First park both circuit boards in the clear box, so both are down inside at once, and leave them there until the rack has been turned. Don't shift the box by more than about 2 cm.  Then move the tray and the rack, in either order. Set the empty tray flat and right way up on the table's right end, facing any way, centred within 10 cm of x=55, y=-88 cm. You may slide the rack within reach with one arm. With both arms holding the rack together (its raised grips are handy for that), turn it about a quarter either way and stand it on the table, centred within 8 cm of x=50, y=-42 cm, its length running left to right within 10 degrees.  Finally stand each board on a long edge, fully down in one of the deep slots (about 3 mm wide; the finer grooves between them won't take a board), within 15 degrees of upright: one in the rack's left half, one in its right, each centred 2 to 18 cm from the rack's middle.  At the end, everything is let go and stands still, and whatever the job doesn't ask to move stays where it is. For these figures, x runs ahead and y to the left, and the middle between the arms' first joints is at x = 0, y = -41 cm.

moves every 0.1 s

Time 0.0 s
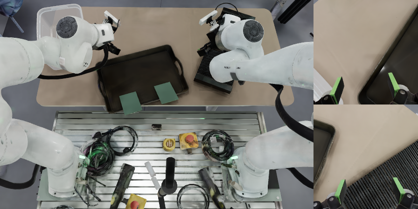C567 R561711414481584550578482560084e610601292 L453714413519586547584510447085e405603291

L501501498499499499500e500500500
L505505492496496498500e500500499
L511509484491492496500e501500498
L516511476487489495500e502500496
L519512469484486495500e501500495
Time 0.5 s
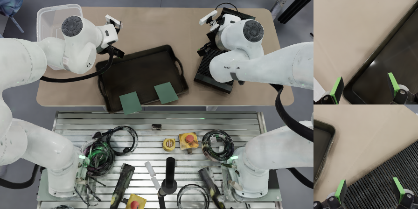C567 R561711414481584550578482560084e610601292 L457719405519591536591497459085e405603291

L522513461481483495500e501500494
L524513455479481496500e501500494
L524512450478480498500e502500494
L522509447478480500500e501500493
L521506445479480501500e501500492
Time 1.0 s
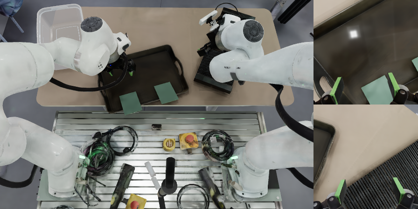C567 R561711414481584550578482560084e610601292 L467726382515599508599485494085e406603289

L519503445480481503500e500501492
L517501446482483504500e500501493
L514499452484485505500e500500494
L510498460487488505500e500500494
L506497471491491504500e500500496
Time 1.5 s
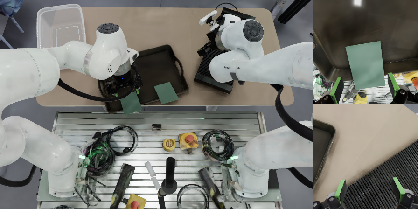C567 R561711414481584550578482560084e610601292 L475727355509597479596498528085e407603286

L504497483495495502500e499500497
L501498493e499500498
L501499498
hold
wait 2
L502509499
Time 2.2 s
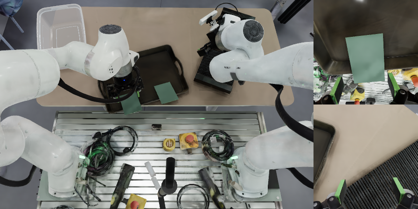C567 R561711414481584550578482560084e610601292 L475727352508597476595500531085e407603285

L504517498
L503516499
L503513500
L502510500
L503514499
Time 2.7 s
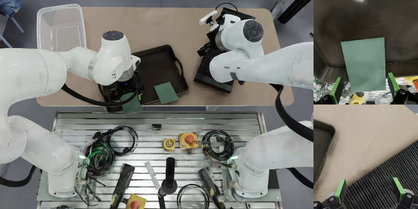C567 R561711414481584550578482560084e610601292 L477734351508597476595500531085e409603289

L503510500
L502507500
L501506499
L501508498
L501507499
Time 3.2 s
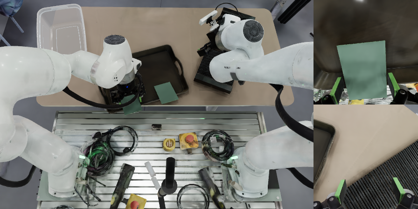C567 R561711414481584550578482560084e610601292 L477737350508597476595500531085e411603292

L501507499
L501506499
L501504499
hold
hold
hold
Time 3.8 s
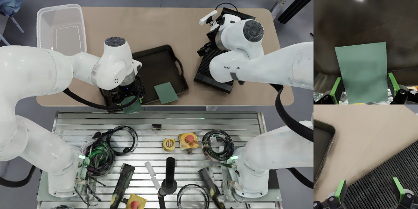C567 R561711414481584550578482560084e610601292 L477739350508597476595500531085e411603293

L500501500501500500460
L500501501501500500460
L500501500500500500460
L500501499500499501460
L499491502500499501460
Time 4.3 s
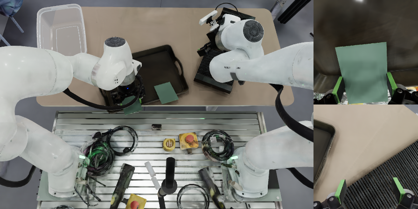C567 R561711414481584550578482560084e610601292 L478739350508597477595500532079e411603292

L498480504500500500460
L498459505
L497447504
L497442503
L497444504
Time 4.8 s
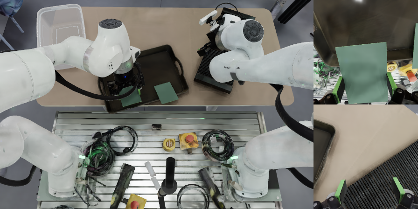C567 R561711414481584550578482560084e610601292 L477717352509597477595499532079e404604281

L497468503
L498490501
L499505500
hold
L500497500
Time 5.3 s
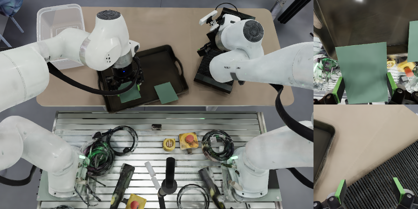C567 R561711414481584550578482560084e610601292 L477712353508597477595499532079e403604279

L499499499
hold
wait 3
L490499511501501501490
L480499522
L474499528502501501490
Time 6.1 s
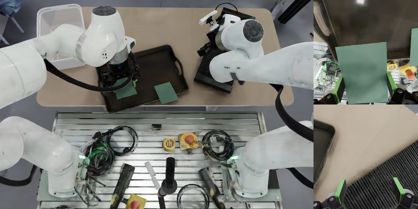C567 R561711414481584550578482560084e610601292 L471711358507597478595500531079e403604280

L476500526502501500490
L479499525503501501490
L477499526502501501490
L477500526502502501490
L478500526
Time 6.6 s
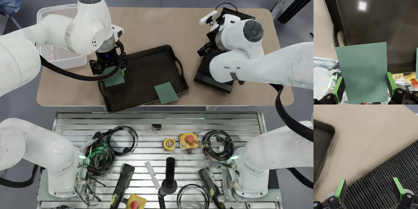C567 R561711414481584550578482560084e610601292 L459711371505598482596500529079e404604283

L477500526502501500490
L477500527502501501490
L477500526503502501490
L478499526
L477500526502501500490
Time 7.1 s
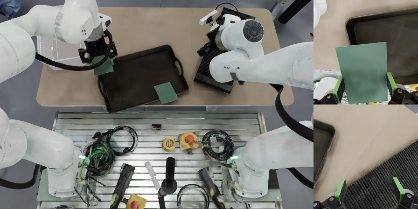C567 R561711414481584550578482560084e610601292 L447710385504599486596500528079e405603288

L477500527502501501490
L478500527502501501490
L478500527502501501490
L477500527502502500490
L477500526502502501490
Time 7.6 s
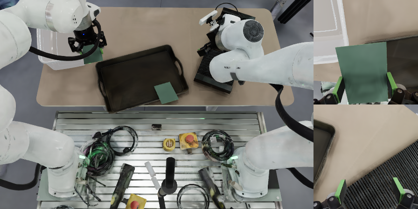C567 R561711414481584550578482560084e610601292 L434710398503600490597500526079e405603295

L477499526502501501490
L477500527502501501490
L478500527502501500490
L477500527502501500490
L477500527503502501490
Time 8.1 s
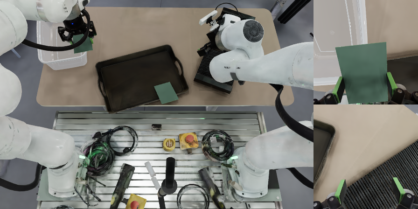C567 R561711414481584550578482560084e610601292 L422709412501600495597500524079e406604303

L477501526503502501490
L478501526
L477500527502501500490
L477499528
L478500526502501501490
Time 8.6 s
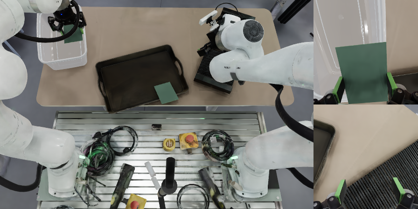C567 R561711414481584550578482560084e610601292 L410709425500600499597500523079e406605312

L478500526502501501490
L477500527502501501490
L476500527502502501490
L477500527502502500490
L479502527503501500490
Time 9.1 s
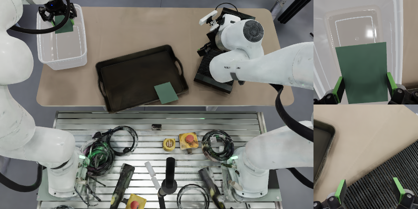C567 R561711414481584550578482560084e610601292 L399709437498600503598501520079e405608321

L478502527
L481512524502501500490
L484520521
L491530513
L496534508
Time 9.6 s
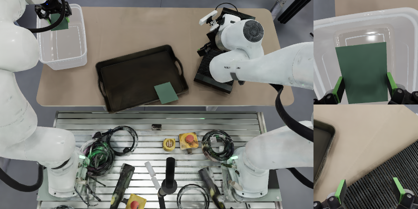C567 R561711414481584550578482560084e610601292 L389716447498600505598501520079e404612331

L501535503
L501535501
L501532501
L501527502
L501522502
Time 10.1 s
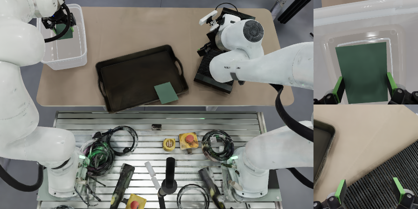C567 R561711414481584550578482560084e610601292 L389734448498600505598501520079e405616338

L501512501
L501510501
L501510501
L502513501
L501511501
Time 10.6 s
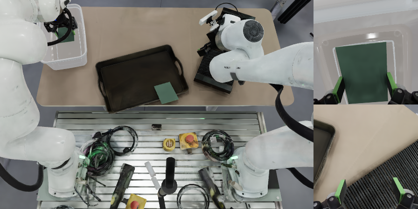C567 R561711414481584550578482560084e610601292 L389739448498600505598501520079e405618340

L501508501
L501508501
L501509501
L501509501
L501505501
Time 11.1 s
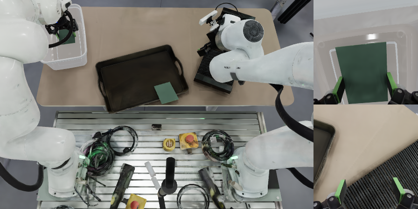C567 R561711414481584550578482560084e610601292 L389742448498600505598501520079e405619342

L501503501
L502501501
L501501501
L501501501
hold
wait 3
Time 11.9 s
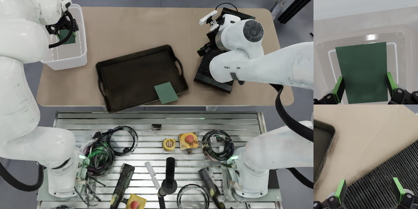C567 R561711414481584550578482560084e610601292 L389743448498600506598500520079e405619342

R491504500493502503460 L500500500501500500514
R482507499485505505460 L500499500501500500505
R479507501484504505460 L500484499500500500505
R484504502488503504460 L501469499
R489506499490503504467 L500458498
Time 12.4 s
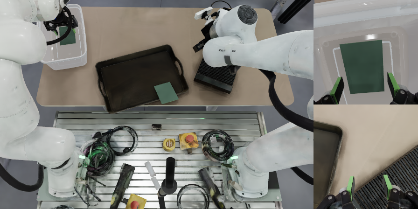C567 R554714414477592533583501556050e608601299 L389735449499600507598500519084e405617339

R490504499493502503476 L499473498
R490503501493502503485 L499477499
R489505499490502503494 L500472500
R485505499488502504500 L499460498
R489502502492502503500 L499471496
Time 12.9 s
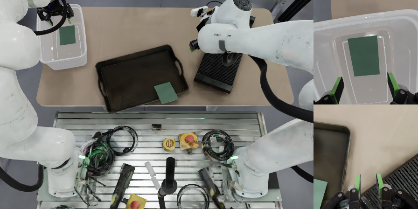C567 R549717414473594519585514551030e606602305 L389719449499600506598500519084e404613332

R490504500492503503500 L505479494
R486505498489503504500 L513477491
R484505500489503504500 L515470489
R483506502487504505500 L519481484498499501500
R480508499484505506500 L524496482497499500500
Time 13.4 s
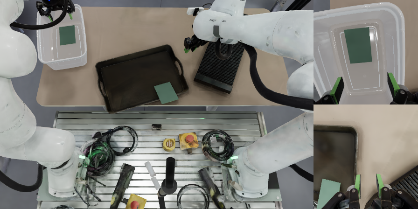C567 R542720413467594502587530540030e602604313 L397709444499600505598500520084e405610325

R477507500482504507500 L531502480497499500500
R477507502483505506500 L529497479498499500500
R487504500490503503500 L527497478498499500500
R496500501497500501500 L528499479498499500500
R501498499 L529500479498499500500
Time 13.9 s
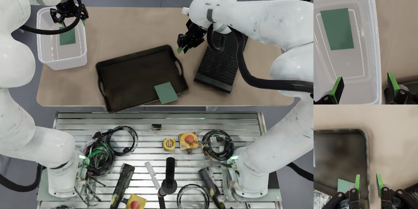C567 R535722413460591486586542529030e597608323 L413709434500600501598500521084e407607319

R501499499 L528499479498498500500
L528499479498498500500
L528499479498499500500
L529499480498499500500
L529499480497499500500
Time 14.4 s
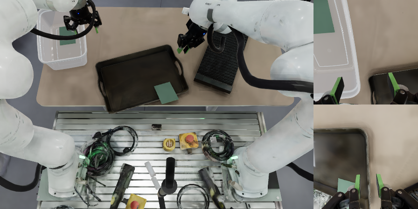C567 R535722413460591486586542529030e597608323 L428709424501600497597500523084e409606313

L529500479
L529501479498499499500
L528502479498498499500
L528502481
L529502480498499500500
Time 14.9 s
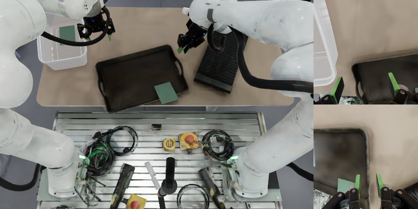C567 R535722413460591486586542529030e597608322 L444710414502600493597500524084e410605310

L530502479498499500500
L528503480497498499500
L528504481
L528504480498499500500
L528504480498499500500
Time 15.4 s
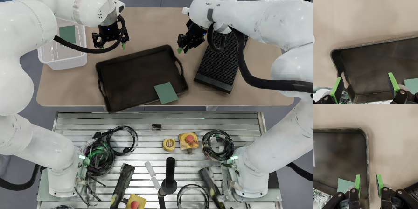C567 R535722413460591486586542529030e597608322 L459712403503599489597500526084e412605308

L529504480
L528505481498499499500
L529505481498498499500
L529505481
L529505482498499500500
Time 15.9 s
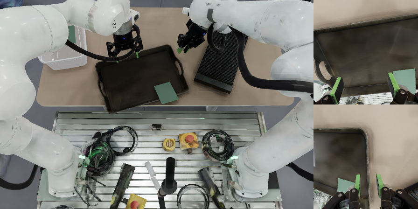C567 R535722413460591486586542529030e597608322 L473715395505599486596500528084e414605307

L529505481498499500500
L528505482497499500500
L528505482498499499500
L530505481498498499500
L529505482
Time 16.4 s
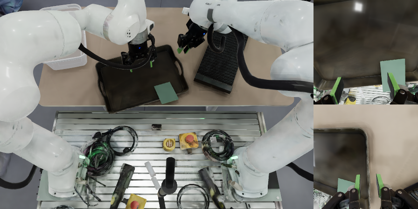C567 R535722413460591486586542529030e597608322 L490718383506598482596500530084e418605309

L529505481498499500500
L529505482498499500500
L529505482497499500500
L529505482498499499500
L530505482498499499500
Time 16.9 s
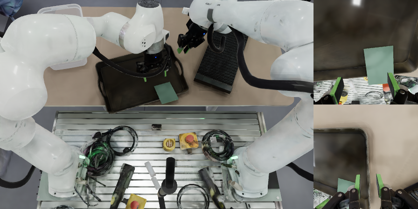C567 R535722413460591486586542529030e597608322 L505721373507597478595500531084e422607312

L529505482498498500500
L517503490
L512507492
L509511492
L514514488499500499500
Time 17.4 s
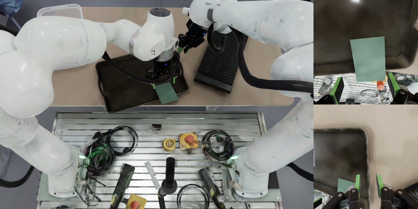C567 R535722413460591486586542529030e597608322 L515725367508597476595500532084e426608314

L508508494
L501506499
L499508499
L501511497
L501510497
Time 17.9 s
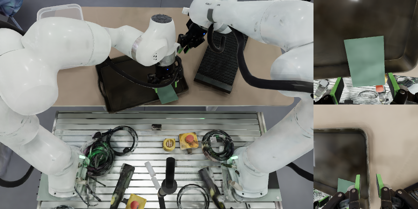C567 R535722413460591486586542529030e597608322 L516730365509596475595500532084e428609316

L501506498
L500506498
L501507498
L501508498
L500504498
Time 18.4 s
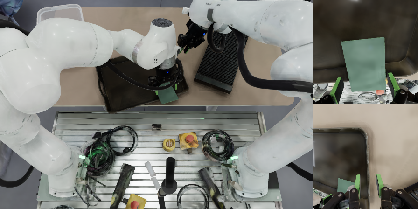C567 R535722413460591486586542529030e597608322 L517733364509596475595500532084e429610317

hold
hold
hold
hold
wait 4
L501506501
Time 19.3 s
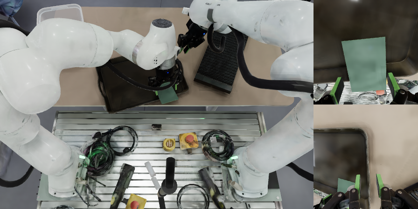C567 R535722413460591486586542529030e597608322 L516733364508597475595500532084e429610317

L503510501501500500500
L504512502
L503507501
L501504500
L501505500
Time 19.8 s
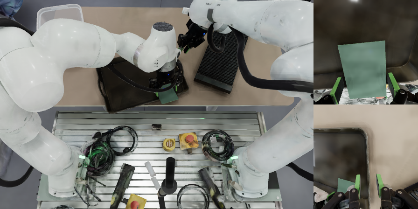C567 R535722413460591486586542529030e597608322 L517737364508597476595500532084e430611319

L501506500
L501507500
L502506499
L502505499
L501503500
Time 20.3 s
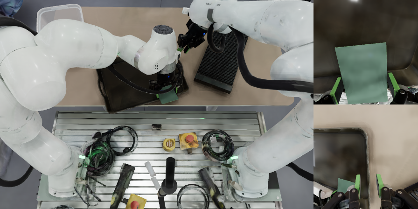C567 R535722413460591486586542529030e597608322 L518739364508597476595500532084e431611319

hold
hold
hold
L500501501500500500460
L500501501500500500460
L500501500500500500460
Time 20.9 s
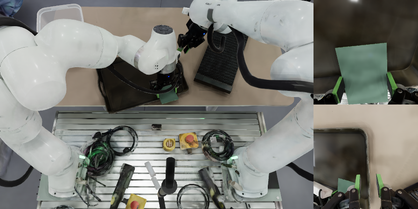C567 R535722413460591486586542529030e597608322 L518739364508597476595500532080e431611319

L500501500500500500460
L500491502500500500460
L499480504500500500460
L498459504
L497446502
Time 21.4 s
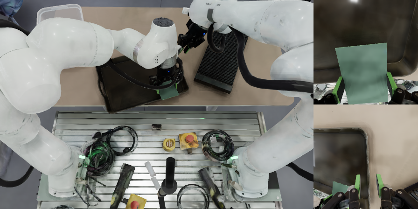C567 R535722413460591486586542529030e597608322 L517732366509597477595499532079e429610317

L498442501
L499444501
L500469500
L500490499
L500505498
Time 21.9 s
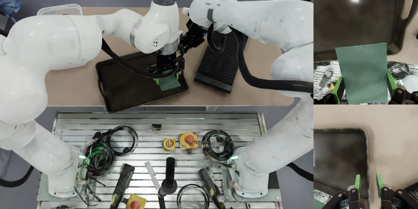C567 R535722413460591486586542529030e597608322 L517712366508597476595500532079e424607310

hold
L501496498
L501497498
L500498499
hold
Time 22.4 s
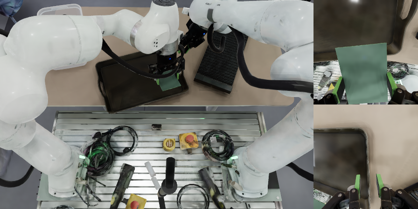C567 R535722413460591486586542529030e597608322 L517712366508597476595500532079e423607310

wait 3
L486500505501501500490
L473499511502501501490
L463499514503501501490
L466499513503501501490
L468501512503501501490
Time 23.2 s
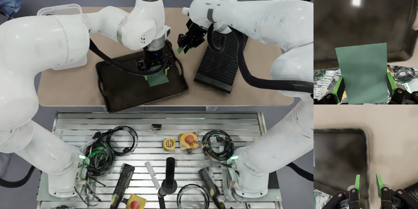C567 R535722413460591486586542529030e597608322 L503711372507598479595500531079e419605306

L467501514503501501490
L467500514503501501490
L467499513503501501490
R495511499 L467500513503501500490
R490521498500501500500 L467501513503501500490
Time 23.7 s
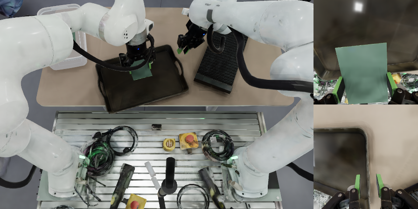C567 R534724413461591486586542529030e596608323 L486710379506598483596499529079e413604301

R488525498 L467501514503501501490
R490520499 L468500514503501501490
R493514499 L467499514503501501490
R492516498 L466500513503501501490
R491517498 L467500513503501501490
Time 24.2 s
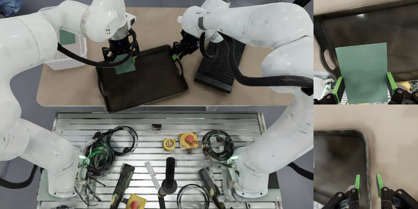C567 R530734411461591486586542528030e593611327 L469710386505599487596499527079e409603297

R492516499 L468500513503501501490
R494512499 L467500514503501501490
R495510500 L467500514503501501490
R496505500 L467500514503501501490
R498501501 L467500513503502501490
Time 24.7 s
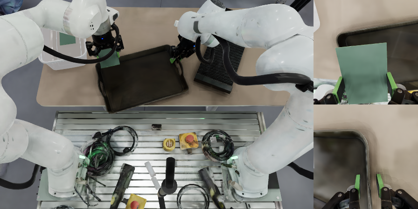C567 R527739411461591486586542528030e591612330 L452710393503600492597499526079e407603294

L467499513503502501490
L467500513503501501490
L466500514
L467500514503501501490
L467499514503501501490
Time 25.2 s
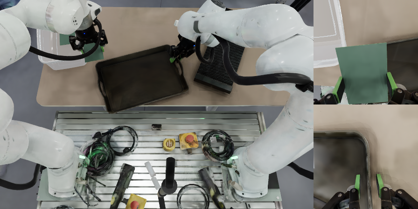C567 R527739411460591487586542528030e591612330 L435709400503600496597499524079e405603293

L468499513503501502490
L467500513502501501490
L467500514503501501490
L467500515503501501490
L468500515503502502490
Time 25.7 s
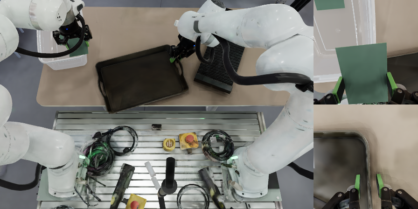C567 R527739411460591487586542528030e591612330 L418708407501600501597499522079e403603294

L468500515502502501490
L466500515502501501490
L466501515503501501490
L468502514503501502490
L472511513
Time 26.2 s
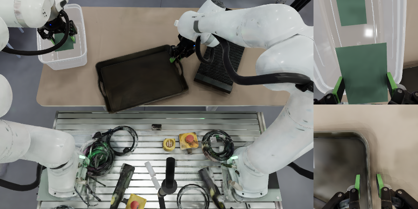C567 R527739411460591486586542528030e591612330 L401709414500600505598499521079e402603298

L474519512502501501490
L484530509
L492534504
L500536502
L500535503
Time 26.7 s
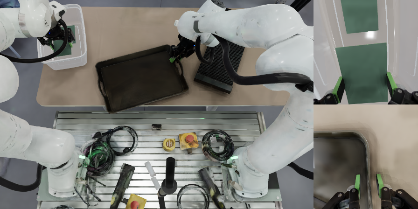C567 R527739411460591486586542528030e591612330 L395724416499600506598500520079e403604307

L500532502
L500527501
L500521501
L500512501
L500510502
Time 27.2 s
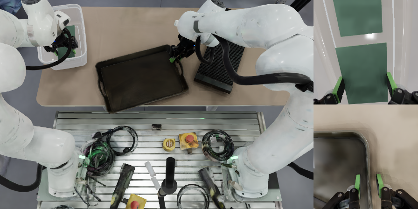C567 R527739411460591486586542528030e591612330 L395735416499600506598500520079e404606314

L500510501
L500513501
L500511501
L500508501
L500507501
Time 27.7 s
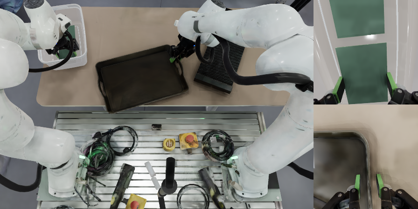C567 R527739411460591486586542528030e591612330 L395740416499600506598499520079e404606317

L500508501
L500509501
L500506501
L500502501
hold
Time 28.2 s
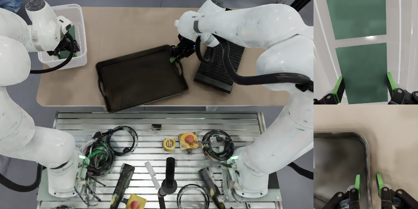C567 R527739411460591486586542528030e591612330 L395742416499600506598499520079e404607319

hold
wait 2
R500500500500500500470 L501500500500500500514
R500500500500500500470 L501499501500500500505
R500500500500500500472 L501484501500500500505
R500500500500500500481 L500469500
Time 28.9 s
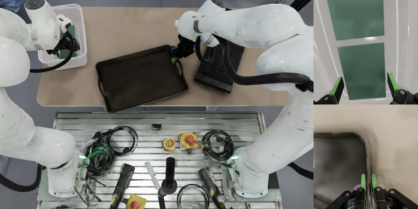C567 R527739411460591486586542529008e591612330 L396739417500600507598499520084e404607317

R500500500500500500490 L500460498
R500501500500500500494 L499478498
R500501500500500500494 L499482500
R500501500500500500494 L499476501
L499461500
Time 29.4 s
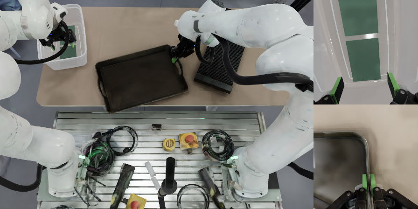C567 R527739411460591486586543529006e591612330 L396723417500600507598499520084e403604307

L499476497
R502487501499500503494 L499474499
R504473501499500505494 L500462501
R505463501498500507495 L499464500
R504467500498500506496 L499487497
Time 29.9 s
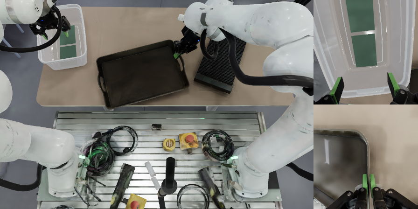C567 R529730412455588485583548528005e594610327 L396706416500600506598499520084e401603298

R500478498498500506496 L499510500
R499482500499500503496 L500505503
R499482499 L500498501
R499482498
R499485499
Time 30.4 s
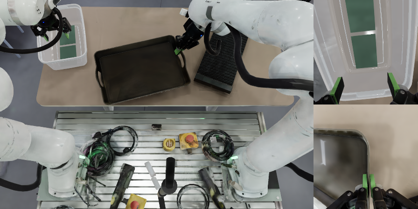C567 R529722412452586484582550527005e597608324 L396708417500600506598499520084e402603299

R500489499
R500489499
R500487499
R500487499
R500489499
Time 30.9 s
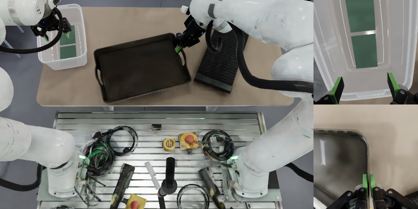C567 R529719412452586484582550527005e597608322 L396708417499600506598499520084e402603299

R500493498
R499495499
R499495499
R499495499
R499495499
R499496499
R499497499
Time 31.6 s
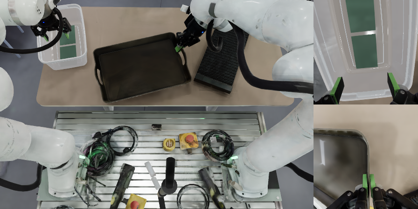C567 R529717412452586484582551527005e598607322 L396708417499600506598499520084e402603300

hold
hold
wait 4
R514500503 L514500497499497500482
R528500506500502501496 L528500494498495499482
R538500508 L538500491498494498485
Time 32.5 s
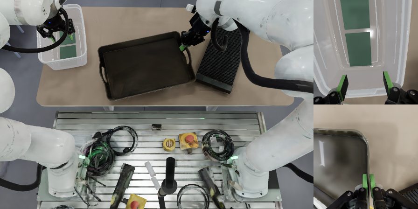C567 R537717414451586485582552526005e599607321 L403709416499600505597499525068e403603299

R535500506500502500496 L535499491499493498500
R530500505 L533499490498494498500
R533501506500502499496 L535499491498494498500
R535500506 L535499492498494498500
R534500506500502500496 L534499491498494498500
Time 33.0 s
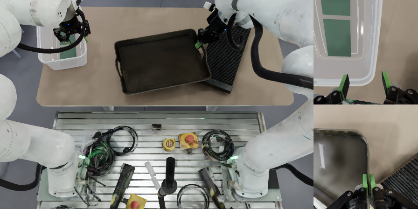C567 R554717417450586487583552522005e604606320 L421709412502600502593498536066e404603298

R532500506 L535499490498493498500
R533501506500502500496 L535498491498493498500
R534501506 L534499492498494498500
R534501507500502499496 L534499492498494498500
R533501507 L534500493498494498500
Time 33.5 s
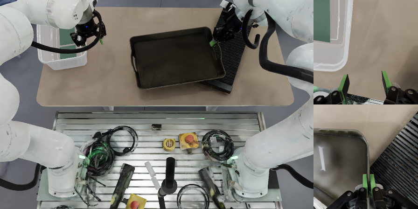C567 R572717420449586489583552519005e607606321 L438708407505600499588496547066e406603298

R533501507500501499496 L535499492498494498500
R533501507499501500496 L535499492498494498500
R534501507499502500496 L535499492498493499500
R534501507 L535500492497493499500
R534501507500502499496 L535500493497494498500
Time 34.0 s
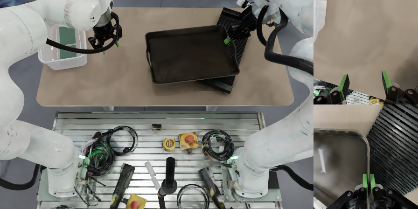C567 R587717423449585490584552517005e610607323 L455708404506600497583496556066e409603300

R533501507 L534499493498494498500
R533501507500502499496 L534499492498494498500
R533502507 L535499492498494498500
R534501508499501500496 L535500493498493498500
R534501506499501500496 L534500493498493498500
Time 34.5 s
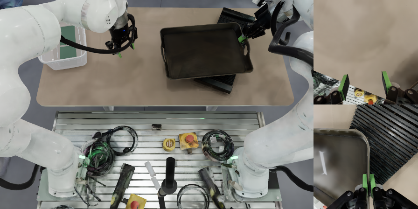C567 R606717427449585492584552514005e613609328 L474708400510599494574496567066e413604304

R534501507499502500496 L535499492498494498500
R533501507 L535499493498494498500
R533501507499501500496 L535499494498494499500
R534501507500502499496 L535500493498494499500
R534501506 L534500493498494498500
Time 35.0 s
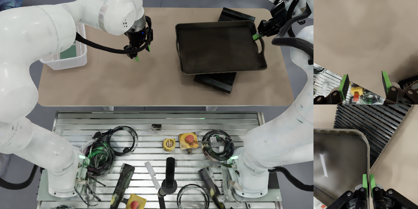C567 R624717431448586495585552510005e617612333 L492708396513599492566497575066e417605308

R533501506499502500496 L535499492498493498500
R533502507 L534499493498493498500
R534502508499502500496 L535499493498494498500
R532500508 L535500493498494498500
R533500507500502500496 L535500493498494499500
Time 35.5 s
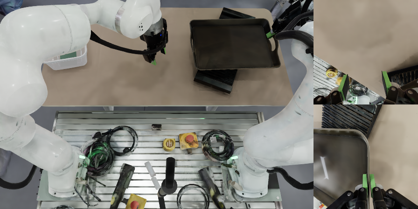C567 R641718434448586496585552507005e621616340 L510708392517598491557498582066e421607313

R533501507 L535499493498494499500
R533502507499502500496 L534499494498494499500
R532501507 L533500493499494498500
R533500508499502500496 L534500493499494498500
R534500507 L534500493498493499500
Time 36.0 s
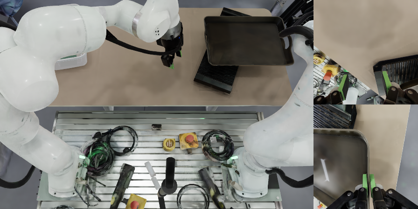C567 R657718438448586498585552505005e627622346 L526708388521597490548498588066e427609317

R534501507500502500496 L534502494498493499500
R533502507499502500496 L534504494498494499500
R533501508499502500496 L533507493499496499500
R533501508499502500496 L533508494499497500500
R533501508 L532512494
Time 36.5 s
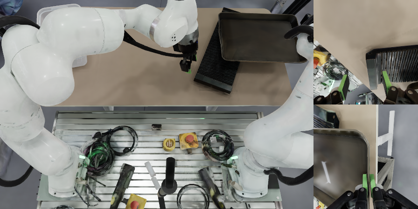C567 R677718442449586500586551501005e637632352 L545712384524597489539501592066e435615324

R533501507499502501496 L531514495
R519500504 L528514495
R506501502 L523512496
R496500500 L517510497
R497501500 L509505499
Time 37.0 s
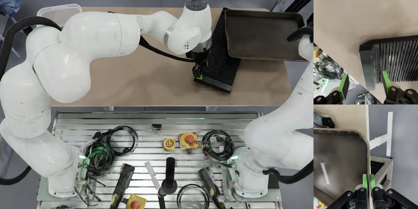C567 R683718443447585501585553500005e642638354 L557718382524597489539501592066e443621329

R502502498 L508504499
R502502498 L508504499
L510506498
L508505499
L506503499
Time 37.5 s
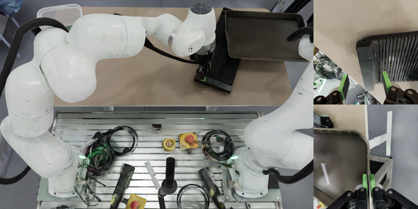C567 R683718443448585500585552500005e642638354 L561721381524596489539501592066e446624330

L505503499
L506504499
L507504499
L504502500
hold
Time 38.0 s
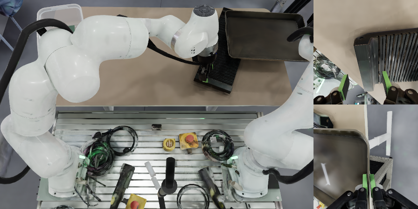C567 R683718443448585500585552500005e642638354 L563722380524597489539501592066e448625331

hold
hold
hold
hold
hold
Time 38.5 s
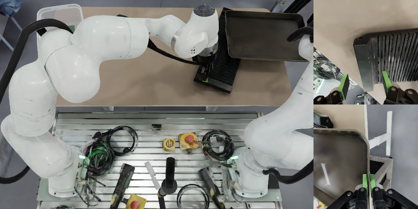C567 R683718443448585500585552500005e642638354 L563722381524597489539501592066e448625331

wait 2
L501509500
L502516500
L504519500
L503511501
L501506501
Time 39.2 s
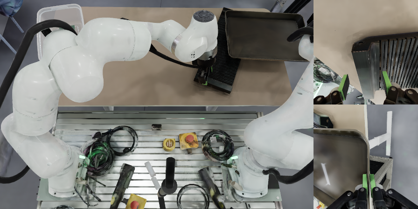C567 R683718443448585500585552500005e642638354 L564728380523597489539501592066e449627332

L500507501
L501510500
L502510501
L501508501
L501507501
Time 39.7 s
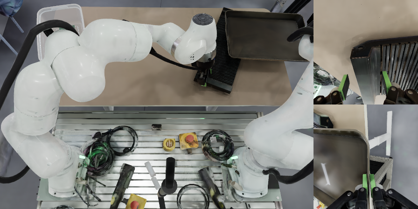C567 R683718443448585500585552500005e642638354 L564732380523597489539501592066e450628332

L501507500
L501505500
L501502501
hold
hold
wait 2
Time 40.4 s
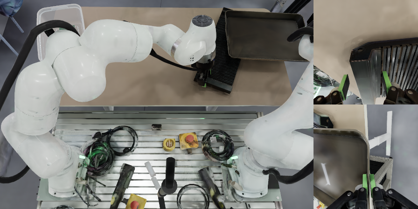C567 R683718443448585500585552500005e642638354 L564733380523597489539501592066e450629333

L501501501501500499460
L500501501501500499460
L500501499500500500460
L500499499500500500460
L500498500500500500460
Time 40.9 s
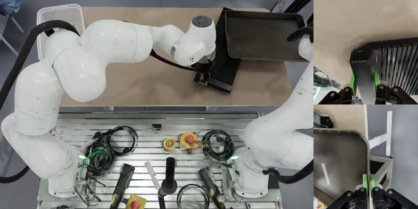C567 R683718443448585500585552500005e642638354 L564734380524597490539500592036e450628332

L499500500500500500465
L495498496500500500465
L491496492500500500465
L483496485500495500490
L479498481500491500490
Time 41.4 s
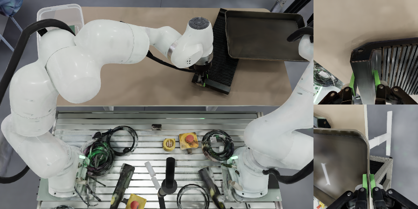C567 R683718443448585500585552500005e642638354 L560732377524597491535500594035e447624329

L475501480500490500490
L475500481499490500490
L476500482499491500490
L475501481500491500490
L475501482500491500490
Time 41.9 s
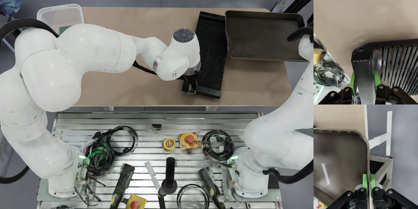C567 R683718443448585500585552500005e642638354 L547732368525597495519500598035e439615321

L474500482500490500490
R500514500 L474499484499490500490
R500529500 L474500484500490500490
R500536500 L485501491500495500490
R500528501 L495500496
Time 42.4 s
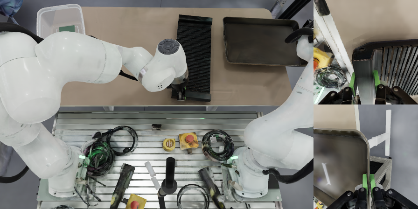C567 R683729443448585499585552499005e643641356 L536732361525597499506500600035e432610313

R499516501 L503500501
R499509501 L502500500
R499510501
R500510501
R500511501
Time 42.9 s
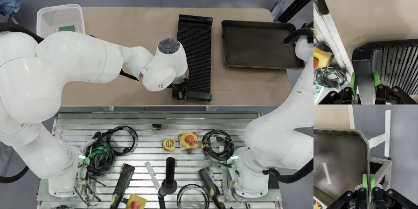C567 R683734443448585500585552499005e643642357 L537732361525597499506500600035e432610313

R500510501
R499507501
R499506500
R500507500
R500507501
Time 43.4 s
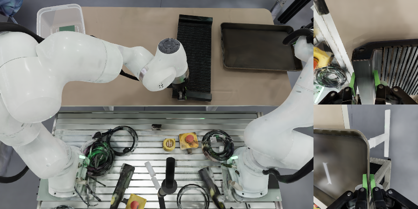C567 R683738443448585500585552499005e643644357 L537732361525597499506500600035e432610313

R500504501
hold
hold
hold
R500500501501500499526
R501499501501500499526
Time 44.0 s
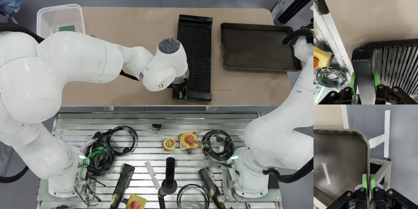C567 R683739443448585500585552500010e644644357 L537732361525597499506500600035e432610313

R505492500500500500525
R511486499500500500516
R522468499499500500540
R529455499499500499535
R532449500499500499534
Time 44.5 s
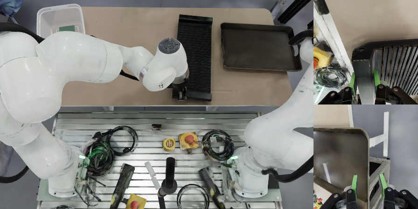C567 R692723443448585501585552499045e648645355 L537732361525597498506500600035e432610313

R531453500499500500525
R518476501499499500517
R506495501499499500508
R497506503
R498502502
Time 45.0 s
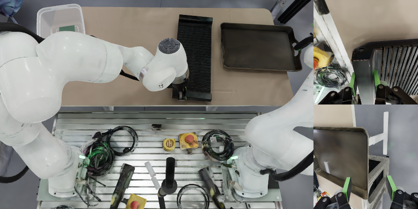C567 R697715443447585500585553500066e656653355 L537732361525597498506500600035e432610313

R503500499
R502500499
R500501500
hold
hold
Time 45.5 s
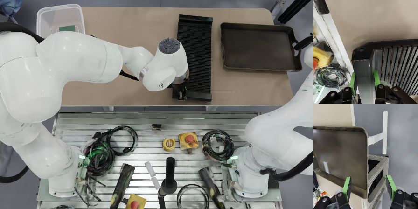C567 R698714443448585500585552500066e655652355 L537732361525597498506500600035e432610313

hold
R493501506501498499500e494495502
R471504522504491496500e481491508
R439508540506481492500e463483515
R406511553509472489500e446477518
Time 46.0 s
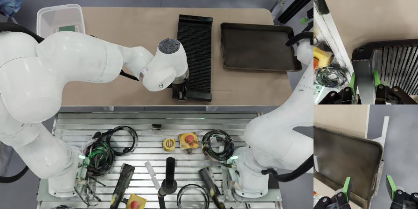C567 R680716455454589496587545521066e645649358 L537732361525597498506500600035e432610313

R382513555511465488500e437475515
R365512547513459488500e432473507
R350509535515455488500e431472499
R344506521516454489500e432470489
R350503504516456491500e441473483
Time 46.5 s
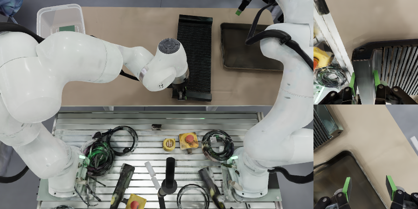C567 R602720475479598495546515588066e611637361 L537732361525597498506500600035e432610313

R370501492514461493500e453478481
R401499486511470495500e467483482
R445499488506482497500e483490488
R485500495502494499500e496496496
R504500500
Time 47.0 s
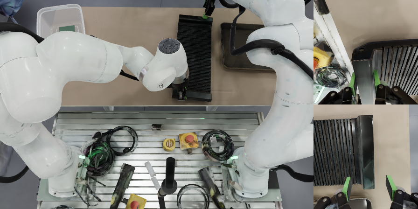C567 R566720471487599501510500599066e597630355 L537732361525597498506500600035e432610313

R503500500
R497500499
hold
hold
hold
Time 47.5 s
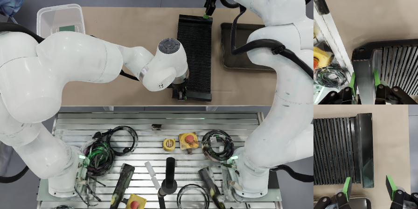C567 R566720471486599501510500599066e597630355 L537732361525597498506500600035e432610313

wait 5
R499510499
R497519498
R496522498
R498511500
R500506500
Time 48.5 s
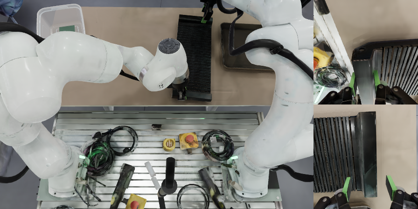C567 R565727470486599501510500599066e597631355 L537732361525597498506500600035e432610313

R500508500
R500511500
R499510502
R499507501
R499507501
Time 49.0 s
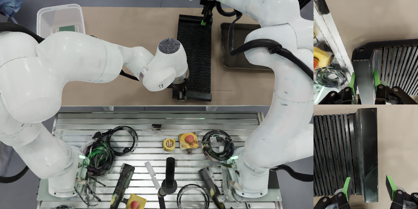C567 R565731470486599501510500599066e596632356 L537732361525597498506500600035e432610313

R499508501
R499506501
R500503500
hold
hold
hold
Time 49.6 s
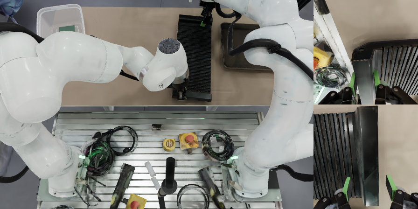C567 R565733470486599501510500599066e596633357 L537732361525597498506500600035e432610313

R499500501500500501460
R499500501500500500460
R500500500500500500460
R500501500500500500460
R500501500500500500460
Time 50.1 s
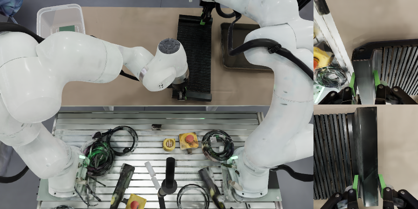C567 R565733471486599502510500599036e596633357 L537732361525597498506500600035e432610313

R500501500500500500463
R500496499500500500466 L500495501
R500491499500500500466 L500490501
R502489496500504500466 L486488503500504499490
R505489494500508500490 L473489505500508499490
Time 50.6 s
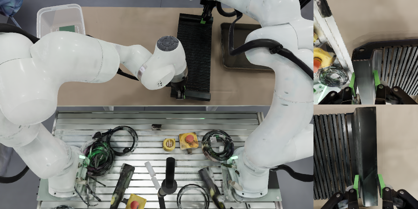C567 R566730470486599502514500599035e597631355 L533730362525597497510500600035e429608311

R504492491500511500490 L464492506500511499490
R503493489500510500490 L466492505500510499490
R505493489500510500490 L467494507500510499490
R504494489500510500490 L467495508500511499490
R504497488501511500490 L467497509500511500490
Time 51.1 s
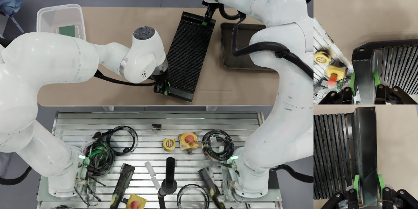C567 R568728465486599504533501594034e597626350 L515727365524597492529500596035e420605304

R504498487501511500490 L467498509500511500490
R504498486501511500490 L467498511500511499490
R504497486501511500490 L468498512500511499490
R503497484501511500490 L468498513500512499490
R504498483501511500490 L469498513500512500490
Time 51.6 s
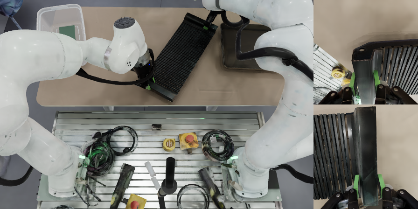C567 R570728457488599507553501585034e597620343 L497727371523597487548500588035e415604302

R503498482501512500490 L469498515500512500490
R502497482501512500490 L469498516500512500490
R502497480501512500490 L469498517500513500490
R502497479500512499490 L470498519500513500490
R503497478501513499490 L472499520500514500490
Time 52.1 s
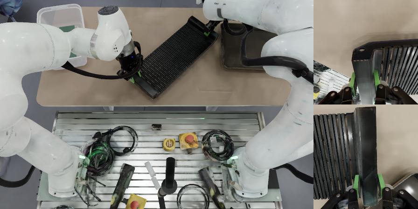C567 R571728447490599509570501571034e598614335 L481727379519597482567500574035e412604303

R503498478501513499490 L473500522500514500490
R502498476501513500490 L474499523500514500490
R501498475501514500490 L475498524500514500490
R500497473501514500490 L475498526500515500490
R500497472501515499490 L477499527500515500490
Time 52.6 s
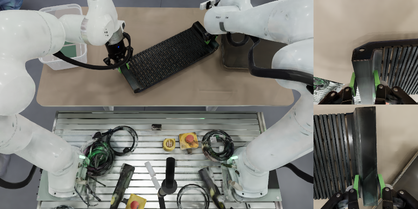C567 R571728433492599511586501551034e600608324 L467727391514597478584500555035e413605310

R499497471501515499490 L479500529500516500490
R498498470501515500490 L480499531500516500490
R497498468501516500490 L483499532500517500490
R496498467501516500490 L485499533500517500490
R495499466501516499490 L489501533500517501490
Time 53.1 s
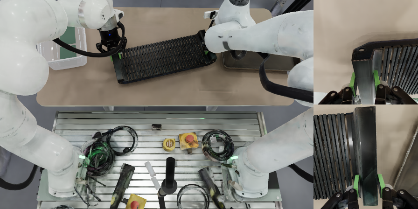C567 R570728417496599512597501523034e604604313 L457727406508597475596499528035e416609321

R494502470501515500490 L492502531500516501490
R496501481501509499490 L496502521500510501490
R497501486501507499490 L499503516500508500490
R497502486501507500490 L500503516500508500490
R497503485501508500490 L501503517500508500490
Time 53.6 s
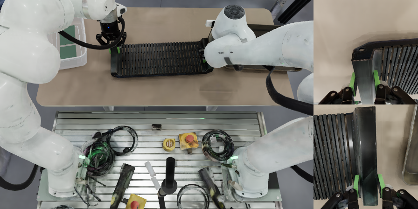C567 R568730406499599513600500505034e606602306 L455729416503596474599500510035e419613330

R497501489501506500490 L501502514500506501490
R497500492501504500490 L500501511501505501490
R498499495 L501501507500503501490
R500501498 L501504504
R500503501 L501506503
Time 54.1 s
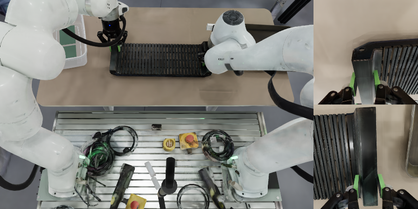C567 R567731403500599514600500500034e607602304 L455730419501596473600500505035e421615334

R499503501 L500505503
R499503502 L500506503
R500503501 L501507503
R500502501 L501506502
L501504502
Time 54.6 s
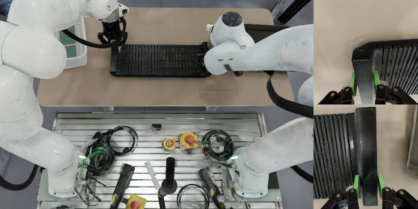C567 R567733403500599514600500500034e606602305 L455733419501596473600500505035e421616335

L501501502
L501501502
L501501502
L501501502
L501501502
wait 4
R500501500499501500525 L501501500500500500524
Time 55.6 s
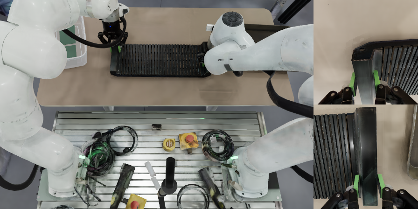C567 R567733403499599514600500500034e606602305 L455733420501596474600500504035e421616335

R500501500499501500525 L500500500500500500524
R499500500499501500525 L500500500500500500524
R499497501500500500518 L499498499500501499516
R499473500500500500509 L498473499500501499507
R500452498 L499449499
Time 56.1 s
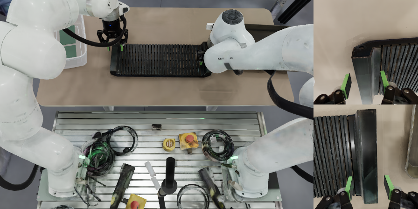C567 R567727403500599514600500500059e607602304 L455727420501597474600500504059e420615333

R489443500499500503469 L493436497500500500526
R478454501498500506469 L486445496500499501525
R469475505498499509471 L475473494502498500521
R469484505498499509481 L469488493505498500512
R469489504498499509490 L464500490506498500500
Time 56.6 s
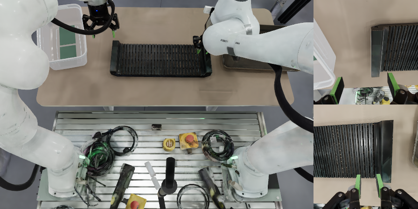C567 R556710405489599513599511501029e611601297 L447708419501597477600500507084e415609323

R468489505498499509500 L466501491505498501500
R468487505498499510500 L466500492504498501500
R469487505498500510500 L466501493505498500500
R469487505498500509500 L465500491505498500500
R468488505498499509500 L465500491505498500500
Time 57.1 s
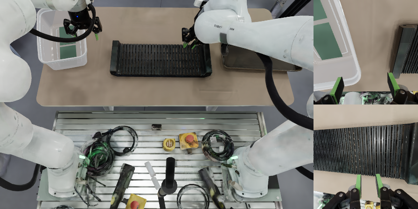C567 R538703407471595510596529501027e608602301 L427708415501599487599501512084e408605311

R468488505498499509500 L466500492505498501500
R469487505498499509500 L466501492505498500500
R468487505498499509500 L466501491505498500500
R468488505498499510500 L466500492505498500500
R468488505498499510500 L466502492505498501500
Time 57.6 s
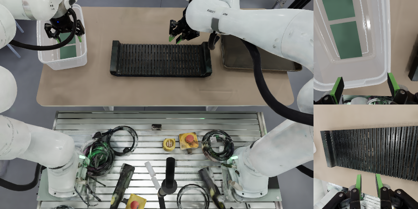C567 R521697410456589506590544501027e604602306 L409708411500600496599500517084e403603301

R468487505498499509500 L466504492505498501500
R468486505498499509500 L471514493505498501500
R468487505498499509500 L477523493504499500500
R468487505498499509500 L489532496
R468487505498499509500 L495535499
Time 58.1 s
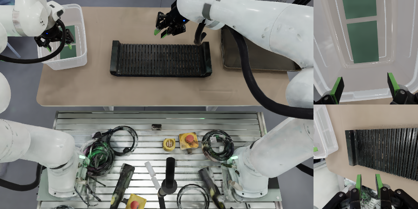C567 R505690412442581503581558500027e599604311 L397719408499600502598500519084e401603298

R470488505498499509500 L499533501
R476490505499499508500 L500528501
R481492504499499506500 L500520500
R489494502499500503500 L501511500
R490496501499500503500 L501510500
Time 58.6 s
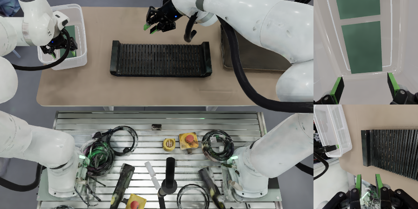C567 R495687414434575501575566500027e596605315 L397730409499600502598500519084e402604305

R490495501500500503500 L500509500
R489495501500499503500 L500512500
R491496502 L500510500
R492496502499500502500 L501508500
R493496502499500503500 L501507500
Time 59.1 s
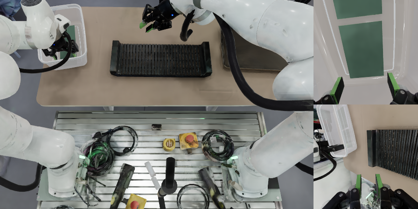C567 R491685414431572500572569500027e594606316 L397734409499600502598500519084e403604308

R493497501 L501507500
R493497501500500502500 L501508500
R495497501 L500505500
R498498501 L500502500
hold
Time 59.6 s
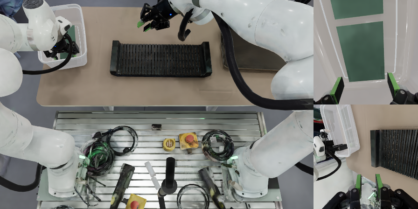C567 R489684415429571500571571499027e594606317 L397737409499600502598500519084e403605310

hold
hold
hold
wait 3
L500505500
L500509500
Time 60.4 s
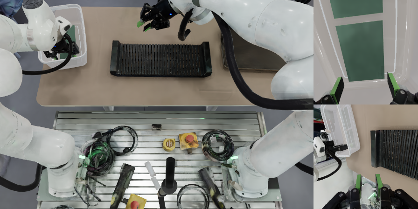C567 R489684415429571500571571499027e594606317 L397738408500600502598500519084e403605310

L500512501
L500508502
L500505502
L499506501
L499506501
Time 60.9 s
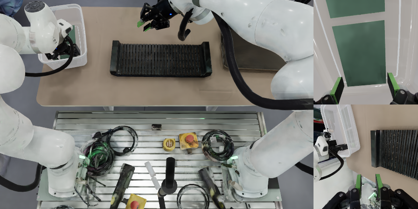C567 R489684415429571500571571499027e594606317 L397741408500600501598500519084e404605313

L500507501
L500506502
L500506501
L500504502
hold
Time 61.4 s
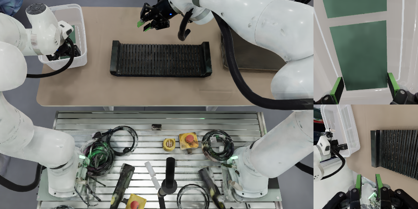C567 R489684415429571500571571499027e594606317 L397743408500600502598500519084e404606315

hold
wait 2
L500501501500499500460
L500501501500499500460
L500501500500500500460
L500502499500500500460
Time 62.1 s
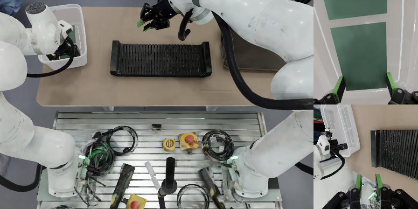C567 R489684415429571500571571499027e594606317 L397743409500600502598500520079e404606314

L500491498500500500460
L500481498500500500460
L500459498
L499445499
L499440499
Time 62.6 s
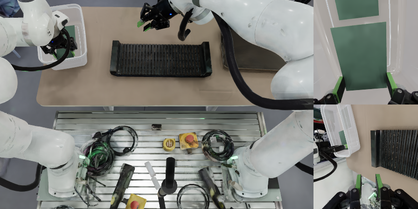C567 R489684415429571500571571499027e594606317 L397726409501600502598499519079e402604304

L498444499
L498446499
L498444498
L498466498
L498489498
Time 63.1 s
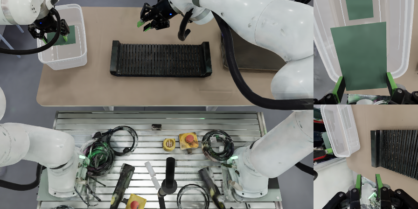C567 R489684415429571500571571499027e594606317 L397703409500600502598499519079e400603292

L498505500
L498500501
L498496500
L498497499
L498498499
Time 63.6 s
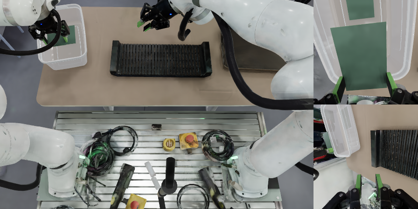C567 R489684415429571500571571499027e594606317 L397704409500600502598499519079e400603293

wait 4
L504500500500500499490e500500501
L516501501500502496490e500500502
L534503502500503491490e501500503
L549504502500505487490e501500504
L559504503501506484490e501500505
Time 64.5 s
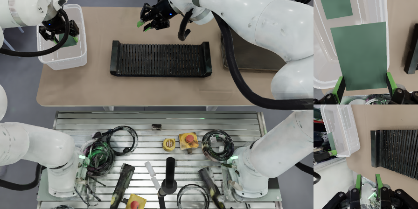C567 R489684415429571500571571499027e594606317 L412705409513599501598486514079e401603293

L567502503502506482490e501500505
L572500500502505480490e502500505
L574498498502505479490e502500505
L572496498502505479490e503500506
L569494497503504480490e503500506
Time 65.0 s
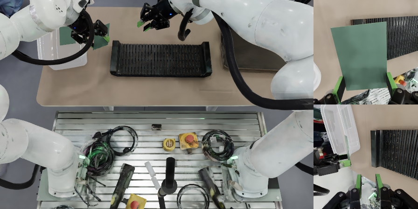C567 R489684415429571500571571499027e594606317 L450703407548588501588452504079e402603296

L563493496503503482490e503500505
L556492494502502484490e502500504
L547493495501501486490e502500504
L538494497501500488490e503500504
L527496498501499491490e502500503
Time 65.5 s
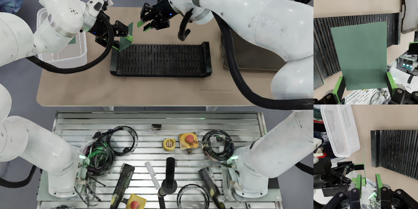C567 R489684415429571500571571499027e594606317 L475699404568573501573432500079e403603297

L515498499501499495490e501500501
L505500500e500500501
hold
hold
hold
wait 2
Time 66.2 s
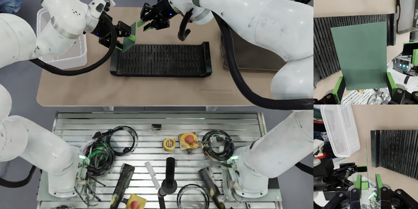C567 R489684415429571500571571499027e593606317 L477699403570571502571430500079e403603297

hold
hold
R492507500
R486512500
R485514501
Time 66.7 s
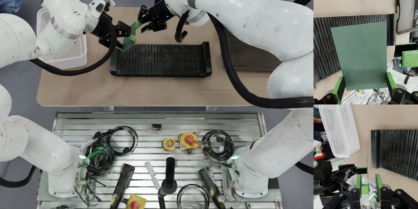C567 R486687415429571500571571499027e592607318 L477699403570571502571430500079e403603297

R489509501
R493505501
R492506501
R493507501
R494505500
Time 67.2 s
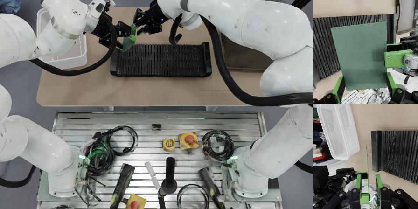C567 R481691415429571500571571499027e589609321 L477699403570571502571430500079e403603297

R495503500
R495503501500500501500
R497503501
R499501501
R499500500
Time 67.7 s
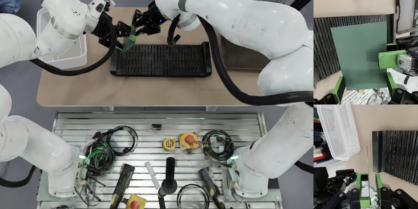C567 R480692415429570500570571499027e588610322 L477699403570571502571430500079e403603297

hold
R499501500500500500472
R499501500500500500472
R499500500500500500474
R500500500500500500484
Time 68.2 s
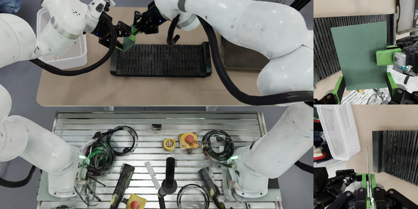C567 R479693415429570499570571499005e587610322 L477699403570571502571430500079e403603297

R500500500500500500493
hold
hold
L500500500500500500514
L500500500500500500506
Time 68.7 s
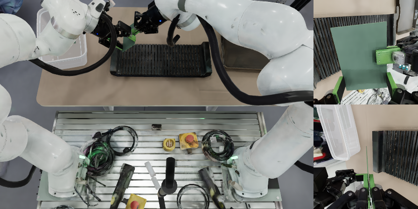C567 R479693415429570499570571500002e587610322 L477698403570571502571430500082e403603297

L489490500500500500506
L477480501
L471475500
R514505501500501493498 L471486503499500503500
R528509500500500487498 L472497508499499507500
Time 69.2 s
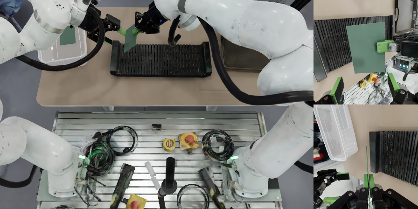C567 R483694415433574500574567499002e588610321 L466691405569573503573431501084e400603293

R535510499500500484498 L468503513499499509500
R534509498500500484498 L468505515498499509500
R533511499500500483498 L469508516498498509500
R532511499500500484498 L470508516498498509500
R533509500500500484498 L469506514499498509500
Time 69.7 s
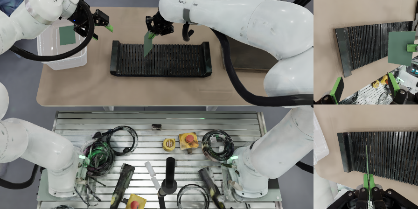C567 R500700415457590500590543500002e591608319 L451695412557582504582443504084e401603297

R534510500500500484498 L467507514499498509500
R533510499500500484498 L468507515498498509500
R533509500500500484498 L469507515498498509500
R533509500500500484498 L469507516498498509500
R532509499500500484498 L469507515499498509500
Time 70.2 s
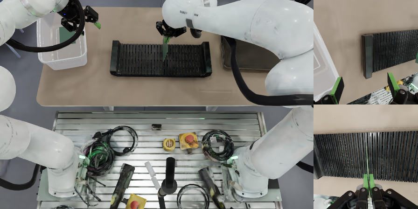C567 R517705415485599499599515500002e591608319 L435698420543590504590457508084e403604303

R530513500501500485498 L468507514499498509500
R528517500501501486498 L468507515498498509500
R516525500500501492498 L468507515498498509500
R507530500 L468507516498498509500
R500520501 L468506515499498509500
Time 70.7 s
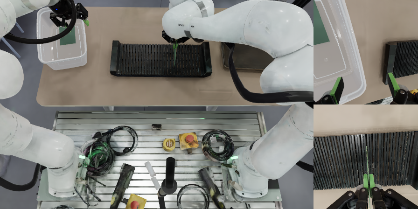C567 R527715415500600500600500499002e589609321 L420702427530595504595470512084e404605310

R500506500 L468506514499498509500
R500496500 L468507514499497509500
R501498499 L468507515498497509500
L468507516498498509500
L468507516498498509500
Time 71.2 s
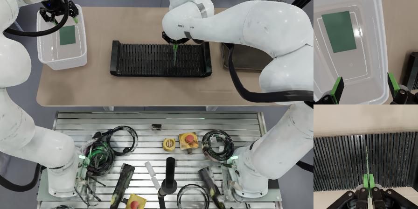C567 R527716415500600500600500499002e589609321 L403706436513599503598487516084e405607319

L469510514499498510500
L470513513499498511500
L477521511499498507500
L482527510499498504500
L489532506
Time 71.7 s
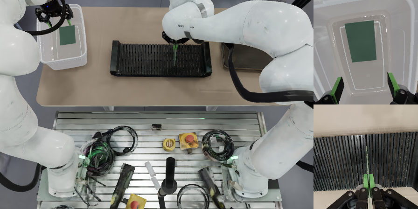C567 R527716415500600500600500499002e589609321 L392717441500600501598499519084e406611328

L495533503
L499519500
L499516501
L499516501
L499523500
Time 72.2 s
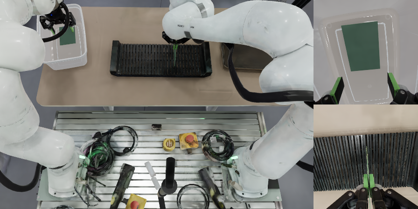C567 R527716415500600500600500499002e589609321 L391728441500600501598500519084e407613332

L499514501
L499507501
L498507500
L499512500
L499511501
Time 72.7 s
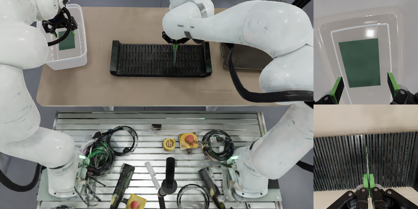C567 R527716415500600500600500499002e589609321 L391734441500600501598500519084e408615335

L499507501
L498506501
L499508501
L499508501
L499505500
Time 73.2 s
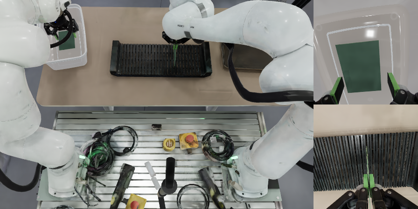C567 R527716415500600500600500499002e589609321 L391737441500600501598500519084e408616337

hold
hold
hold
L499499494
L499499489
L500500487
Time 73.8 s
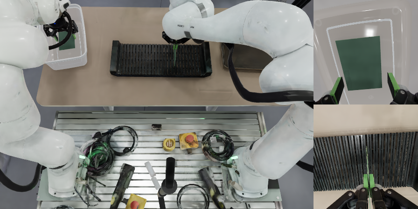C567 R527716415500600500600500499002e589609321 L391737439501600501598499520084e408615335

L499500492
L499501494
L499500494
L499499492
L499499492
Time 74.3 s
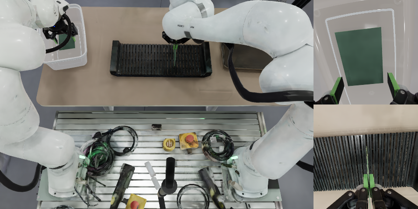C567 R527716415500600500600500499002e589609321 L391737435501600501598499519084e407613332

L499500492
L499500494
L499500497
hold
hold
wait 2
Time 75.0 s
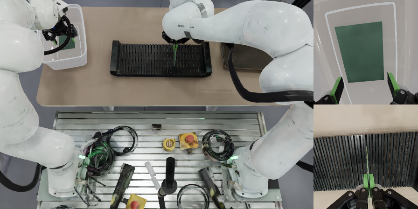C567 R527716415500600500600500499002e589609321 L391737433500600502598499519084e407612331

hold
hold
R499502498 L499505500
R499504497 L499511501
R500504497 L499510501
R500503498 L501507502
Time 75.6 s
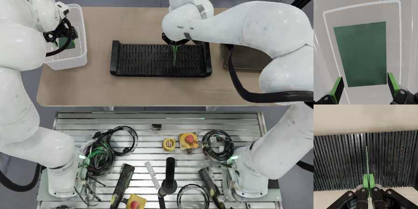C567 R527718414500600499600500500002e589609321 L390741433500600501598500520084e408613333

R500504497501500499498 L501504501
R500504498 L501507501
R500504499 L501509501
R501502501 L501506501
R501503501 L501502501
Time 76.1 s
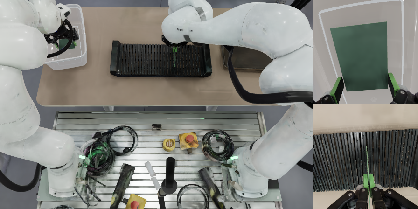C567 R526719413501600500600499500002e589609321 L391743433500600501598500520084e408614334

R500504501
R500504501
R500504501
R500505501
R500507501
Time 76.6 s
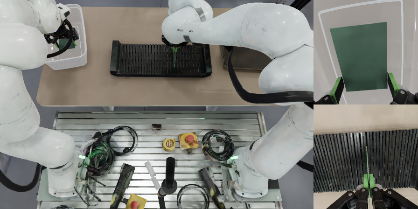C567 R526719413501600500600499500002e589609321 L391743434500600501598500520084e408614334

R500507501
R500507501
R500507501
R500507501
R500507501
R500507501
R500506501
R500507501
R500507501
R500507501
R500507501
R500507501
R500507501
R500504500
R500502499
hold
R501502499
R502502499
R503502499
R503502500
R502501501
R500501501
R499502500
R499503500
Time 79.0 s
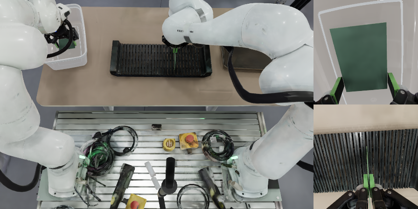C567 R527720413501600500600499500002e589609321 L391743434500600501598500520084e408614334

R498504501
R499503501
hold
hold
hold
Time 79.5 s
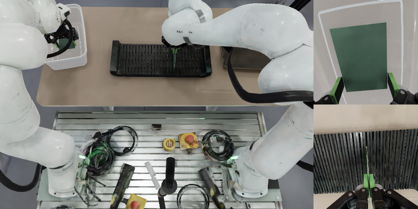C567 R527721413501600500600499500002e589609321 L391743434500600501598500520084e408614334

R500502501 L500500500501500500460
R500505501 L500500500501500500460
R500500500 L500500500500500500460
R500500500 L500500500500500500460
L500500500500500500460
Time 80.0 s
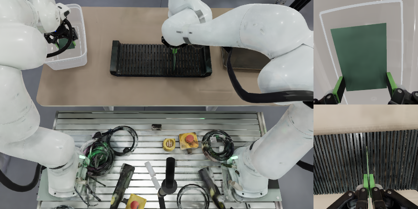C567 R526721413501600500600499500002e588609321 L391743434500600501598499520079e408614334

L500500499500500500460
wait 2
R500502500 L500488499
R500504500 L500476499
R500503500 L499463499
R500503500 L498460499
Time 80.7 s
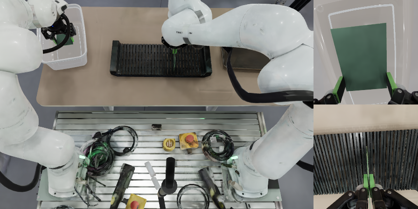C567 R526722413501600500600499500002e588609322 L391733434501600501598499519079e407611329

R500503500 L499462499
R500503500 L499474499
R500503500500500500526 L499474499
R500502500500500500526 L498470499
R500502500500500500524 L499459499
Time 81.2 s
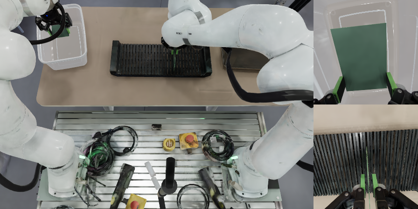C567 R526723413501600500600499500016e588610322 L391718434501600502598499519079e405609323

R500497501500500500515 L499470498
R500497500500500500507 L498475499
L499472500
L498459499
R501499500 L498469497
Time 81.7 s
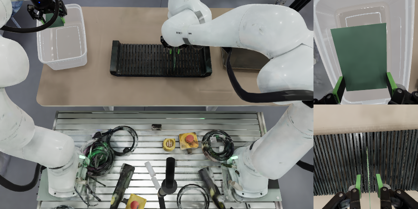C567 R526722413501600500600499500028e589609321 L391702434501600501598499519079e404607317

R501484500 L498489498
R500469500 L499502500
R500460499
R500475499 L499497500
R491482501499500505500 L499497500
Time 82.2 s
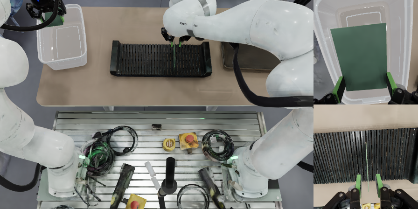C567 R526709413500600500600500499028e592607318 L391701434501600501598499519079e404607317

R481478502500500511500 L499497500
R484479501500500509500 L499498499
R482485499499500511500
R472489500499500516500
R467483503500499520500
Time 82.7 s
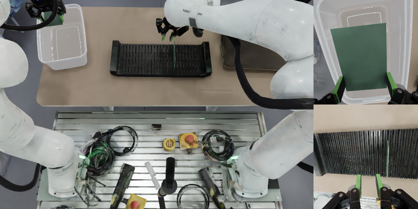C567 R514699414477597501597523499028e594606316 L390701433500600501598499520079e404606316

R470482501500499519500
R468483500499500520500
R468484502499500519500
R481491501500500511500
R483491501500500510500
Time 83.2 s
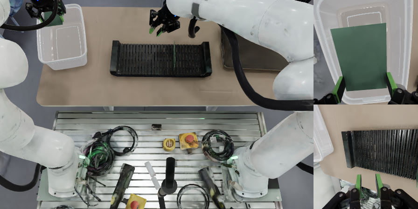C567 R501692414451587500587549499028e594606316 L390700433500600501598499520079e404606316

R480490501500500512500
R479488502500499513500
R489495502500500506500
R490496502500500505500
R490494502500500506500
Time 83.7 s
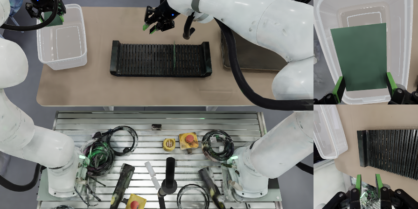C567 R494687414438579500579562499028e594606316 L390700433500600501598499520079e404606316

R489494502500500507500
R491496502500500505500
R491497501500500505500
R492496502500500505500
R493496502501500505500
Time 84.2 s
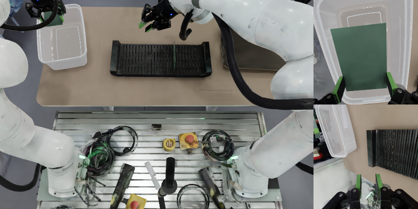C567 R490685415432573500573568499028e593606317 L390700433500600501598499520079e404606316

R493496502501500504500
R494498501
R498500501
hold
hold
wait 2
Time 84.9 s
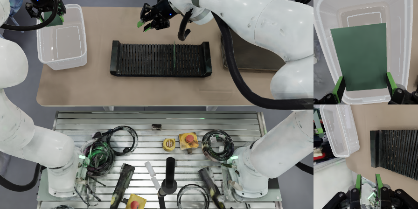C567 R489684415430571500571570500028e593606317 L390700433500600501598499520079e404606316

hold
hold
L505501500500500499490e500500500
L521503498501502495490e501499497
L544504496501504489490e502498493
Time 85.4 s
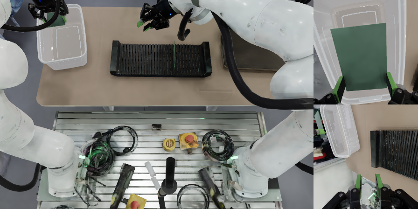C567 R489684415430571500571570500028e593607317 L396701433505600501598495518079e404606315

L564505492502506485490e502497489
L575504489503507482490e502497487
L584503484503507479490e501496484
L586500479503506478490e500496483
L585497475503505478490e499497482
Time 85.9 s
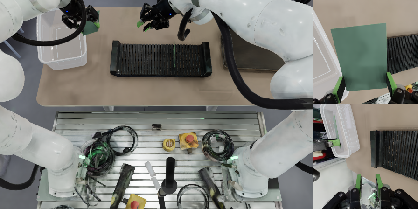C567 R489684415430571500571570500028e593607317 L438702424539592502592461505079e405604309

L581495471503504479490e498497481
L573495469502503480490e497497483
L563495470501502482490e497498485
L553495473501502485490e496499488
L540496477501501488490e496499489
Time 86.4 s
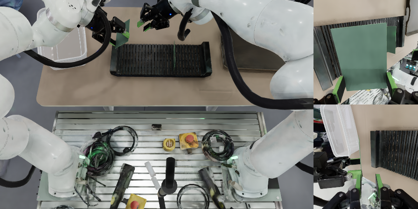C567 R489684415430571500571570500028e593607317 L472699408566575500575434500079e403603301

L528496483501500491490e497499492
L515498490500499494490e498500495
L506499497e500500498
hold
L500499502
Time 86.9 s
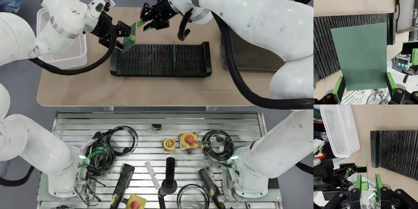C567 R489684415430571500571570500028e593607317 L477699403571570500570429501079e402603298

L500499502
L500499502
hold
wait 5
R492507500
R486512500
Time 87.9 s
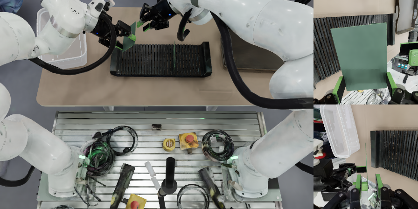C567 R487686415430571500571570500028e592607317 L477698404571570501570429501079e402603299

R484514500
R489509500
R493505500
R493505499
R493506499499500500500
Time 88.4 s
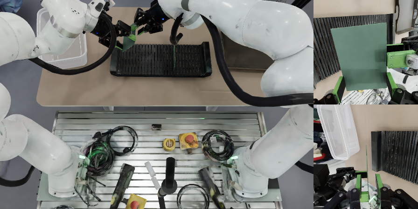C567 R482691415430571500571570500028e589609320 L477698404571570501570429501079e402603299

R494504500
R495504501
R495503499
R497502499
R498500500
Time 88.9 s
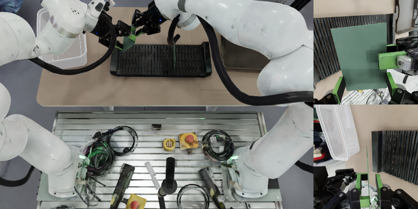C567 R480692415430571500571570499028e587610322 L477698404571570501570429501079e402603299

R499501500
R499501500
R499501499500500500473
R498500499500500500473
R499500499500500500475
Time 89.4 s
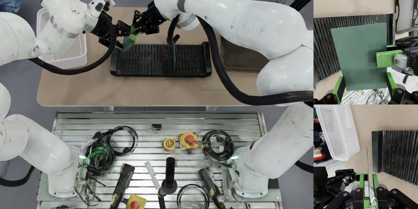C567 R479693415430571500571570499011e587610322 L477698404571570501570429501079e402603299

R500500500500500500484
R500500500500500500493
hold
hold
L500500500500500500514
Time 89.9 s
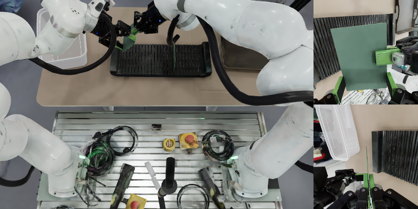C567 R479693415430571500571570499002e587610322 L477698404571570501570429501079e402603298

L500500500500500500506
L489490500500500500506
L477480499
L472475498
R505505500500500492498 L471482497
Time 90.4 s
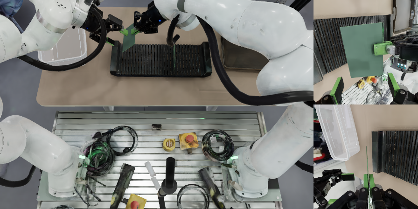C567 R480693415431572500572569499002e587610322 L469691404572570501570428500084e399603294

R511511499500500484498 L472489499
R513513499500500480498 L467492499
R512513500500500481498 L466492498
R514513501500500480498 L467496498
R514512501501500480498 L467496499
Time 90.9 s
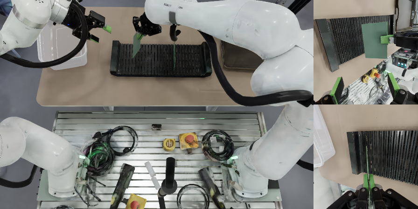C567 R486700414458591499591542500002e584612323 L453687404571570501570429501084e396604290

R513511500501500481498 L467495499
R514513501500500481498 L466494499
R513513501500500481498 L480497498
R511511501501501481498 L494499499
R510513500501501483498 L503501499
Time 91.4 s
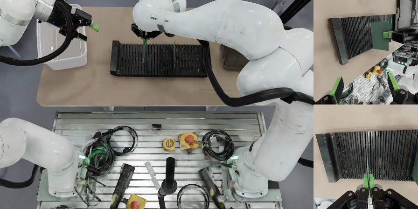C567 R492707414490600499600510500002e577616326 L442686404571570501570429500084e394604289

R510514501500500486498
R507510503500500492498
R503507502501500497498
R502507500
R502511500
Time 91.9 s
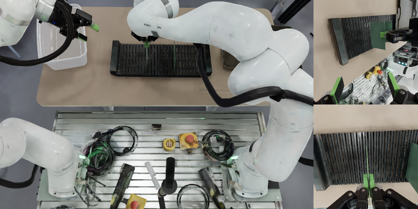C567 R494712414500600499600500501002e573619327 L443686404571570501570429501084e394604289

R502509501
R501507501
R501507500
R501508500
R501507501
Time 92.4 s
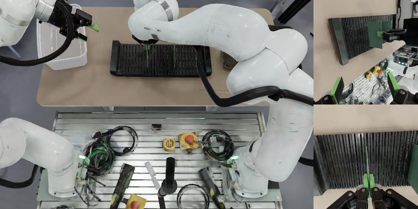C567 R495716414500600500600500501002e573619328 L442686404571570501570429501084e394604289

R501503501
hold
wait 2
R501503499500501499498
R501506497
R501506498500501499498
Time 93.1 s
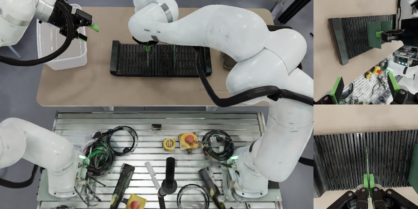C567 R495718413501600499600499500002e572619328 L442686404571570501570429501084e394604289

R500504500
R500502501
R500503501
R500504500
R500504500
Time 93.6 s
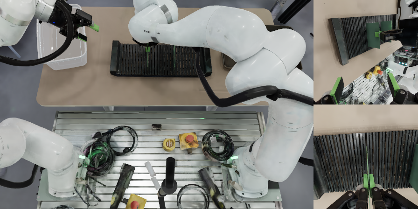C567 R495720413501600500600499500002e572620328 L442686404571570501570429501084e394604289

R500504500
R500504500
R500505500
R500503500
hold
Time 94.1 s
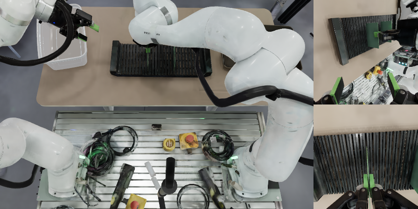C567 R495721413501600500600499500002e572620328 L442686404571570501570429501084e394604289

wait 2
R500503500
R500505500
R499505501
R500503501
R500503500500501500526
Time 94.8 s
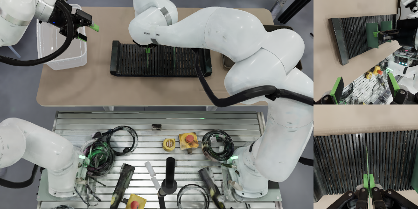C567 R495722413501600500600499499003e571620328 L442686404571570501570429501084e394604289

R500502500500501500526
R500502500500500500524
R499500501500500500515
R500482500500500500507
R500465500
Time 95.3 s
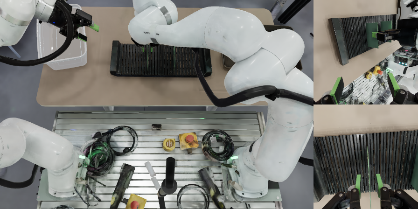C567 R495718414501600500600499499028e572620328 L442686404571570501570429501084e394604289

R502453499500500499540
R502457499500500499540
R500462500500500499540
R501460500499500500540
R502474500499500499537
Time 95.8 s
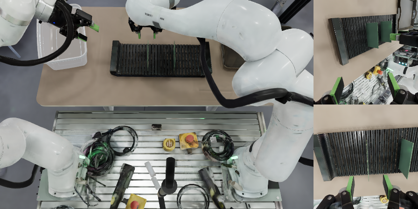C567 R495696413501600500600499499060e575617326 L442686404571570501570429501084e394604289

R502493500500500500528
R499506500500500500520
R499502500500500500511
R500497499
hold
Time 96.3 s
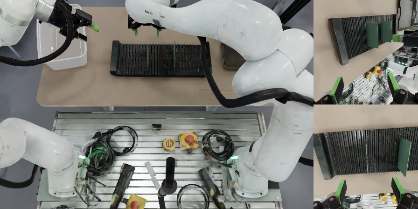C567 R495696413501600499600499499084e575617326 L442686404571570501570429501084e394604289

hold
hold
hold
hold
hold
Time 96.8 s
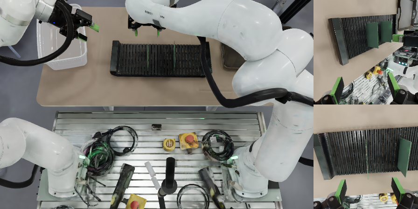C567 R495696413501600499600499499084e575617326 L442686404571570501570429501084e394604289

hold
hold
hold
hold
hold
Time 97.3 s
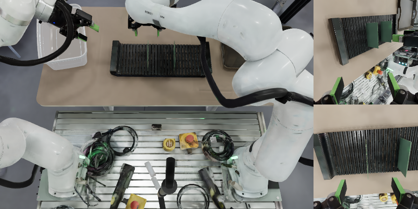C567 R495696413501600499600499499084e575617326 L442686404571570501570429501084e394604289

hold
hold
hold
hold
hold
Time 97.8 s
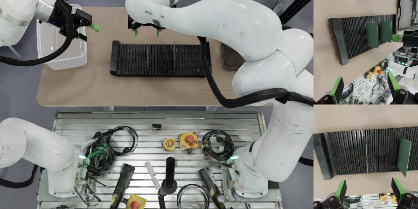C567 R495696413501600499600499499084e575617326 L442686404571570501570429501084e394604289

done
